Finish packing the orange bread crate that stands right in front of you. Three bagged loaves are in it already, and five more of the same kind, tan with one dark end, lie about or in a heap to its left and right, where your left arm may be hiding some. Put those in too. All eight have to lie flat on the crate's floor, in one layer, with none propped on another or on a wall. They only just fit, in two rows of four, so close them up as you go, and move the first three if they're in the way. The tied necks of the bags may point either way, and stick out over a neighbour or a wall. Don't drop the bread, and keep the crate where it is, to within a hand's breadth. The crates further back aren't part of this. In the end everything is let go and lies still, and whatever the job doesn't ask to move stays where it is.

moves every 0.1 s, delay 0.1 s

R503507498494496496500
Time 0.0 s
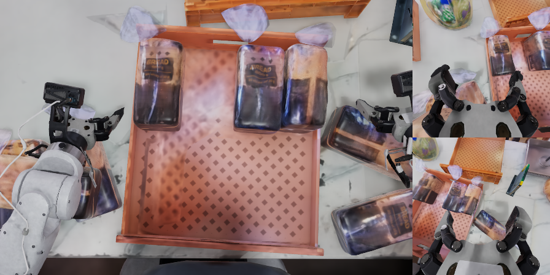C581 R588717307480559578597500524121e619712191 L443740309514558580599498483120e400726190

R505514495488493492500
R508515495486492490500
R508515495486492490500e522458513
R509515496486492490500e521453514
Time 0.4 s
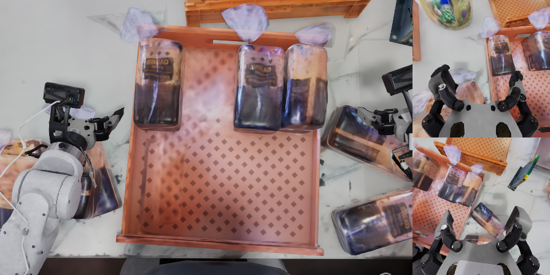C581 R590723305480575564593495536121e624704196 L443740309514558580599498483120e400726190

R511515495486492489500
R510515495486492489500
R508514496486492490500e499491525
R506513497486492491500e496496527
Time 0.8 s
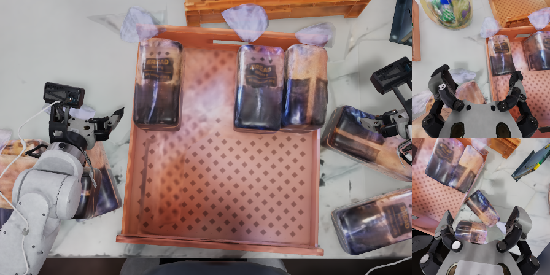C581 R594730302486589544587490548121e628694203 L443740309514558580599498483120e400726190

R507513497486491491500
R506512498487491491500
R506513497486492491500
R510512496486492489500
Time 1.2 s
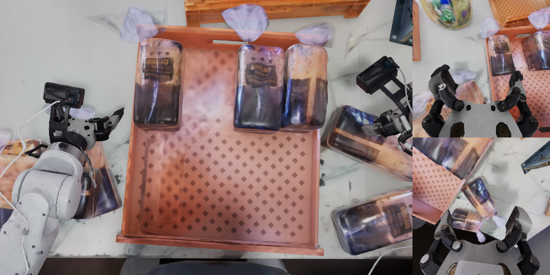C581 R596736300493597524578491561121e626688213 L443740309514558580599498483120e400726190

R512512496486492489500
R512513496486492489500
R511513496485491488500
R510512497486491489500
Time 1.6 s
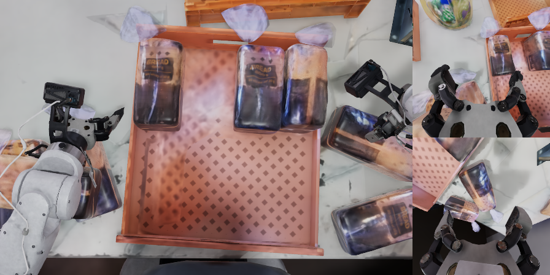C581 R599743297505600503569495572121e624675223 L443740309514558580599498483120e400726190

R510511498487492489500
R509514496489492492500
R509516495491491494500
R509522494498491503500e502496497
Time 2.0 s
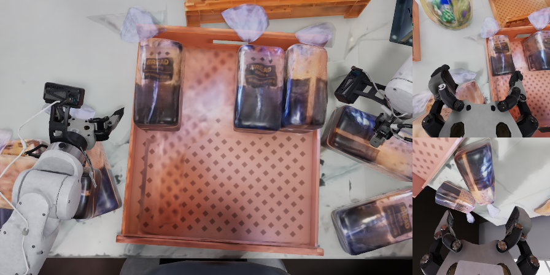C581 R603748295517598489559499581121e621668230 L443740309514558580599498483120e400726190

R509527494505491511500e513500481
R512525491507493512500
R509521491505494510500
R505518493504494509500
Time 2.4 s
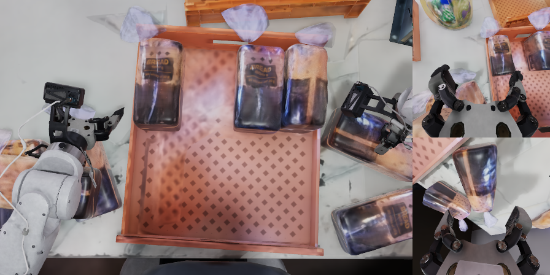C581 R605758294502600498548500588121e624669225 L443740309514558580599498483120e400726190

R504511495502497505500
R503509496502498504500
R501508498503497505500
R504509496502498504500
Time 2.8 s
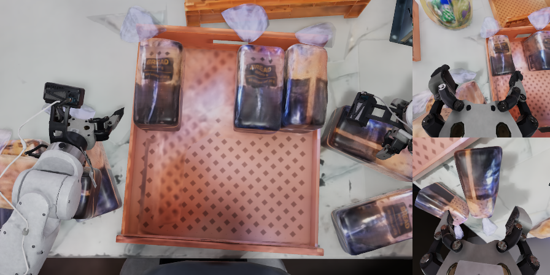C581 R607762293495600502544500590121e626671221 L443740309514558580599498483120e400726190

R503507497502498503500
R502506498502498503500
R503506498501498503500
R503506498501498503500
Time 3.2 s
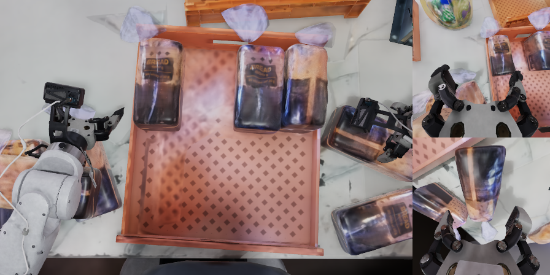C581 R607765292490599504541500591121e627672218 L443740309514558580599498483120e400726190

R503506499502499503500
R502504499
R502501499
hold
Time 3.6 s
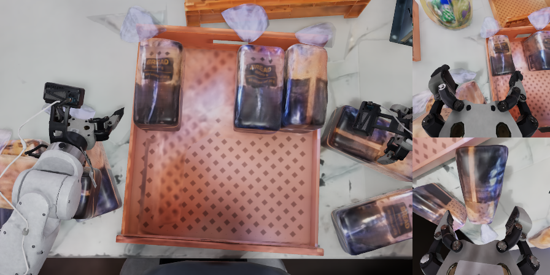C581 R607766292487599506539500592121e628673217 L443740309514558580599498483120e399725190

hold
R502512500 L501499497499508501500
R502523501 L503497495497516502500
R501528499 L498496495497518503500
R500526498 L497496496497518503500
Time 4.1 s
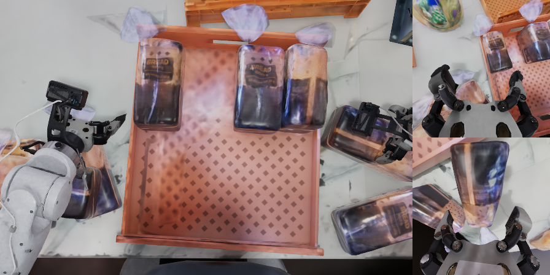C581 R608773292487599507540499592121e627675219 L445740306529561574594499465120e395722191

R500523498 L496496496497517503500
R500521498 L496495496497517503500
R500519499 L496495496497518503500
R500518499 L496496497498518504500
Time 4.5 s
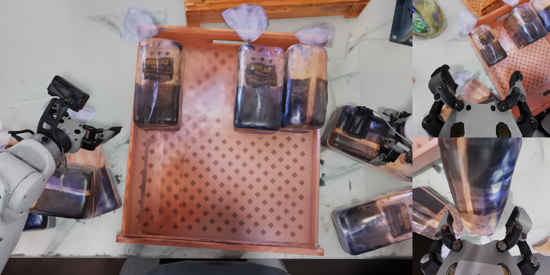C581 R608781292487599506540499592121e625677222 L446739303545566560580499441120e388716194

R500516499 L495496496498518504500
R500514498 L496497495497518503500
R500512498 L495497492496517504500
R500510499 L494496489497516506500
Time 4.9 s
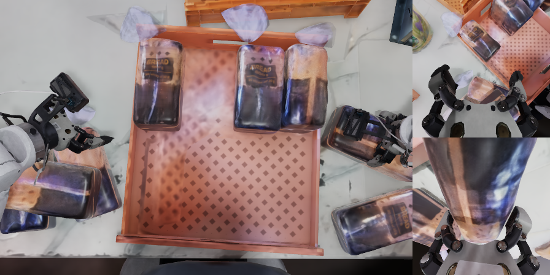C581 R608786292487599506540500592121e624679224 L445737300556570544562499422120e383710199

R500508499 L491494483498516509500
R500506499 L488494478498516511500
R500504499 L484495474498516512500
R500503499 L481496472497516512500e478459497
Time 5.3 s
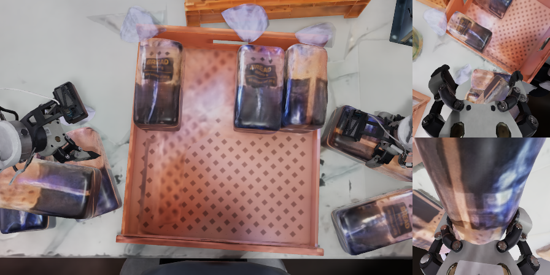C581 R608788292487599506540500592121e624679224 L440735291554579528542503409120e377700201

R500502499 L478497471497515511500e478454493
R500502499 L475498471498514511500
R500502499 L483500479498510507500
R500502499 L483501479498509507500
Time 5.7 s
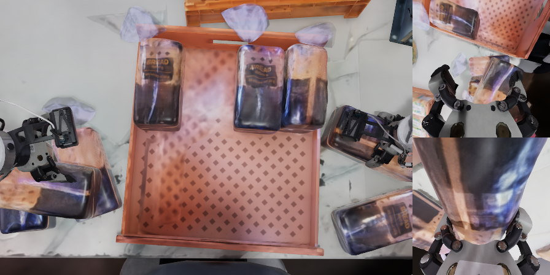C581 R608788292487599506540500592121e624679225 L432734280548587516523505403120e370684199

L478501475498512508500e491462489
Re498496504 L481501478498510507500e491448492
Re498495504 L481502480498509508500
L482502479497510509500
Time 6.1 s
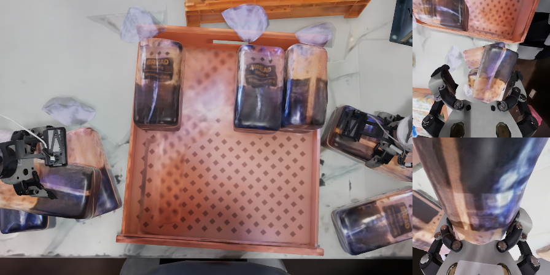C581 R608788292487599506540499592122e623679225 L426734273542590509509505401120e368667197

L479503478497510509500e511426507
L488503486498506505500e510456506
L491503489498504504500
L492502490498505504500
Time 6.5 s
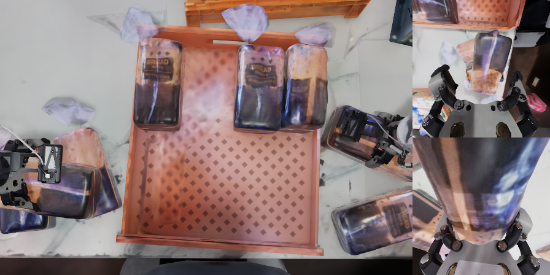C581 R608788292487599506540499592122e623678226 L420735267534594502498503400120e371644199

L493500491498505504500e508478504
L493501492499504503500e508479504
L494501493499504503500
L495501493499503502500
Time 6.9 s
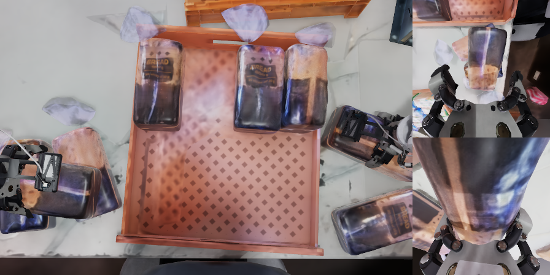C581 R608788292487599506540499592122e623678226 L418735264530595499492501400120e373638200

L496500495499503502500
L496500495499503502500e510480505
L496500495499502502500e512477507
L497501496
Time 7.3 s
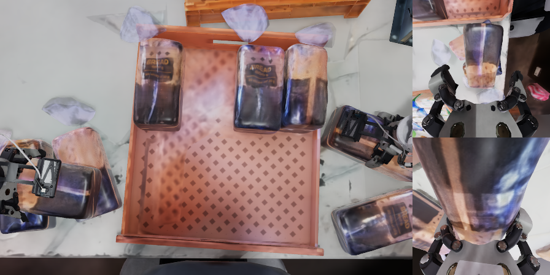C581 R608788292487599506540499592122e623678226 L416735263528596497488501401120e375634200

Re499496503 L498502497
Re499496503
hold
hold
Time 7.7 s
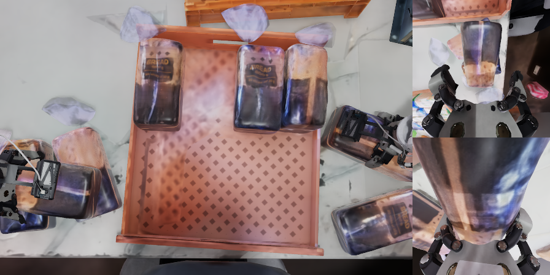C581 R608788292487599506540500592122e623677226 L416735262527596497488500401120e376632201

hold
R500500500499500500460 L501515501502502503500
R500500500499500500460 L503530502504503506500
R500500499500500500460 L505526499502503504500e506496521
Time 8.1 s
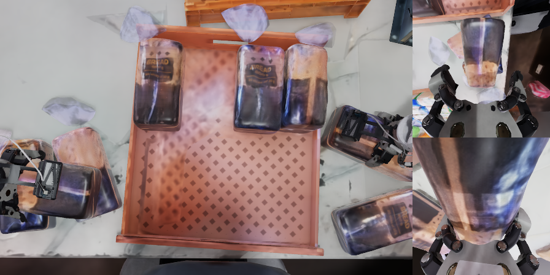C581 R608788292487599506540500592117e623677227 L416741263522597500486503401120e377632204

R500500499500500500460 L503519498e509491520
R500500499500500500460 L499517499
R500486499500500500460 L499519499
R500471499 L499519501e503503516
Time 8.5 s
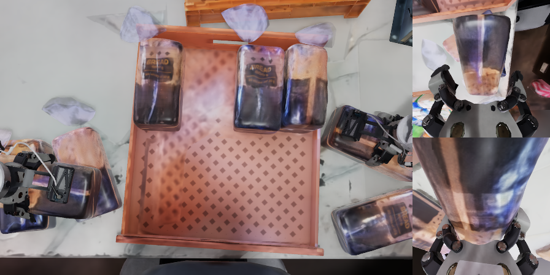C581 R608787291488599504540501592115e623676225 L416748263522598500484503401120e378632210

R499460503 L499516501e506499516
R498456508 L498514499
R497462507 L499511500
R495463505 L499509501
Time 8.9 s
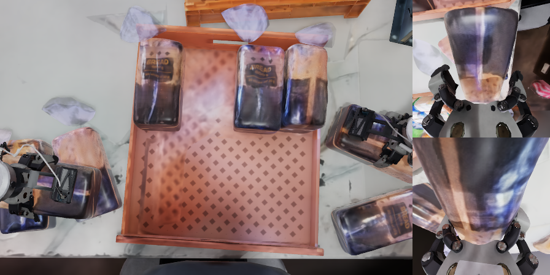C581 R609774290489599504540501592115e626672220 L416754263522598499484503401120e379634214

R492461503 L499509501
R491460504 L500508501e504500509
R493472505 L500505501e505498508
R492478503 L499504500
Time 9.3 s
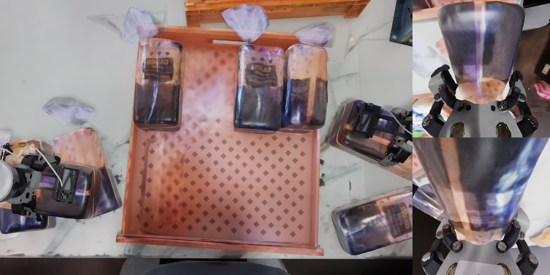C581 R607762290488599504540501592115e628670216 L416757263522598499484503401120e379635216

R491479501 L499503501
R490479502 L500503500
R492482503 L500503500
R494485502 L500502500
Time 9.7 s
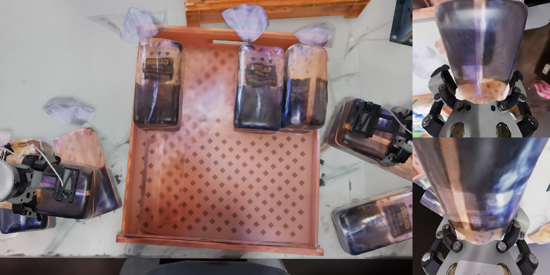C581 R604756288488599504540501592115e629669214 L416758263522598499484503401121e380635218

R495487503 L499502500
R495488503 L499502500
R495488503 L499502500
R495489503 L499502500
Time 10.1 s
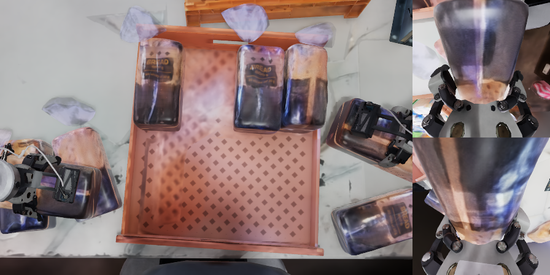C581 R603753288488599504540501592115e629668213 L416758263522598499484503401121e380635218

R495489503 L499502500
R496490503 L499502500
R497492504 Le503498504
R498494504 Le503498504
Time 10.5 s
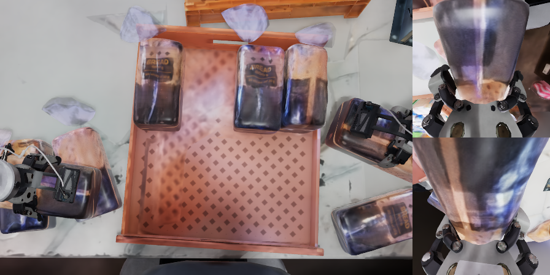C581 R602752288488599504540501592115e629668212 L416758263522598500484503401121e380635218

R498495504
R498495504
R499497502
R499498501
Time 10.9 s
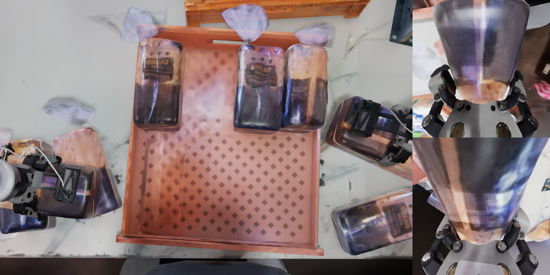C581 R602751288488599505540500592115e629668212 L416758263522598500484503401121e380635219

hold
hold
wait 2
R486498494500508500490 L499501500500499500460
R473497488500516500490 L499501500500499500460
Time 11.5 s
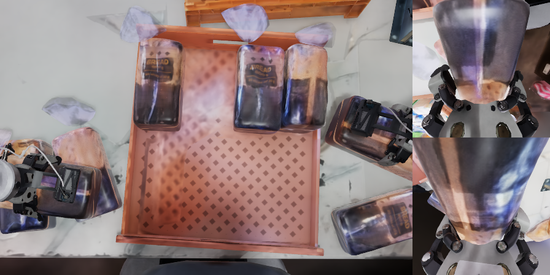C581 R600750288489599507545499589115e629668212 L416758263522598499484503401119e380635219

R477498489500509501490 L499501500500499500460
R479498489499510500490 L499501500500500500460
R475498488500517499490 L499501500500500500460
R467497485500517500490 L499489500500500500460
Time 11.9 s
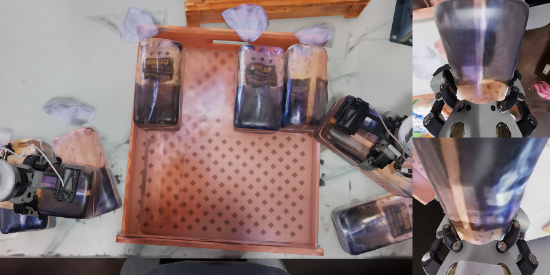C581 R590749284490599509563499577115e630668211 L416758263522598500484503401116e380634218

R469497485500517500490 L499478500
R471498487500518500490 L501469502
R471498487499518500490 L502466504
R474499488499516500490 L513470505
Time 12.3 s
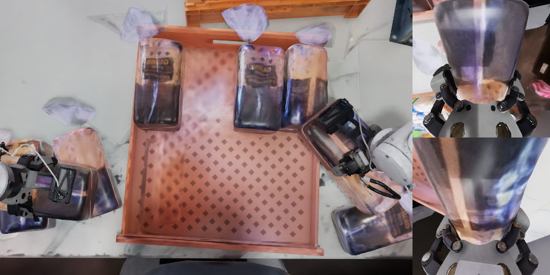C581 R578748278493599511583500556115e629668212 L416749262522598499485502401115e383628215

R477500489500514500490 L524474506e519476504
R484500492500510500490 L523480505e519479507
R483500491499512500490 L511490504
R481500491500517500490 L503496503
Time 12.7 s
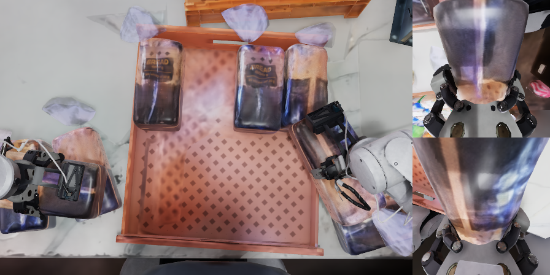C581 R571747275495599512593500537115e628667215 L423742263522598499485502401115e387622215

R476501489500517500490 L501498503
R476502488499517500490 L501498502
R474502488499517500490 L501498502e507494504
R474503488499517500490 L500499502e508493505
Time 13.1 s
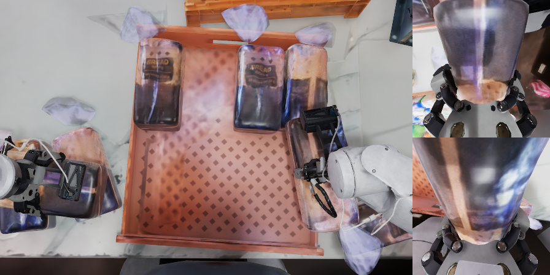C581 R562747271499599513600500510115e625663222 L423741264522598499484503401115e388621215

R477515489500514500490 L499500501
R488525492500514496490e465447537
R500535497500510495490e471472532
R507542499500505496490e479494526
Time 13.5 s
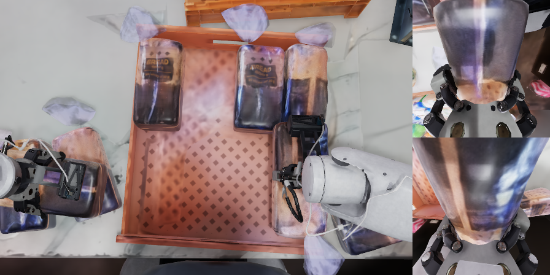C581 R552755268499599513600502495115e618655232 L423741264522598499484503401114e389620216

R508536500500501497490
R505535498 Le507495504
R504538499 Le507495504
R505534499e487508516
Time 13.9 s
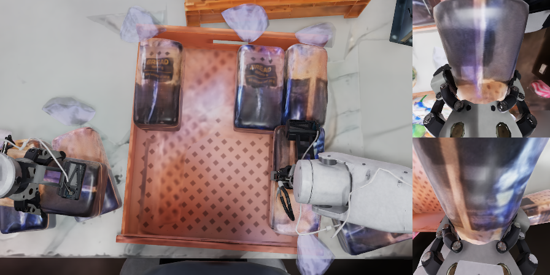C581 R554769269501599514600500494114e612656239 L423741264522598499484503401114e390619216

R504529499e485503516
R505525500
R506522500
R504519499
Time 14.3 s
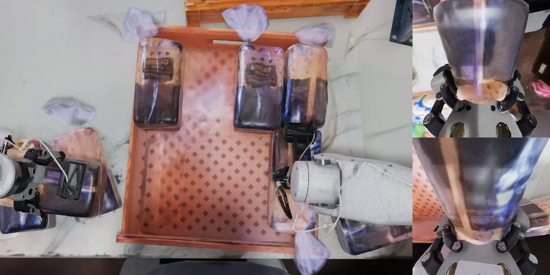C581 R555778269501599513600500494114e608659244 L423741264522598499484503401114e391619217

R503514500e489500509
R503512499e488497509
R504509500
R504508501 Le505496503
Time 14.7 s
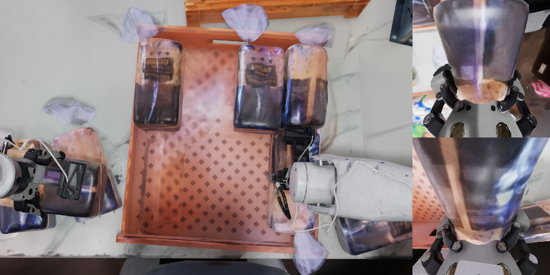C581 R556783269501599513600500494114e605660246 L423741264522598499484503401114e391618217

R503509499 Le506496503
R503509499
R503509499e491499507
R503507500e490497507
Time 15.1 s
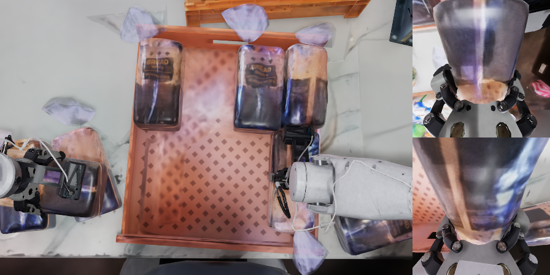C581 R556785269500599513600500494114e604661247 L423741264522598499484503401114e392618217

R503504500
R503502501
R503502500
R503502500
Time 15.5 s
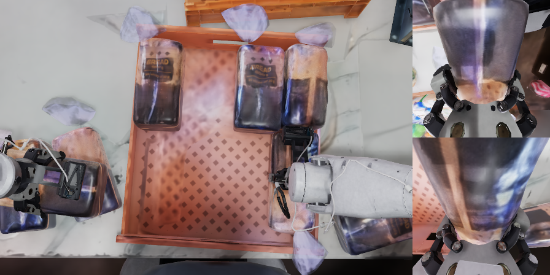C581 R556786269501599513600500494114e602660249 L423741264522598499484503401114e393617218

R503502500
R502501500
R502501500
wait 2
R501500500500500500514 L514500504498492500490
R501500500500501500507 L529500509495485500490
R501500500500501500506 L524500508497491501490
R500485500 L523501508497492501490
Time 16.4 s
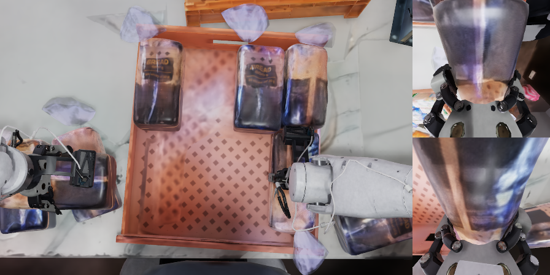C581 R556786269501599513600500494121e602659248 L431741267522597499499499400114e398616223

R500471500e503475492 L529500509496486501490
R498475500e500476494 L524500508497491500490
R498476499500497501500 L523500508497492501490e514501514
R498472497500494501500 L529500510496486500490
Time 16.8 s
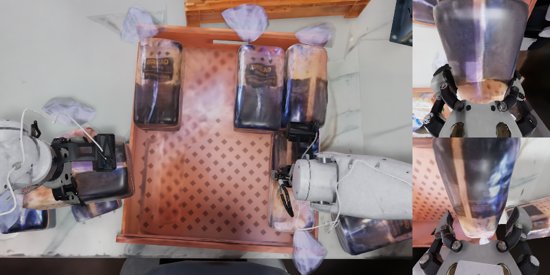C581 R557777269502599513600499494121e603652246 L440741270522598497517494402114e406615230

R497476500501495501500 L527499508497490499490
R498482499501491501500 L525501507497491501490
R499484497501485502500 L530501509496487501490
R499486498501488501500 L527500507497491500490
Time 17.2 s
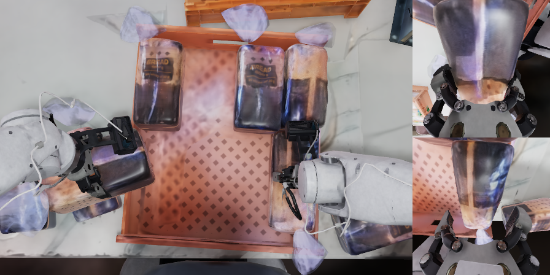C581 R557769270498599515600501509121e604644242 L452741273523597497535488407114e413615235

R504489496502488501500 L526500506497490500490
R506491493502483501500 L531500507496486500490
R506494492501488501500 L527500506497491500490
R510495491501488501500 L526501505497490501490e509506510
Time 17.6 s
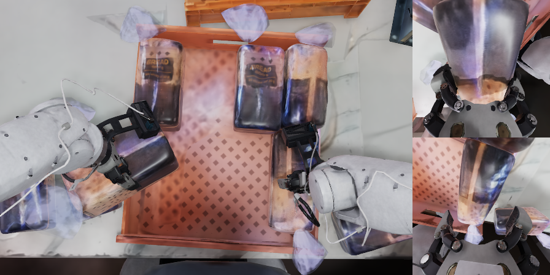C581 R559765269495598517596501527121e604638238 L463741276524597496549484414114e420616240

R515495488501484501500 L531501505496486500490e510508511
R514496489501489501500 L527499503497491499490
R517497487501489501500e512493481 L526500503499490499490
R522498484502483502500e513492477 L531501503500484499490
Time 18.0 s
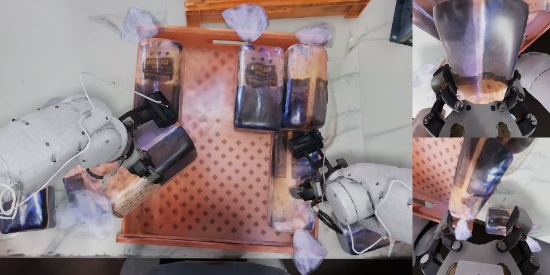C581 R565764266490598519589500546121e606634233 L472742278524597497565482426114e425618243

R516499487501490501500 L525500501500491499490
R513499490501490501500 L524500499501491499490
R512499489501483502500 L530500501502484499490
R519500486502481501500 L539500498502483498490e508507507
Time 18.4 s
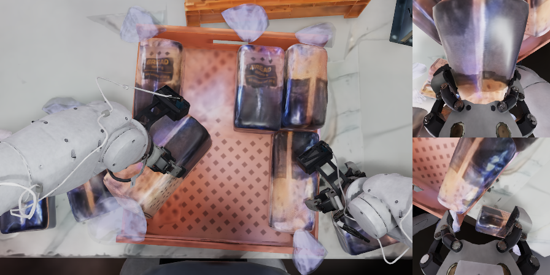C581 R572764261484597518577501564121e608631227 L484742280525597504579482441114e429619245

R521500488502481501500 L538501497502484498490e507509509
R520501488501482502500 L540501495502483497490
R520501489501482502500 L540501494502483497490
R512500493501490501500 L526501494501491498490
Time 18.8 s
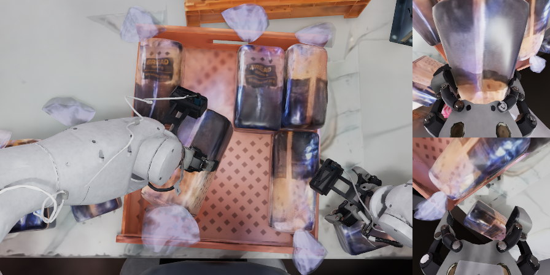C581 R580764257476596515556501583121e609629224 L498743279525596514591482464114e434622248

R512500493500490501500 L526501495501491499490
R513500491500484503500 L532501498502485499490
R512501494500489501500 L528499497501491498490
R513501494500489501500 L527501496501490498490
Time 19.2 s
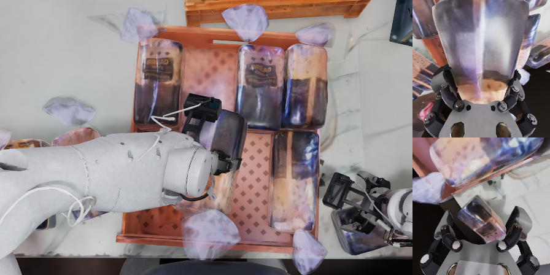C581 R585764255473595512541501591121e609628223 L508744278523595519596481477114e441626251

R514501490500483503500 L530504498502484498490
R518502489500483503500 L532516492502490498490e519525513
R517502489500485503500 L522527490501495498490e517529514
R512502491499489502500 L513526490499497499490
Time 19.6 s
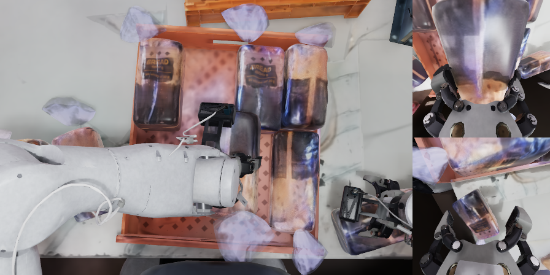C581 R591764251467594505518501598121e610629222 L517750277521594526598480493114e447633255

R512502491499489502500 L508527491
R513502490500487503500e506506497 L505531494
R513502491500489502500 L502530492
R512502492500490502500 L502530491
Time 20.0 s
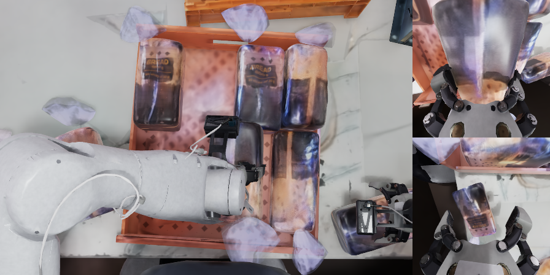C581 R597765248464593499500501600121e612631222 L519761273520595525598480494114e452642258

R513501491500488502500 L503532493e505531508
R512502492499490502500 L503530493e504530507
R510502493499492501500 L506526493
R508502494500493501500 L509520496
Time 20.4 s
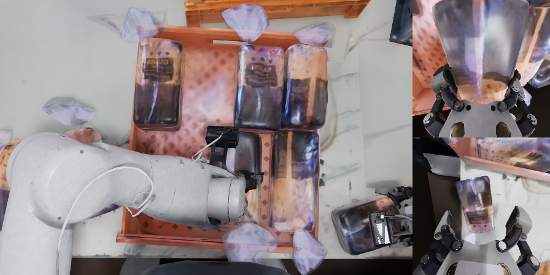C581 R602765245463592493485501599121e612632222 L520773271520595525598481494114e455652260

R506501494500494501500 L509516498
R505501495500495501500 L507513499
R503501496500496501500 L505510500
R502502497499497501500 L504508500
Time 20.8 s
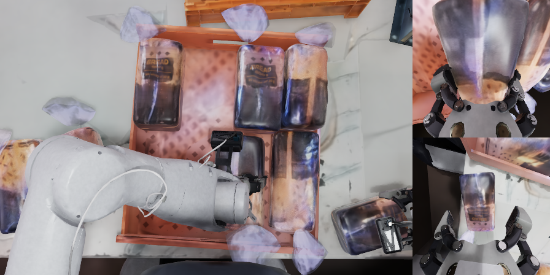C581 R605765244462592491477500597121e613633223 L523778270520595525598480494114e458657261

R502501497499497501500 L504507500
R502501497 L504506500
R501501498500498501500 L503505500
R501501497500497501500 L503505500
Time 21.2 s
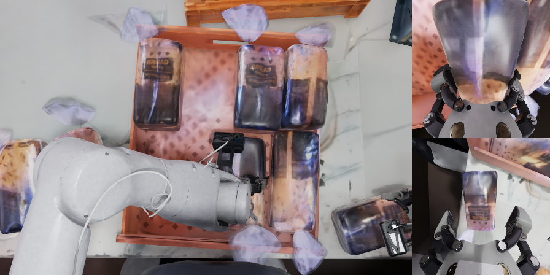C581 R606766243462592489473500596121e613634223 L524781270520595525598480494114e460660260

R502501497500497501500 L503506500
R501501497 L503504500
R500501498 L502502500
R498501499 L502501500
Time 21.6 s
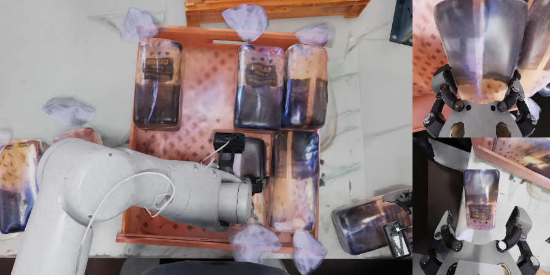C581 R607766243462592489471500596121e613634224 L524782270520594526598481494114e460661260

R498501499 L502501500
R498500499 L502501499
R498500499
R498500499
R498500499
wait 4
R500512501 L502501499500500499514
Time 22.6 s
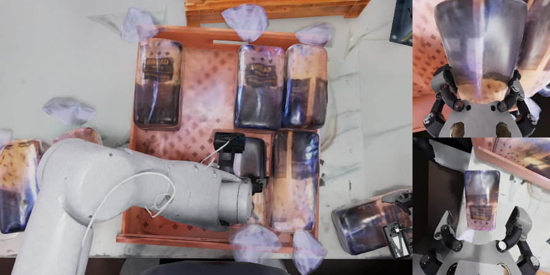C581 R607766242462592488471500596121e614635224 L524782270520594526598481494114e460661260

R499523501 L502501499500500499507
R500527501 L502486499500500499506
R500525501 L500471497
R501522501 L502461500
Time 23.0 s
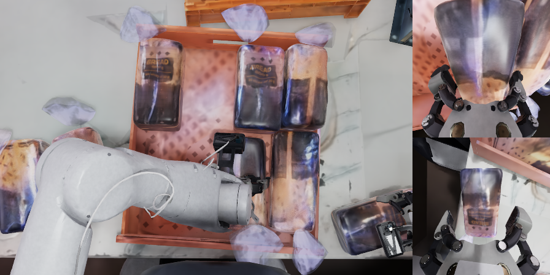C581 R606775243461592488471500596121e616642225 L524778269521594526598480494121e459657260

R500520500 L501461502
R501517500 L487469502500498501500
R501514500 L474476503499495502500
R501510501 L474485502499495502500e477488501
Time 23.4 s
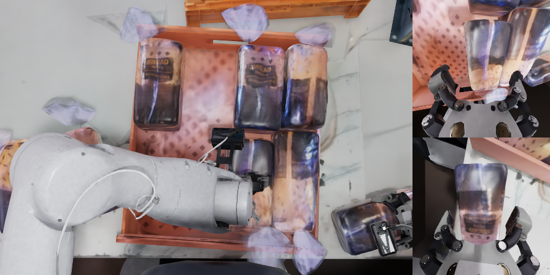C581 R606782243461591488471500596121e619648227 L519766270518595526598482498121e453648260

R501509501 L473492503500497502500e476492502
R502509501 L468497501499497501500
R502509500 L461499503499497502500
R501505500 L475499502
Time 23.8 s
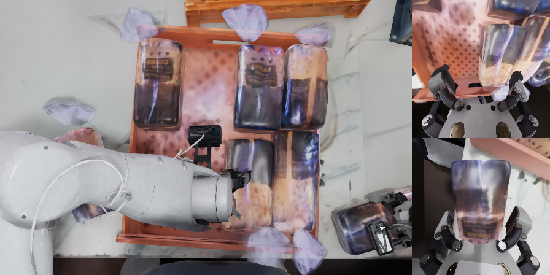C581 R606785243461591488471500596121e619651227 L507764271515595526599484502121e444645260

R501504500 L476499502500498501500
R501505501 L470499502500497501500
R502506501 L461500503499496502500
R502504501 L476500502499498502500
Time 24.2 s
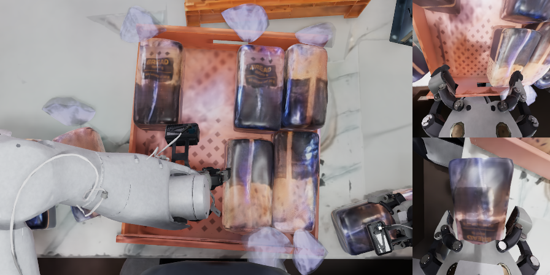C581 R606787243461591488471500596121e620652228 L496763272512596526599486506121e437642260

R501503501 L475500502499497502500
R501503501 L469499502500497502500
R501503501 L461500502500496502500
R502502500 L476500501
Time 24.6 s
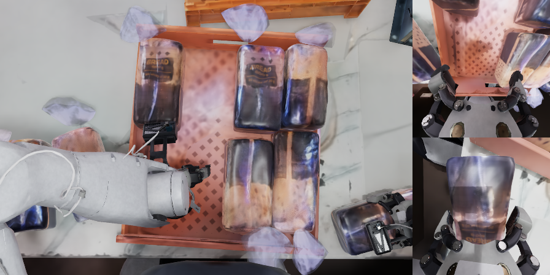C581 R606787243461591488471500596121e620653228 L484764273509596526599488510121e430640258

R502502500 L476500501499497501500
R502501500 L469499502499497501500
R502501500 L461499503499496502500e471496491
L476499501499497501500e481499494
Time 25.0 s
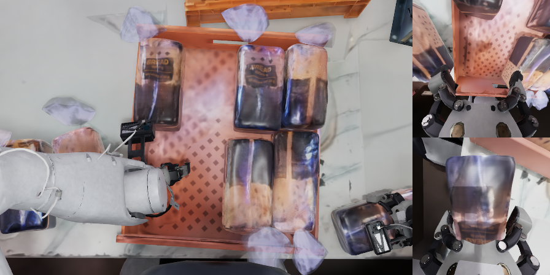C581 R606788243461591488471500596121e620653228 L473763274506597525599490514121e423638256

L476500500499497501500
L469500501499497502500
L461500502498495502500
L477499502499497501500
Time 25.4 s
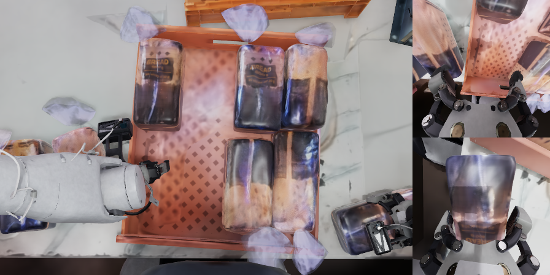C581 R606788243461591488471500596121e620654228 L461764274503597523598493518121e415636253

L476499502500497501500
L470499501499497501500
L461500502498496502500
L476499502499497501500e483499491
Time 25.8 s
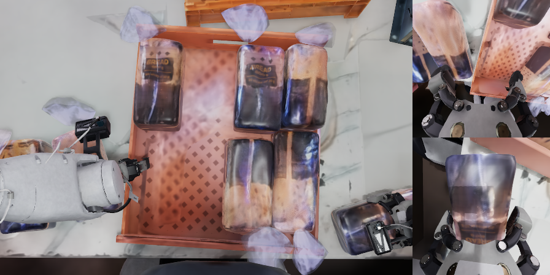C581 R606788243461591488471500596121e620654228 L450764275500598522597495522121e409635249

L476499502500497501500e482500490
L471500502500497501500
L466501501499497501500
L476500502
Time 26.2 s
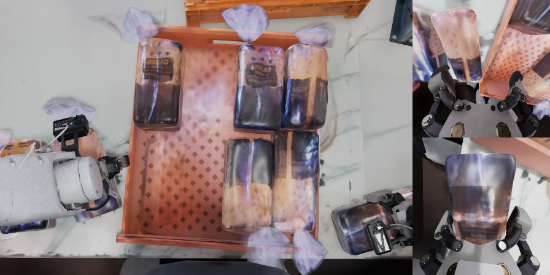C581 R606788243461592488471500596121e620654228 L439764276498598521597497525121e403634245

L481503502500497501500
L484505502499496501500
L485507501499497501500
L487506500499498501500
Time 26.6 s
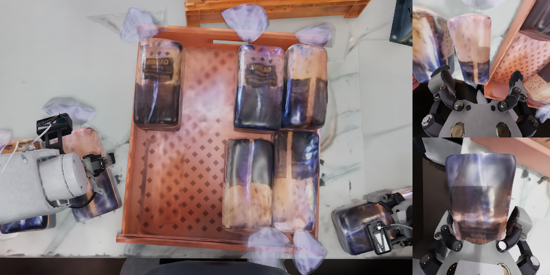C581 R606788243462592488471500596121e620654228 L432765277496598521596498529121e401634244

L489505499
L492504500500498501500
L493504499
L494503499e494505498
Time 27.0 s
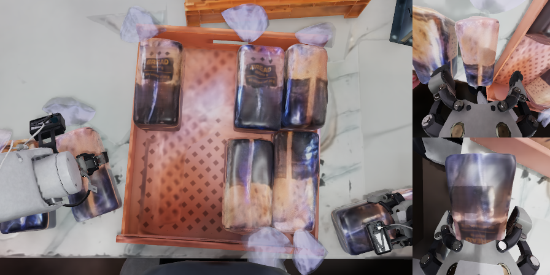C581 R606788243462592488471500596121e620654228 L429767277494598521595500531121e400635243

L494503499499499500500
L494503499
L496502500499499500500
L497502499
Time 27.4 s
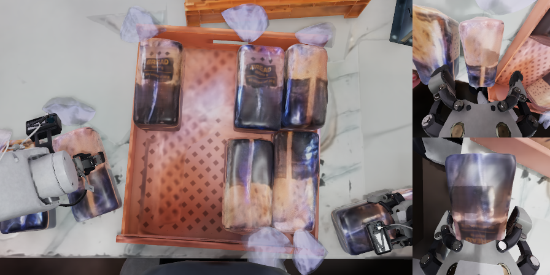C581 R606788243462592488471500596121e620654228 L427768277493598520595500532121e399636243

hold
hold
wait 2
R500500500500500500460 L501514498
R500500500500500500460 L503527497
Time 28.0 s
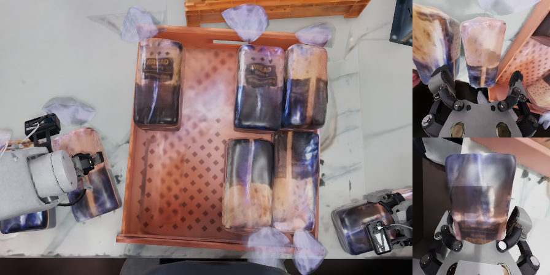C581 R606788243462592488471500596117e620654228 L426770277493598520595500532121e399638244

R499500500500500500460 L503530497
R499500500500500500460 L503527498
R499485500500501500460 L502523499
R499470500500501500460 L502521499
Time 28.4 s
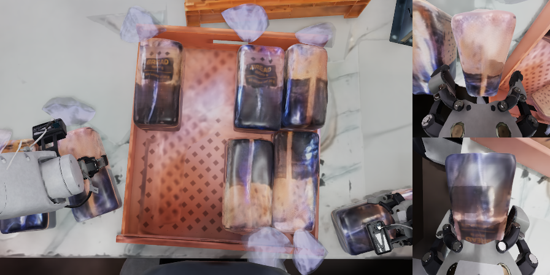C581 R607787242462592488471500596114e619651227 L427781276493598519595500532121e400646249

R499461502 L502517500
R498460504 L502514501
R499466502 L502510501
R496466504 L502508501
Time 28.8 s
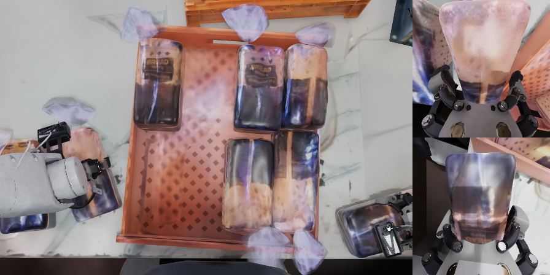C581 R607773242462592488471500596113e616640225 L427786276493598519595501532121e402651251

R494464506 L502507501
R493464507 L502507501
R495476505 L502504501
R494481505 L501502501
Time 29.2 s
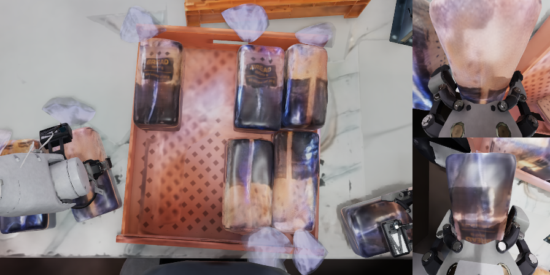C581 R605761244462592489471500596113e611630222 L427789276493598519595500532121e402653252

R492482505 L501502501
R492482507 L501502501
R493485506
R494488504
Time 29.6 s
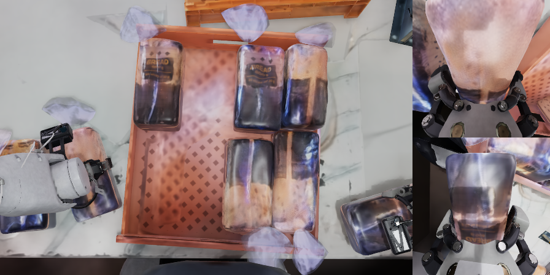C581 R603755246462592488472500596113e608626221 L427789276493598519595500532121e402654252

R495490503 L501501501
R495491503
R496492503
R496492503 L500501500
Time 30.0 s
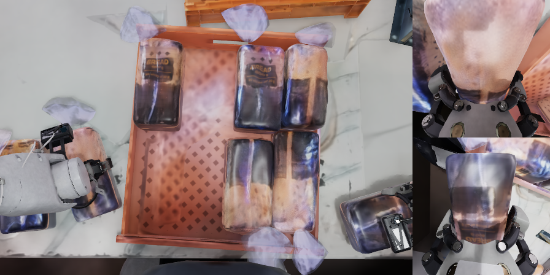C581 R602752247462592488471500596113e606624220 L427790276493598519595500532121e403654253

R495492503 Le506498503
R495493503 Le507498504
R496495502
R497497502
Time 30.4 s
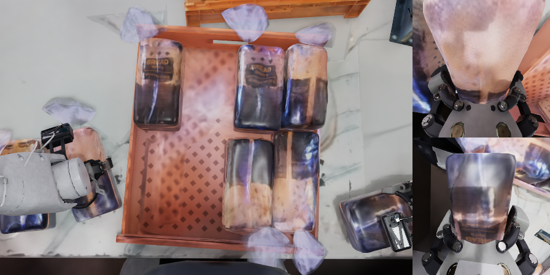C581 R601751247462592489472500596113e605623220 L427790276493598519595500532121e404653253

R498498501
R498498501
R498498501
R498498501
R499499501
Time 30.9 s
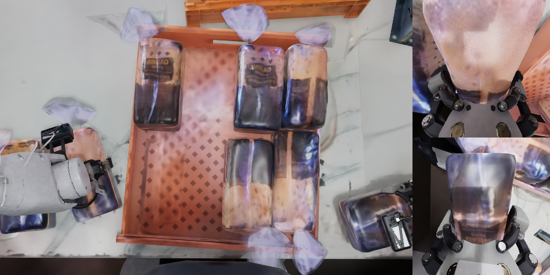C581 R601750247462592489472500596113e605622220 L427790276493598519595500532121e404653253

hold
hold
hold
R489499510500506500490 L500500500500501500460
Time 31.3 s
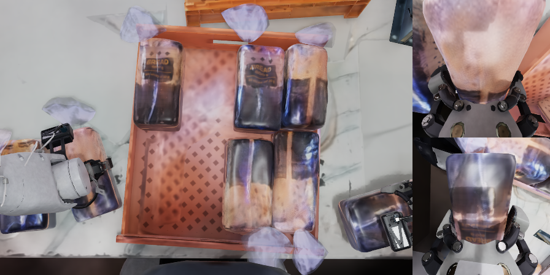C581 R601750247462592489472500596113e605622220 L427790276493598519595500532121e404653253

R477499521500513500490 L500500500500501500460
R475499520500511501490 L500500500500501500460
R476499518500511501490 L500500500500500500460
R475499521500514500490 L500500500500500500460
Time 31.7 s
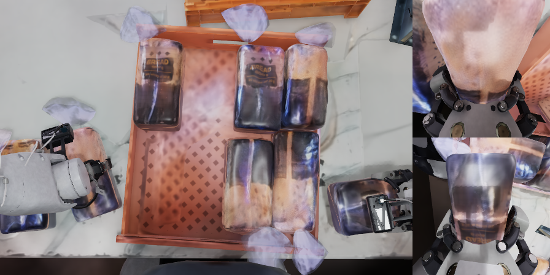C581 R592750256460592496490500599113e604622221 L427790276493598519595500532116e404653253

R476498518500512500490 L500500500500500500460
R476499517499511500490 L500488500
R475500520499514500490 L500476500e498478494
R477499519500511500490 L501474502
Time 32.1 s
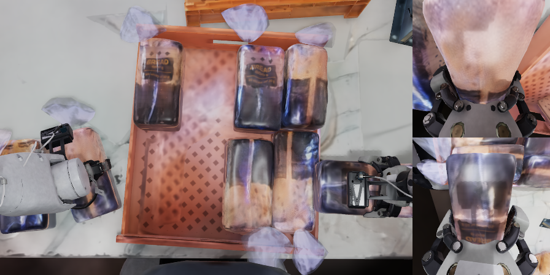C581 R582749264460591504510500599113e601621224 L427786275493598518595501532115e404650252

R477499517500511500490 L501470505
R476500520500513500490 L500464503
R476500518500511500490 L500464503
R478500517500511500490 L503464504
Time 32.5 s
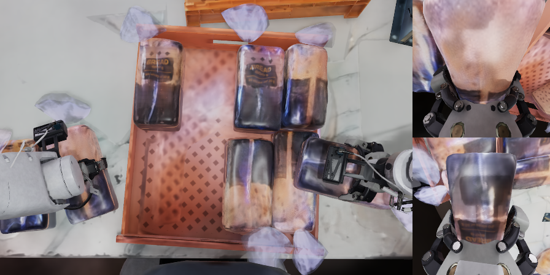C581 R573748272461591512528500596113e596620227 L427774275493598518595501532114e402640247

R477500518499512500490 L506463502
R476499519500512500490 L508461502e491475477
R485500511500506500490 L505474503e491486484
R485500511500507500490 L511475503
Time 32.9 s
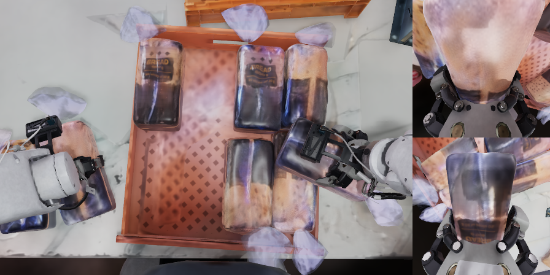C581 R565748279463591517542500591113e591620231 L429762275493598518595501532114e401630241

R482500516499511499490 L516470501
R476499520500512500490e492502508 L521464501
R485500512500507500490e499503504 L514476503
R483499515501508500490 L506489504
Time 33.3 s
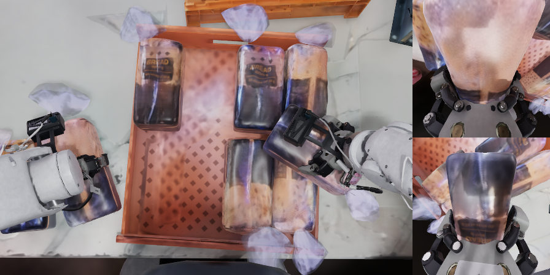C581 R558748285466592522555500584113e587620234 L434752274493598518595500532114e400625237

R478499521500513500490 L501497502
R476499521500511500490 L501497502
R477500520500512500490 L501498502
R475500523501514500490 L501498502
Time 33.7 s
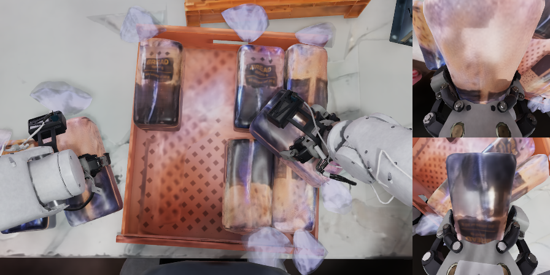C581 R550748293471592527570501572113e584621238 L435752274493598519595500532114e401624236

R476499521501511500490e493507510 L501498502
R476499520500511500490e494509511 L500498501
R474499523500515500490 L500499501
R476499521501512500490
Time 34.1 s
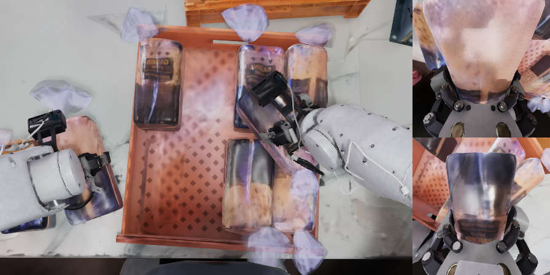C581 R540747301478592533583500556113e579624242 L435751275493598519595500532114e401624236

R475500521500511500490
R475500523500514500490
R475498522501512501490e490513513
R475499521500512501490e490515513
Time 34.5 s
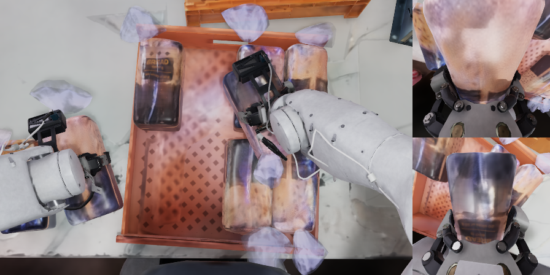C581 R530747309484591537591499541113e572628248 L435751275493598519595500532114e401624236

R474500523500514501490
R475499522501511500490
R475500521500512500490
R475500524500515500490
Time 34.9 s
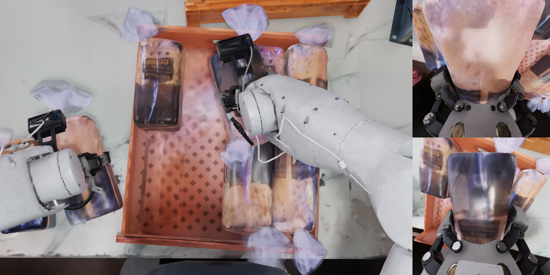C581 R522748317492592539597499522113e566634252 L435751275493598519595500532114e401624236

R475498522501512501490
R475499522501512501490e483521511
R475500524500514500490e478525511
R475500521500512501490
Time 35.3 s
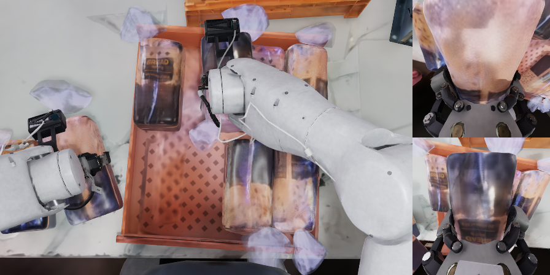C581 R512748326500592540600499503113e557642256 L435751275493598519595500532114e401624236

R478510518501510501490
R482520518501511500490
R486518513500508500490
R493523507500503500490
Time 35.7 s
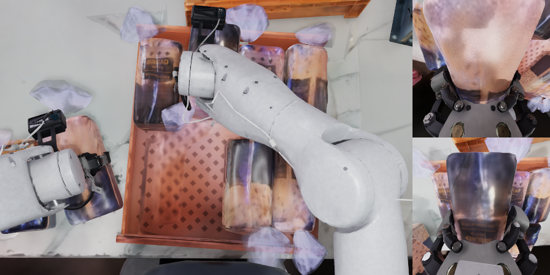C581 R504753332504592540599500490113e549652259 L435751275493598519595500532114e401624236

R501529505
R504535504
R502533504
R502532504
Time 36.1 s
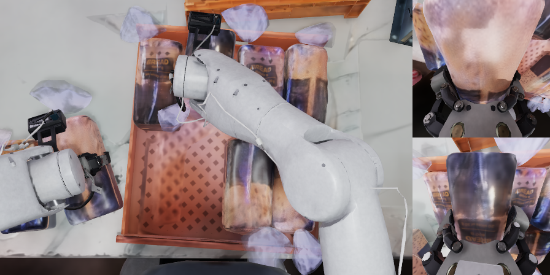C581 R503765333504592540599500489113e545663260 L435751275493598519595500532114e401624236

R503532504
R503530504e500531501
R503525504e500528500
R502521502
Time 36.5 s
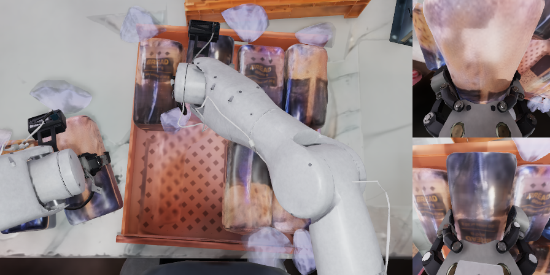C581 R503777334505592540599500489113e544673260 L435751275493598519595500532114e401624236

R503511502
R502508502
R502508503
R502510503
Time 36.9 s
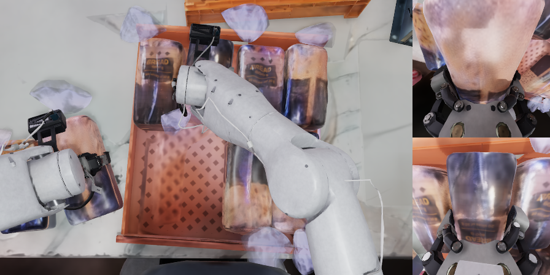C581 R503781334504592540599500489113e543678260 L435751275493598519595500532114e401624236

R502508503
R502506503
R503505503
R503506502
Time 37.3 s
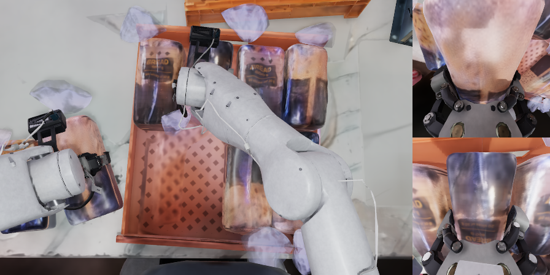C581 R503785334504592540599500489113e542681259 L435751275493598519595500532114e401624236

R503506502
R502503502
R503501503e504506500
R503501503e505505500
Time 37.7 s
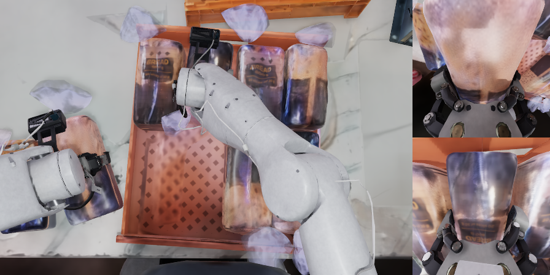C581 R503785335505591540599500489113e541683259 L435751275493598519595500532114e401624236

R503502501
R503502501
R504502501
R504502501
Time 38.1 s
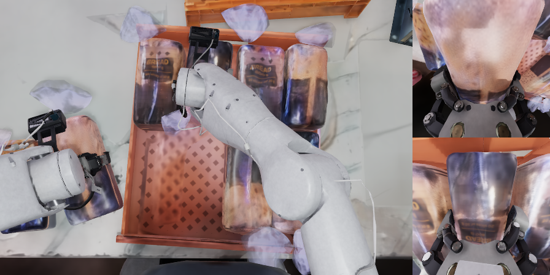C581 R503786335504592540599500489113e542684259 L435751275493598519595500532114e401624236

R504501501
R504501501
R504501501500500500514
R504502501500500500509
R503502501500500500507
R502501501
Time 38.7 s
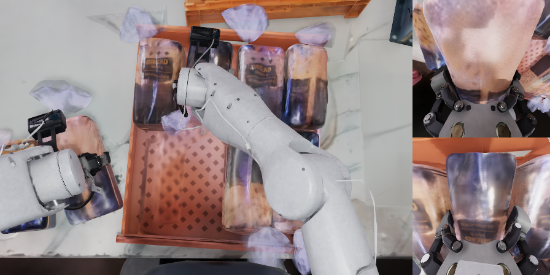C581 R503786335504591540599500489119e542683259 L435751275493598519595500532114e401624236

R502501500
R502501500
R502501500
R502486500
R502471499
R500474500
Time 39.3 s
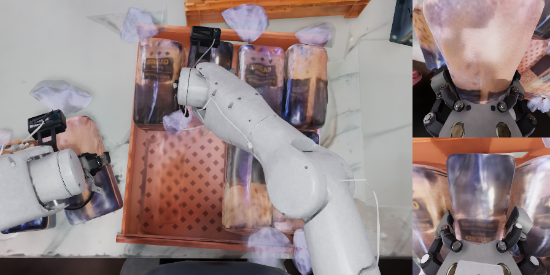C581 R505781335505591540599500489120e544680260 L435751275493598519595500532114e401624236

R498470500 L517488497500505499490
R498463497 L534476495501509498490
R506460496 L543480496502510497490
R514466491499499500500 L540491497501507498490
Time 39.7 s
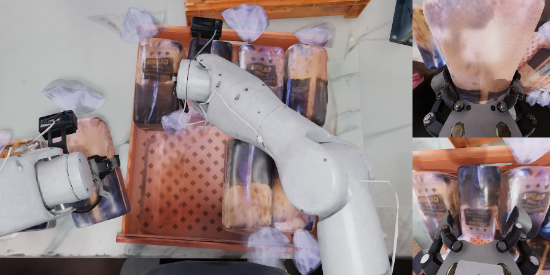C581 R505768335504591541599500489120e549668261 L445745274497598520597498523114e404622236

R519472487497499500500 L539498495500506498490
R511480492 L526500497500504499490
R516485490 L525500497500504499490
R522487484498499501500 L531500496500505499490
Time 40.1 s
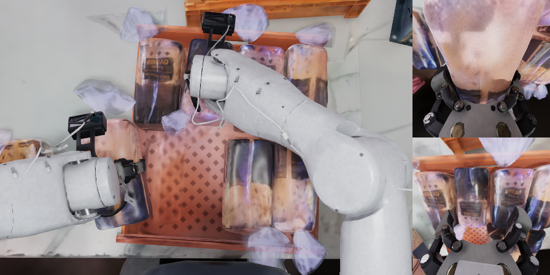C581 R512760331504592539600500490120e558658261 L456745272500598520598497518114e410621240

R530484483 L539499496501506498490
R519488490 L526499498501504498490
R519489488 L525500497500505498490
R524487484499499500500 L531500496500506499490
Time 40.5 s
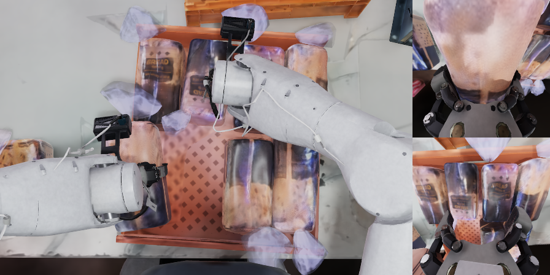C581 R521756326503593538600500491120e568650259 L468745271503598520599494512113e416622244

R531484483e523474488 L539500495500507498490
R520489489499499500500e511480491 L526499497500505498490
R521490489 L525502497500505498490
R526489485498499500500 L531504496500506498490e524504509
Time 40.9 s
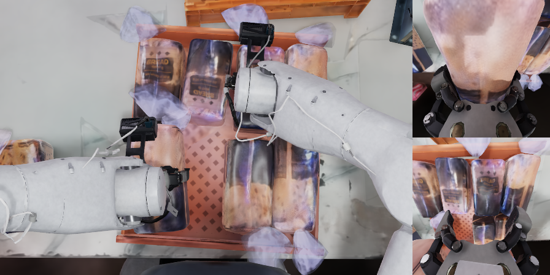C581 R531751320503593537600500492120e575643255 L479745269507598520600492504113e424623248

R532486483 L539505495500507498490
R521490488 L526503497500505499490
R521492487499500500500 L517514498
R526492484498499500500 L514525497500501499490
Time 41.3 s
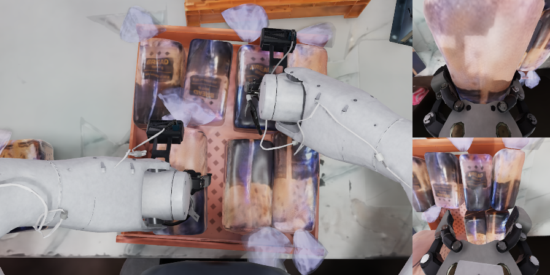C581 R541747315503594535600500493120e584638250 L490748268509598520600491497113e432627251

R532490482 L516532495
R521492488 L510522496
R521494487499499500500 L505521498
R526494484498498500500 L502525499
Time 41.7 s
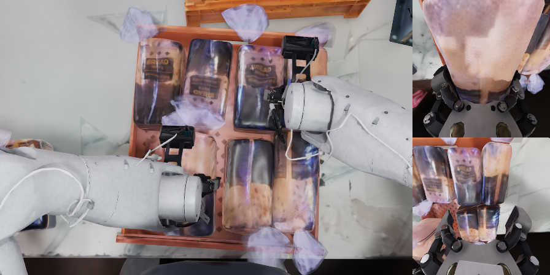C581 R551744310502594534600500494120e591634244 L495758267511598519599490497113e438634256

R533493482 L501531498
R522494488 L500521498
R522496487498500501500e520499483 L501520499
R526496484e524500479 L502524499
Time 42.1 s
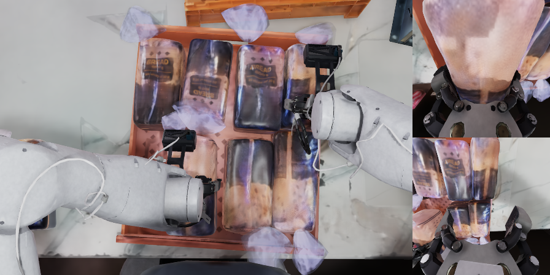C581 R561742305502595532600500495120e598631237 L495767267511598519599490497113e441642259

R533496482498500500500 L502530497e505527508
R521497487 L501520497e502519506
R521498487 L502517498
R526498484499499501500 L504518499
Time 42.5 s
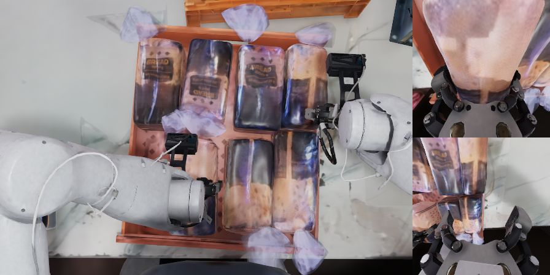C581 R572741299502595531600499496120e606630230 L496776267510598519599490497113e443649262

R533499481498499501500 L505522498
R522498487 L503515498
R522499487498500500500e515504481 L502511499
R526499484e518506477 L503510499e513503499
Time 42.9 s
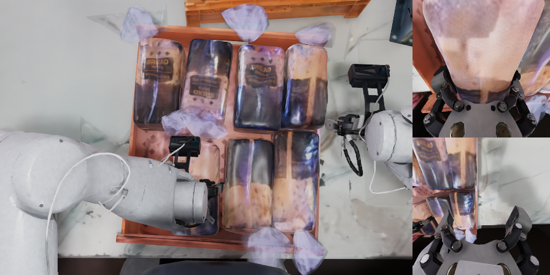C581 R583741294501596529600500498120e611630222 L497782266510598519599490497113e446654262

R530500483 L503511498e515503499
R520499488499500500500 L501508499
R517499490 L500505501
R517499490 L501504500
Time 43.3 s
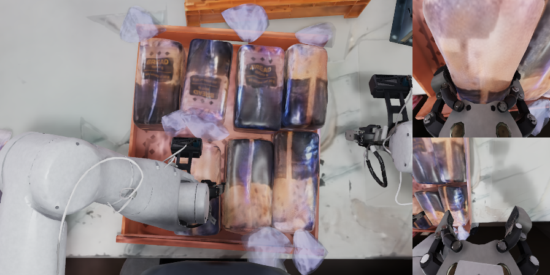C581 R592741289501596528600500498120e616631214 L497785266510598519599490497113e450656262

R516500490499500501500 L501503499
R512500492 L501503499e508498498
R511499494 L501503499e509497498
R509499496499500500500
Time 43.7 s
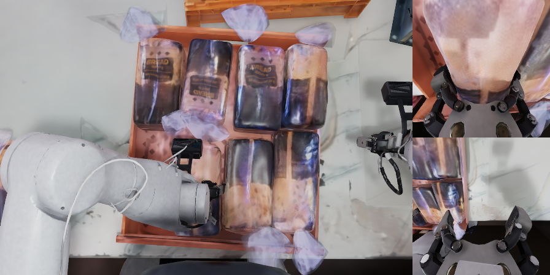C581 R598741285500596527600500498120e617631211 L498787265510598519599490497113e451656262

R507499497
R506499497 L500501502
R506499497 L500501502
R506500497 L500502502
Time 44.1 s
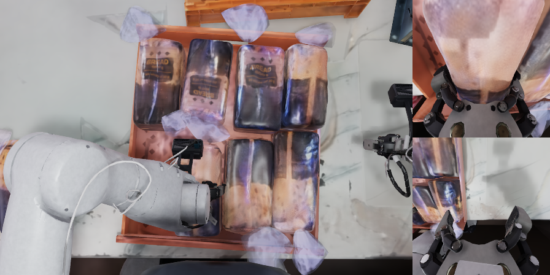C581 R600741284500597526600500499120e618631209 L498787265510598518599490497113e452656262

R505500497 L500502502
R503499498 L500502502
L500501502
L500501502
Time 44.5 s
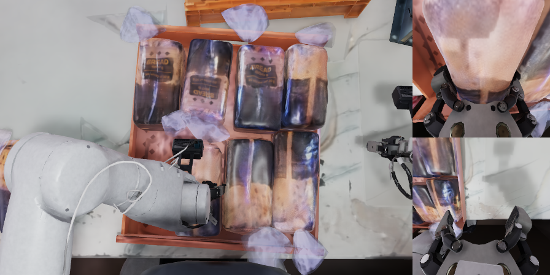C581 R602741283500597526600500499120e618631208 L498787265510598518599490497113e452656262

L500501502
L500501502
L500501502
L500501502
L500501502
L500501502501501500514
L500501502501501500508
L499501502501500499507
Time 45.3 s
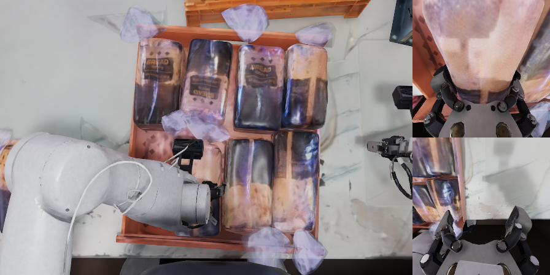C581 R602741283500597526600500499120e618630208 L498787265511598519599490495119e452656262

hold
hold
hold
hold
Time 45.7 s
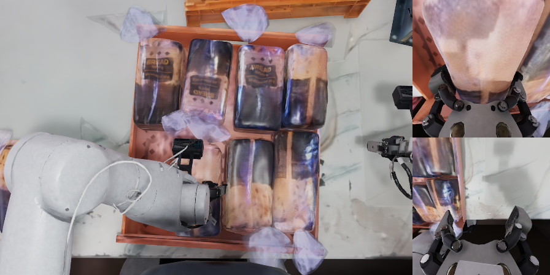C581 R602741283500597526600500499120e618630208 L498787265511598519599489496120e452655262

L499486501
L499470501
L502459500
L501458498
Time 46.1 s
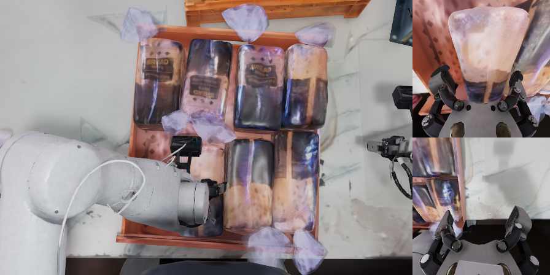C581 R602741283500597526600500499120e618630208 L498778266511597520599490497121e449648260

L489460498499500501500
L476461499499499502500
L466476500
L464489500500499501500e469487495
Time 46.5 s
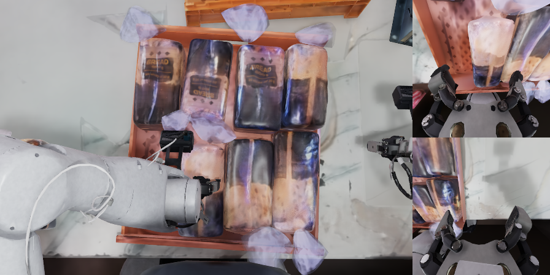C581 R602741283500597526600500499120e618630208 L490764267510598520600491497121e441636257

L460498497e469494496
L475499497
L475500497498499501500
L469500498499499501500
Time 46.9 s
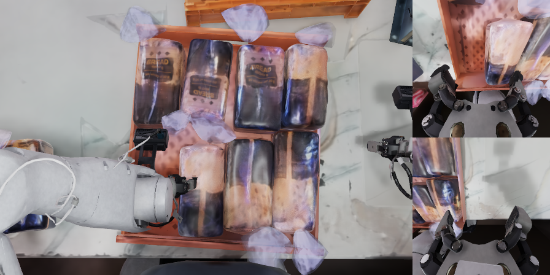C581 R602741283500597526600500499120e618630208 L479763267509598520600491498121e431633255

L461500499
L475500497
L475500498499498501500
L469500498
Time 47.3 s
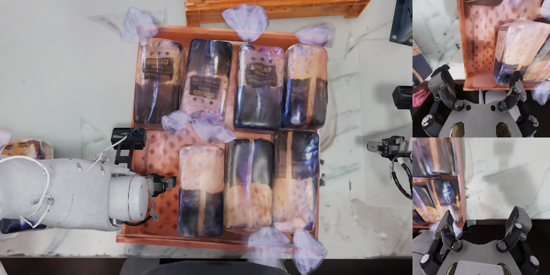C581 R602741283500597526600500499120e618630208 L467763268508598520600492500121e425631253

L461500498498498502500
L475500497e481499493
L476500499e480499493
L470500498
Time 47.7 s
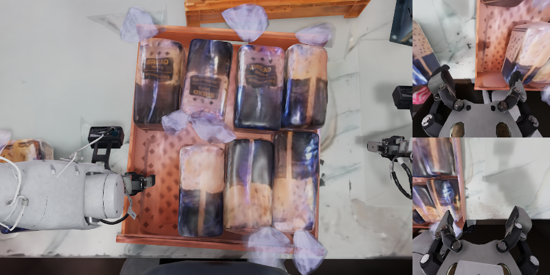C581 R602741283500597526600500499120e618630208 L455763268506598519600494501121e418629249

L461500498499498501500
L475500498
L476500497
L470500498499499501500
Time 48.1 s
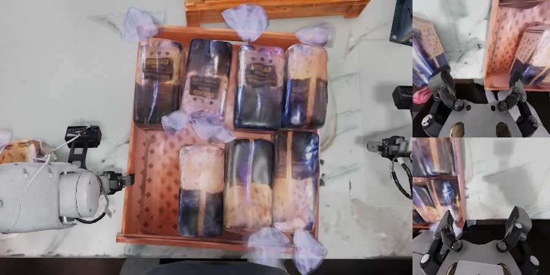C581 R602741283500597526600500499120e618630208 L444763269505598519600494502121e411627246

L461500498499498502500
L476500499e484499490
L476500499e483500489
L470500500499498500500
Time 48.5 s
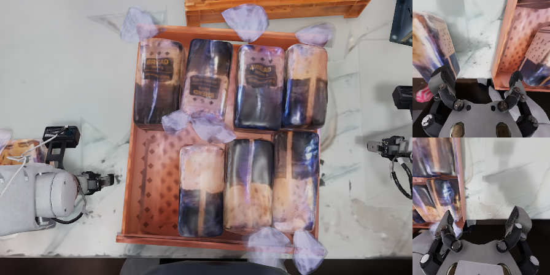C581 R602741283500597526600500499120e618630208 L432764269504598519600496503121e406626242

L462500501499497501500
L476499500
L476499499
L470500499499499501500
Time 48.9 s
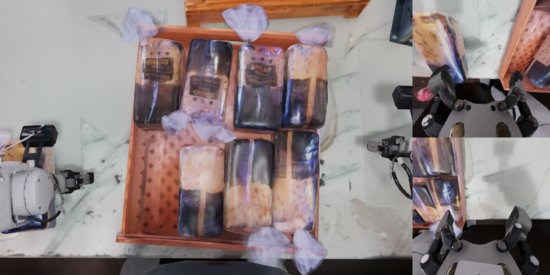C581 R602741283500597526600500499120e618630208 L421763269503598518600496504121e402626238

L461500500499498502500e484501487
L476500500e487501489
L476500500
L471500500500499500500
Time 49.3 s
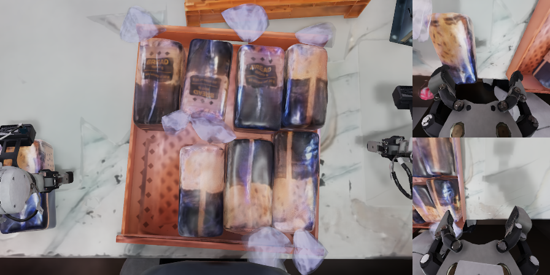C581 R602741283500597526600500499120e618630208 L409764270502598518600497505121e398626235

L464500500500497502500
L476500499
L482504499e491505495
L484506499e490508496
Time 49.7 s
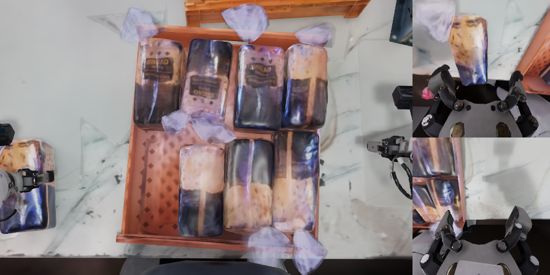C581 R602741283500597526600500499120e618630208 L398764270499598519600499507121e395626233

L485507499499499500500
L488506498
L491505497498499500500
L492504497
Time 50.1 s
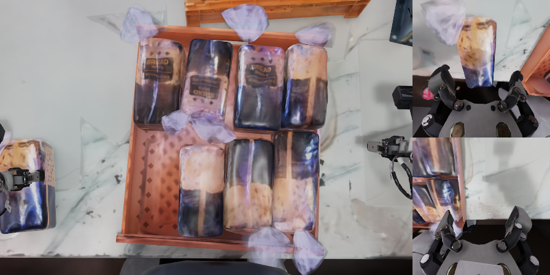C581 R602741283500597526600500499120e618630208 L393766271499598518600499508121e393628232

L493504498
L494504498499499501500
L494504497
L495504497
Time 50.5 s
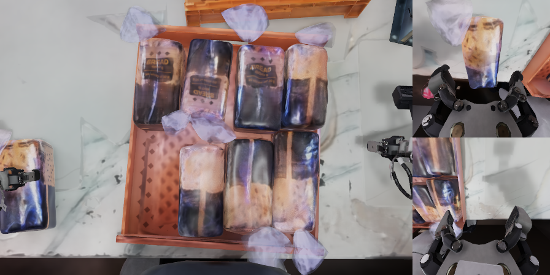C581 R602741283500597526600500499120e618630208 L390767271498598517600500509121e392630233

L498502498
L500501497
L501501498
L501501498
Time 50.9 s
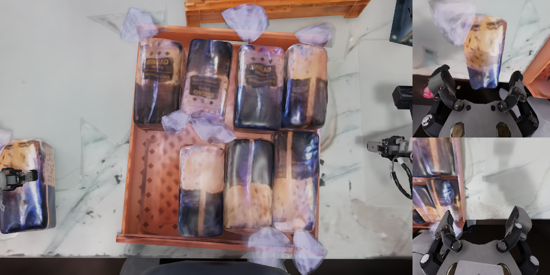C581 R602741283500597526600500499120e618630208 L389768270498599517600500509121e392631233

L501501498
L502501498
L501501498
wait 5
L501515498500499500500
L501529496500498500500
L500526495
L499522498
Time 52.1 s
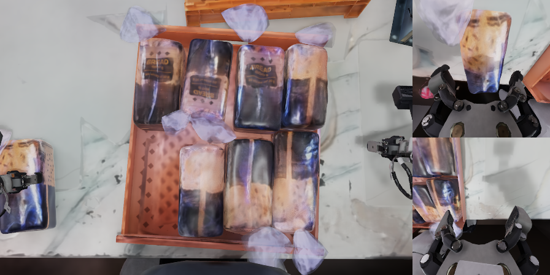C581 R602741283500597526600500499120e618630208 L390776268498599516599500511121e390636235

L499521502e492521503
L499521500e492521502
L500513500
L499510501
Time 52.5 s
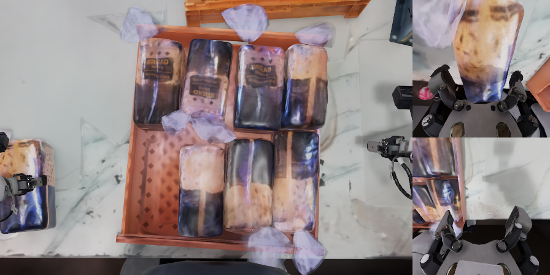C581 R602741283500597526600500499120e618630208 L390783268498599516599500511121e388643237

L499510503
L499510502
L499509502
L499508501
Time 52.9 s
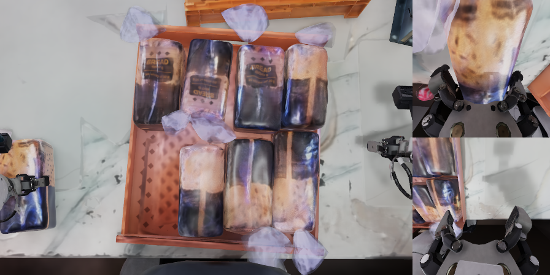C581 R602741283500597526600500499120e618630208 L390787268498599516599500511121e388647238

L499508501
L499507501
L499506502
L498504501
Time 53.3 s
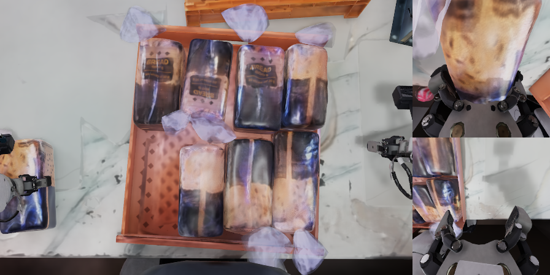C581 R602741283500597526600500499120e618630208 L390789269498599517599500511121e388649239

L497502501
L498501501
L498500501
L498500501
L498500501
L498500500
L498500500
L498500501501499501460
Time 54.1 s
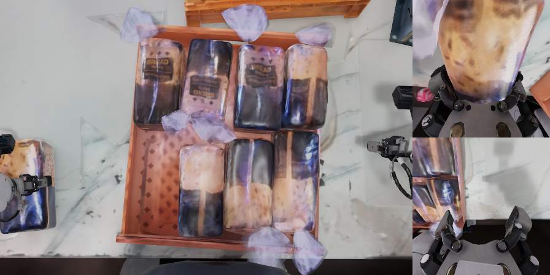C581 R602741283500597526600500499120e618630208 L390790269498599517599500511121e388650239

L498500501500499501460
L498500500500500500460
L498500501500500500460
L497500501501500500460
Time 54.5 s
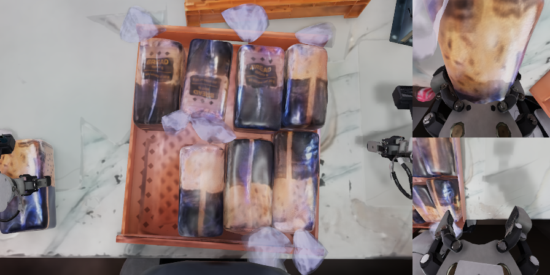C581 R602741283500597526600500499120e618630208 L390790269498599517599500511115e388650239

L497500501501500501460
L498500501
L498500501
L498500501
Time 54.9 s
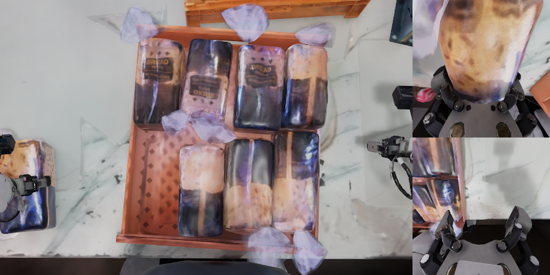C581 R602741283500597526600500499120e618630208 L390790269498599517599500511114e388649239

L498485501
L498470500
L498455502
L498448506
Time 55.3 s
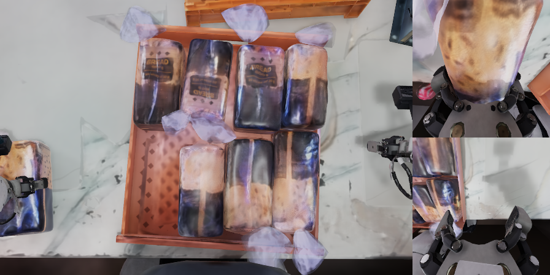C581 R602741283500597526600500499120e618630208 L390781267498599516599500511114e388641235

L503443507e501456468
L508441506e504456465
L517442507
L522443506
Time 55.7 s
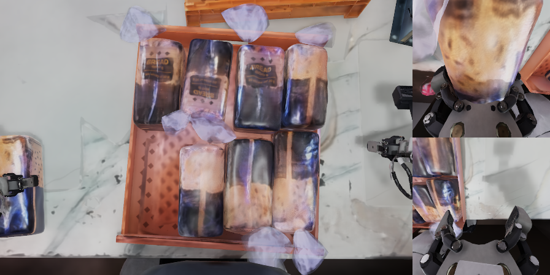C581 R602741283500597526600500499120e618630208 L393759267498599516599500512114e390626225

L514465505
L503486505e500493490
L498498502e496501496
L499498503
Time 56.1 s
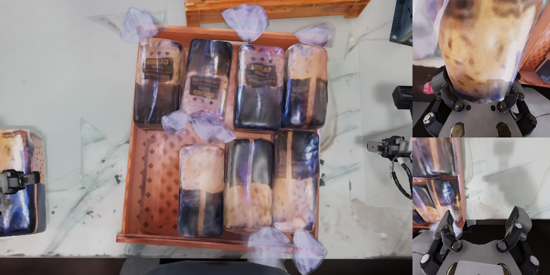C581 R602741283500597526600500499120e618630208 L397751267498599516599500511114e393618219

L499498503
L499498504
L499498503
L499498502
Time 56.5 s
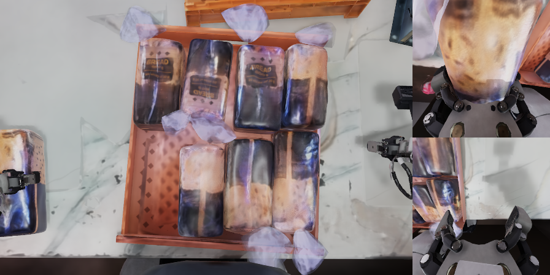C581 R602741283500597526600500499120e618630208 L397751268498599517599500511114e392618219

L499499502
hold
hold
hold
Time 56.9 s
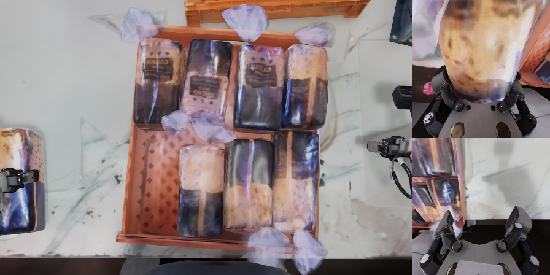C581 R602741283500597526600500499120e618630208 L397750268497598517599501511114e393618219

hold
L516499499499500499490
L531498500500501498490
L540497500500503497490
L527498499500503498490
L527498500500503498490e497503500
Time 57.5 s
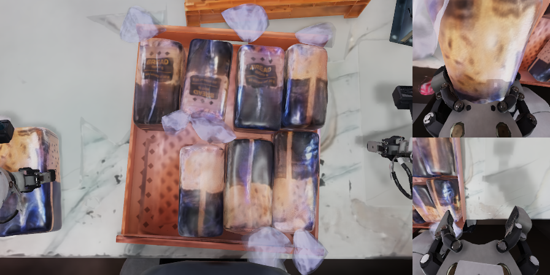C581 R602741283500597526600500499120e618630208 L409749269501598517600498509113e393618220

L532498499e496505502
L541497499500503497490
L528498499500503498490
L527498500500502498490
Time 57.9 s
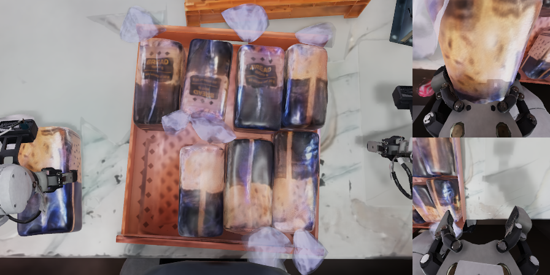C581 R602741283500597526600500499120e618630208 L421748269503598517600496507113e393620222

L532498500500502498490
L540498499500504497490
L527499499500503498490e498507508
L527500499500503498490e497509508
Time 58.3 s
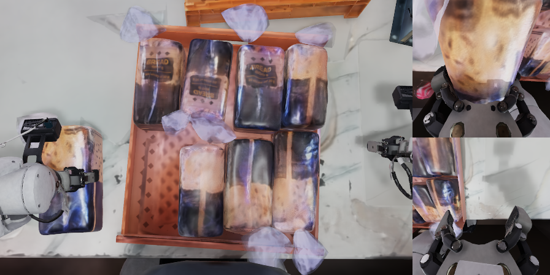C581 R602741283500597526600500499120e618630208 L432747269506598518600493504113e394621226

L533500499500503497490
L541499499500504496490
L527499499500503498490
L527500499500503498490
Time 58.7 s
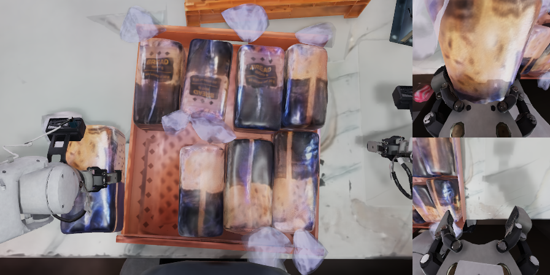C581 R602741283500597526600500499120e618630208 L445747269510598518599490500113e396624231

L532500499
L539500499500503497490
L527500500500503498490e506508513
L523510500500503498490e507514518
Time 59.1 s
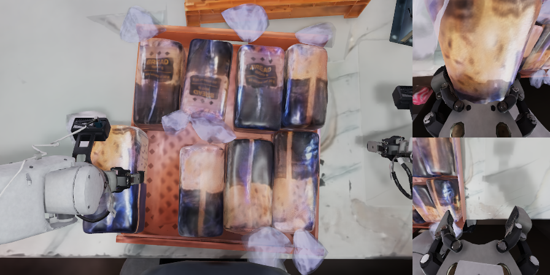C581 R602741283500597526600500499120e618630208 L456747269512598517599488498113e401626238

L526520500
L527524498499502498490
L517527497
L509531499
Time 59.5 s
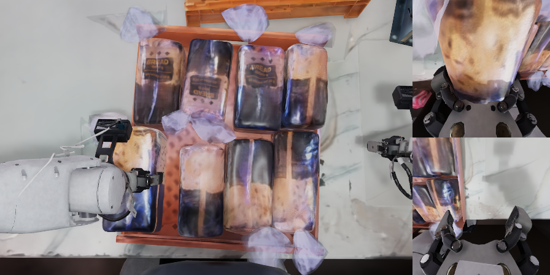C581 R602741283500597526600500499120e618630208 L465756270515597517599486495113e405633246

L505533498
L505533497
L505532498
L506532498
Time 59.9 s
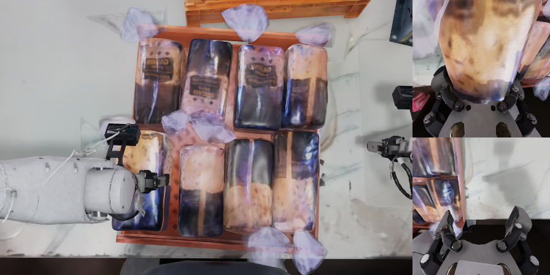C581 R602741283500597526600500499120e618630208 L467768269515597517599486496113e409643253

L506529498e505528511
L505525497e504524509
L504520498
L503512499
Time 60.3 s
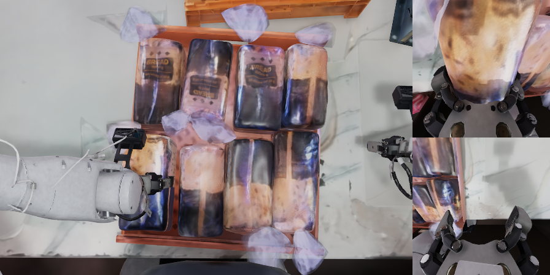C581 R602741283500597526600500499120e618630208 L468779269515598517599486496113e412651257

L502509499
L502509499
L502510499
L502509499e511502505
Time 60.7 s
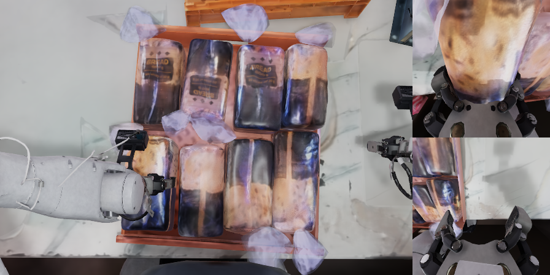C581 R602741283500597526600500499120e618630208 L469782269515598517599486496113e414654258

L502508499e513500505
L500507500
L500507501
L500506499
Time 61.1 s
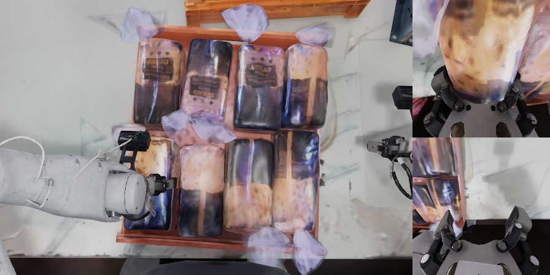C581 R602741283500597526600500499120e618630208 L469785269515597517599486495113e417655259

L501503498
Le506498501
Le506497501
hold
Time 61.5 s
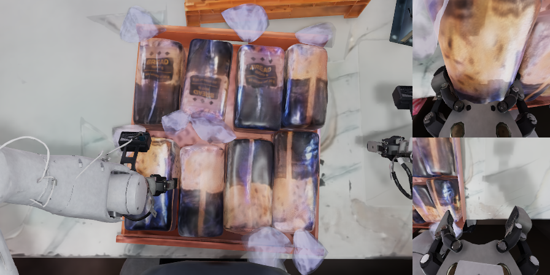C581 R602741283500597526600500499120e618630208 L469786269515598517599486495113e418656260

hold
hold
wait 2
L500500500500500500514
L500500500500500500508
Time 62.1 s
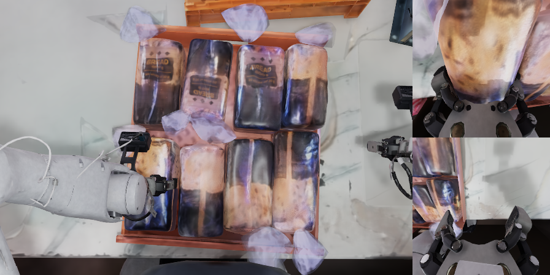C581 R602741283500597526600500499120e618630208 L469786269515598516599486495113e419656260

L500500500500500500507
hold
hold
hold
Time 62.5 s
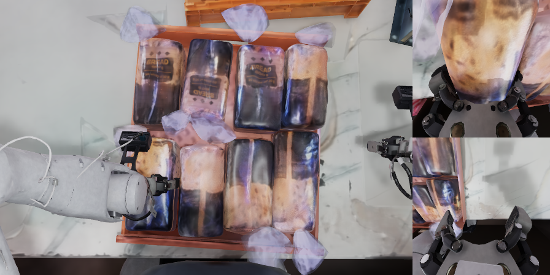C581 R602741283500597526600500499120e618630208 L470786269515597517599485495120e418654260

hold
L498486500
L497470500
L498460501
L499459501
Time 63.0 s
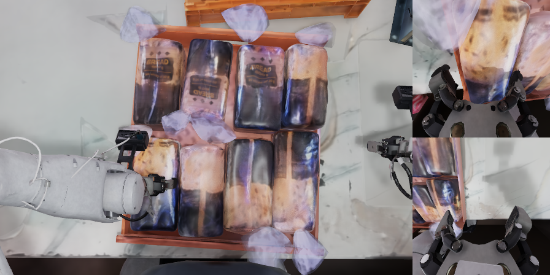C581 R602741283500597526600500499120e618630208 L468777269514598516599486496120e416647257

L493453505502500501500
L486448508503499503500
L476449513503499503500
L468454515502499502500e469467461
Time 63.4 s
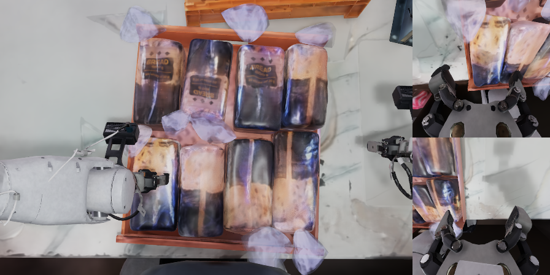C581 R602741283500597526600500499120e618630208 L463758270511598518599489496120e409633247

L460460519503498502500e467474459
L457464519503498502500
L460475517503498503500
L464484517503498503500
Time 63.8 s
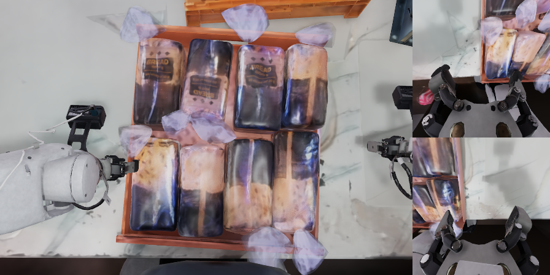C581 R602741283500597526600500499120e618630208 L446744277507597521600494497120e400623234

L468490514502498503500
L478493510502499502500
L482496508502499501500e491501491
L483498507501499501500e491503493
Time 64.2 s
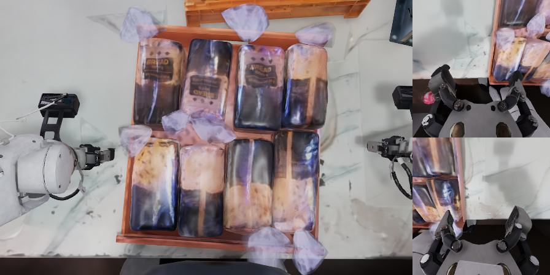C581 R602741283500597526600500499120e618630208 L437742282503597524600497498120e397621229

L483499507
L486499505501499501500
L489499504
L492499504
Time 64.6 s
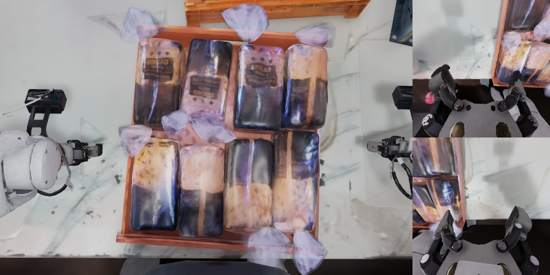C581 R602741283500597526600500499120e618630208 L431741284501597525600499499120e395621227

L492499504500500501500
L492500503
L493500503
L493500503501500500500
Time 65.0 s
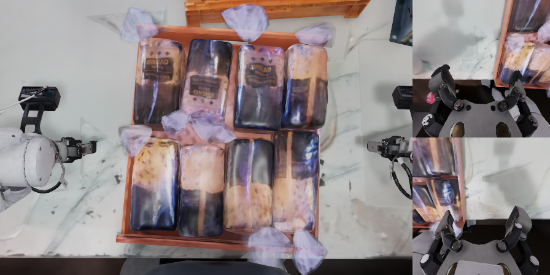C581 R602741283500597526600500499120e618630208 L428741285500597525600500499120e395621226

L496499502
hold
hold
hold
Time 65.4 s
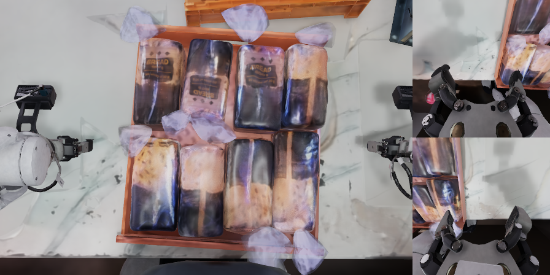C581 R602741283500597526600500499120e618630208 L427741286500597526600500499120e394621226

hold
hold
hold
hold
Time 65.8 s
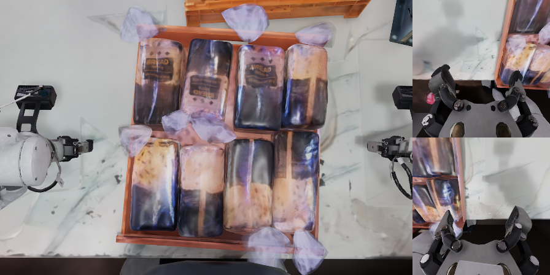C581 R602741283500597526600500499120e618630208 L427741285500597526600500499120e394621225

hold
hold
hold
hold
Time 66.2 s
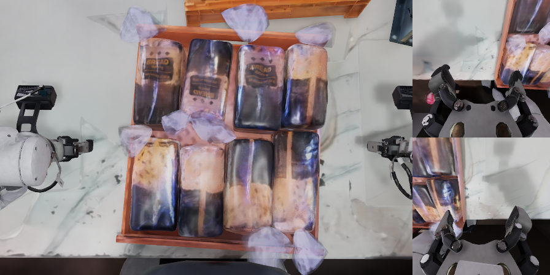C581 R602741283500597526600500499120e618630208 L427741285500597526600500499120e394621225

hold
hold
hold
hold
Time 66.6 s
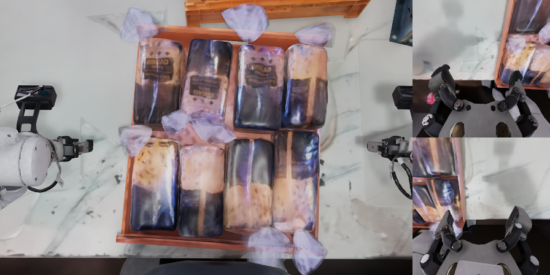C581 R602741283500597526600500499120e618630208 L427741285500597526600500499120e394621225

done
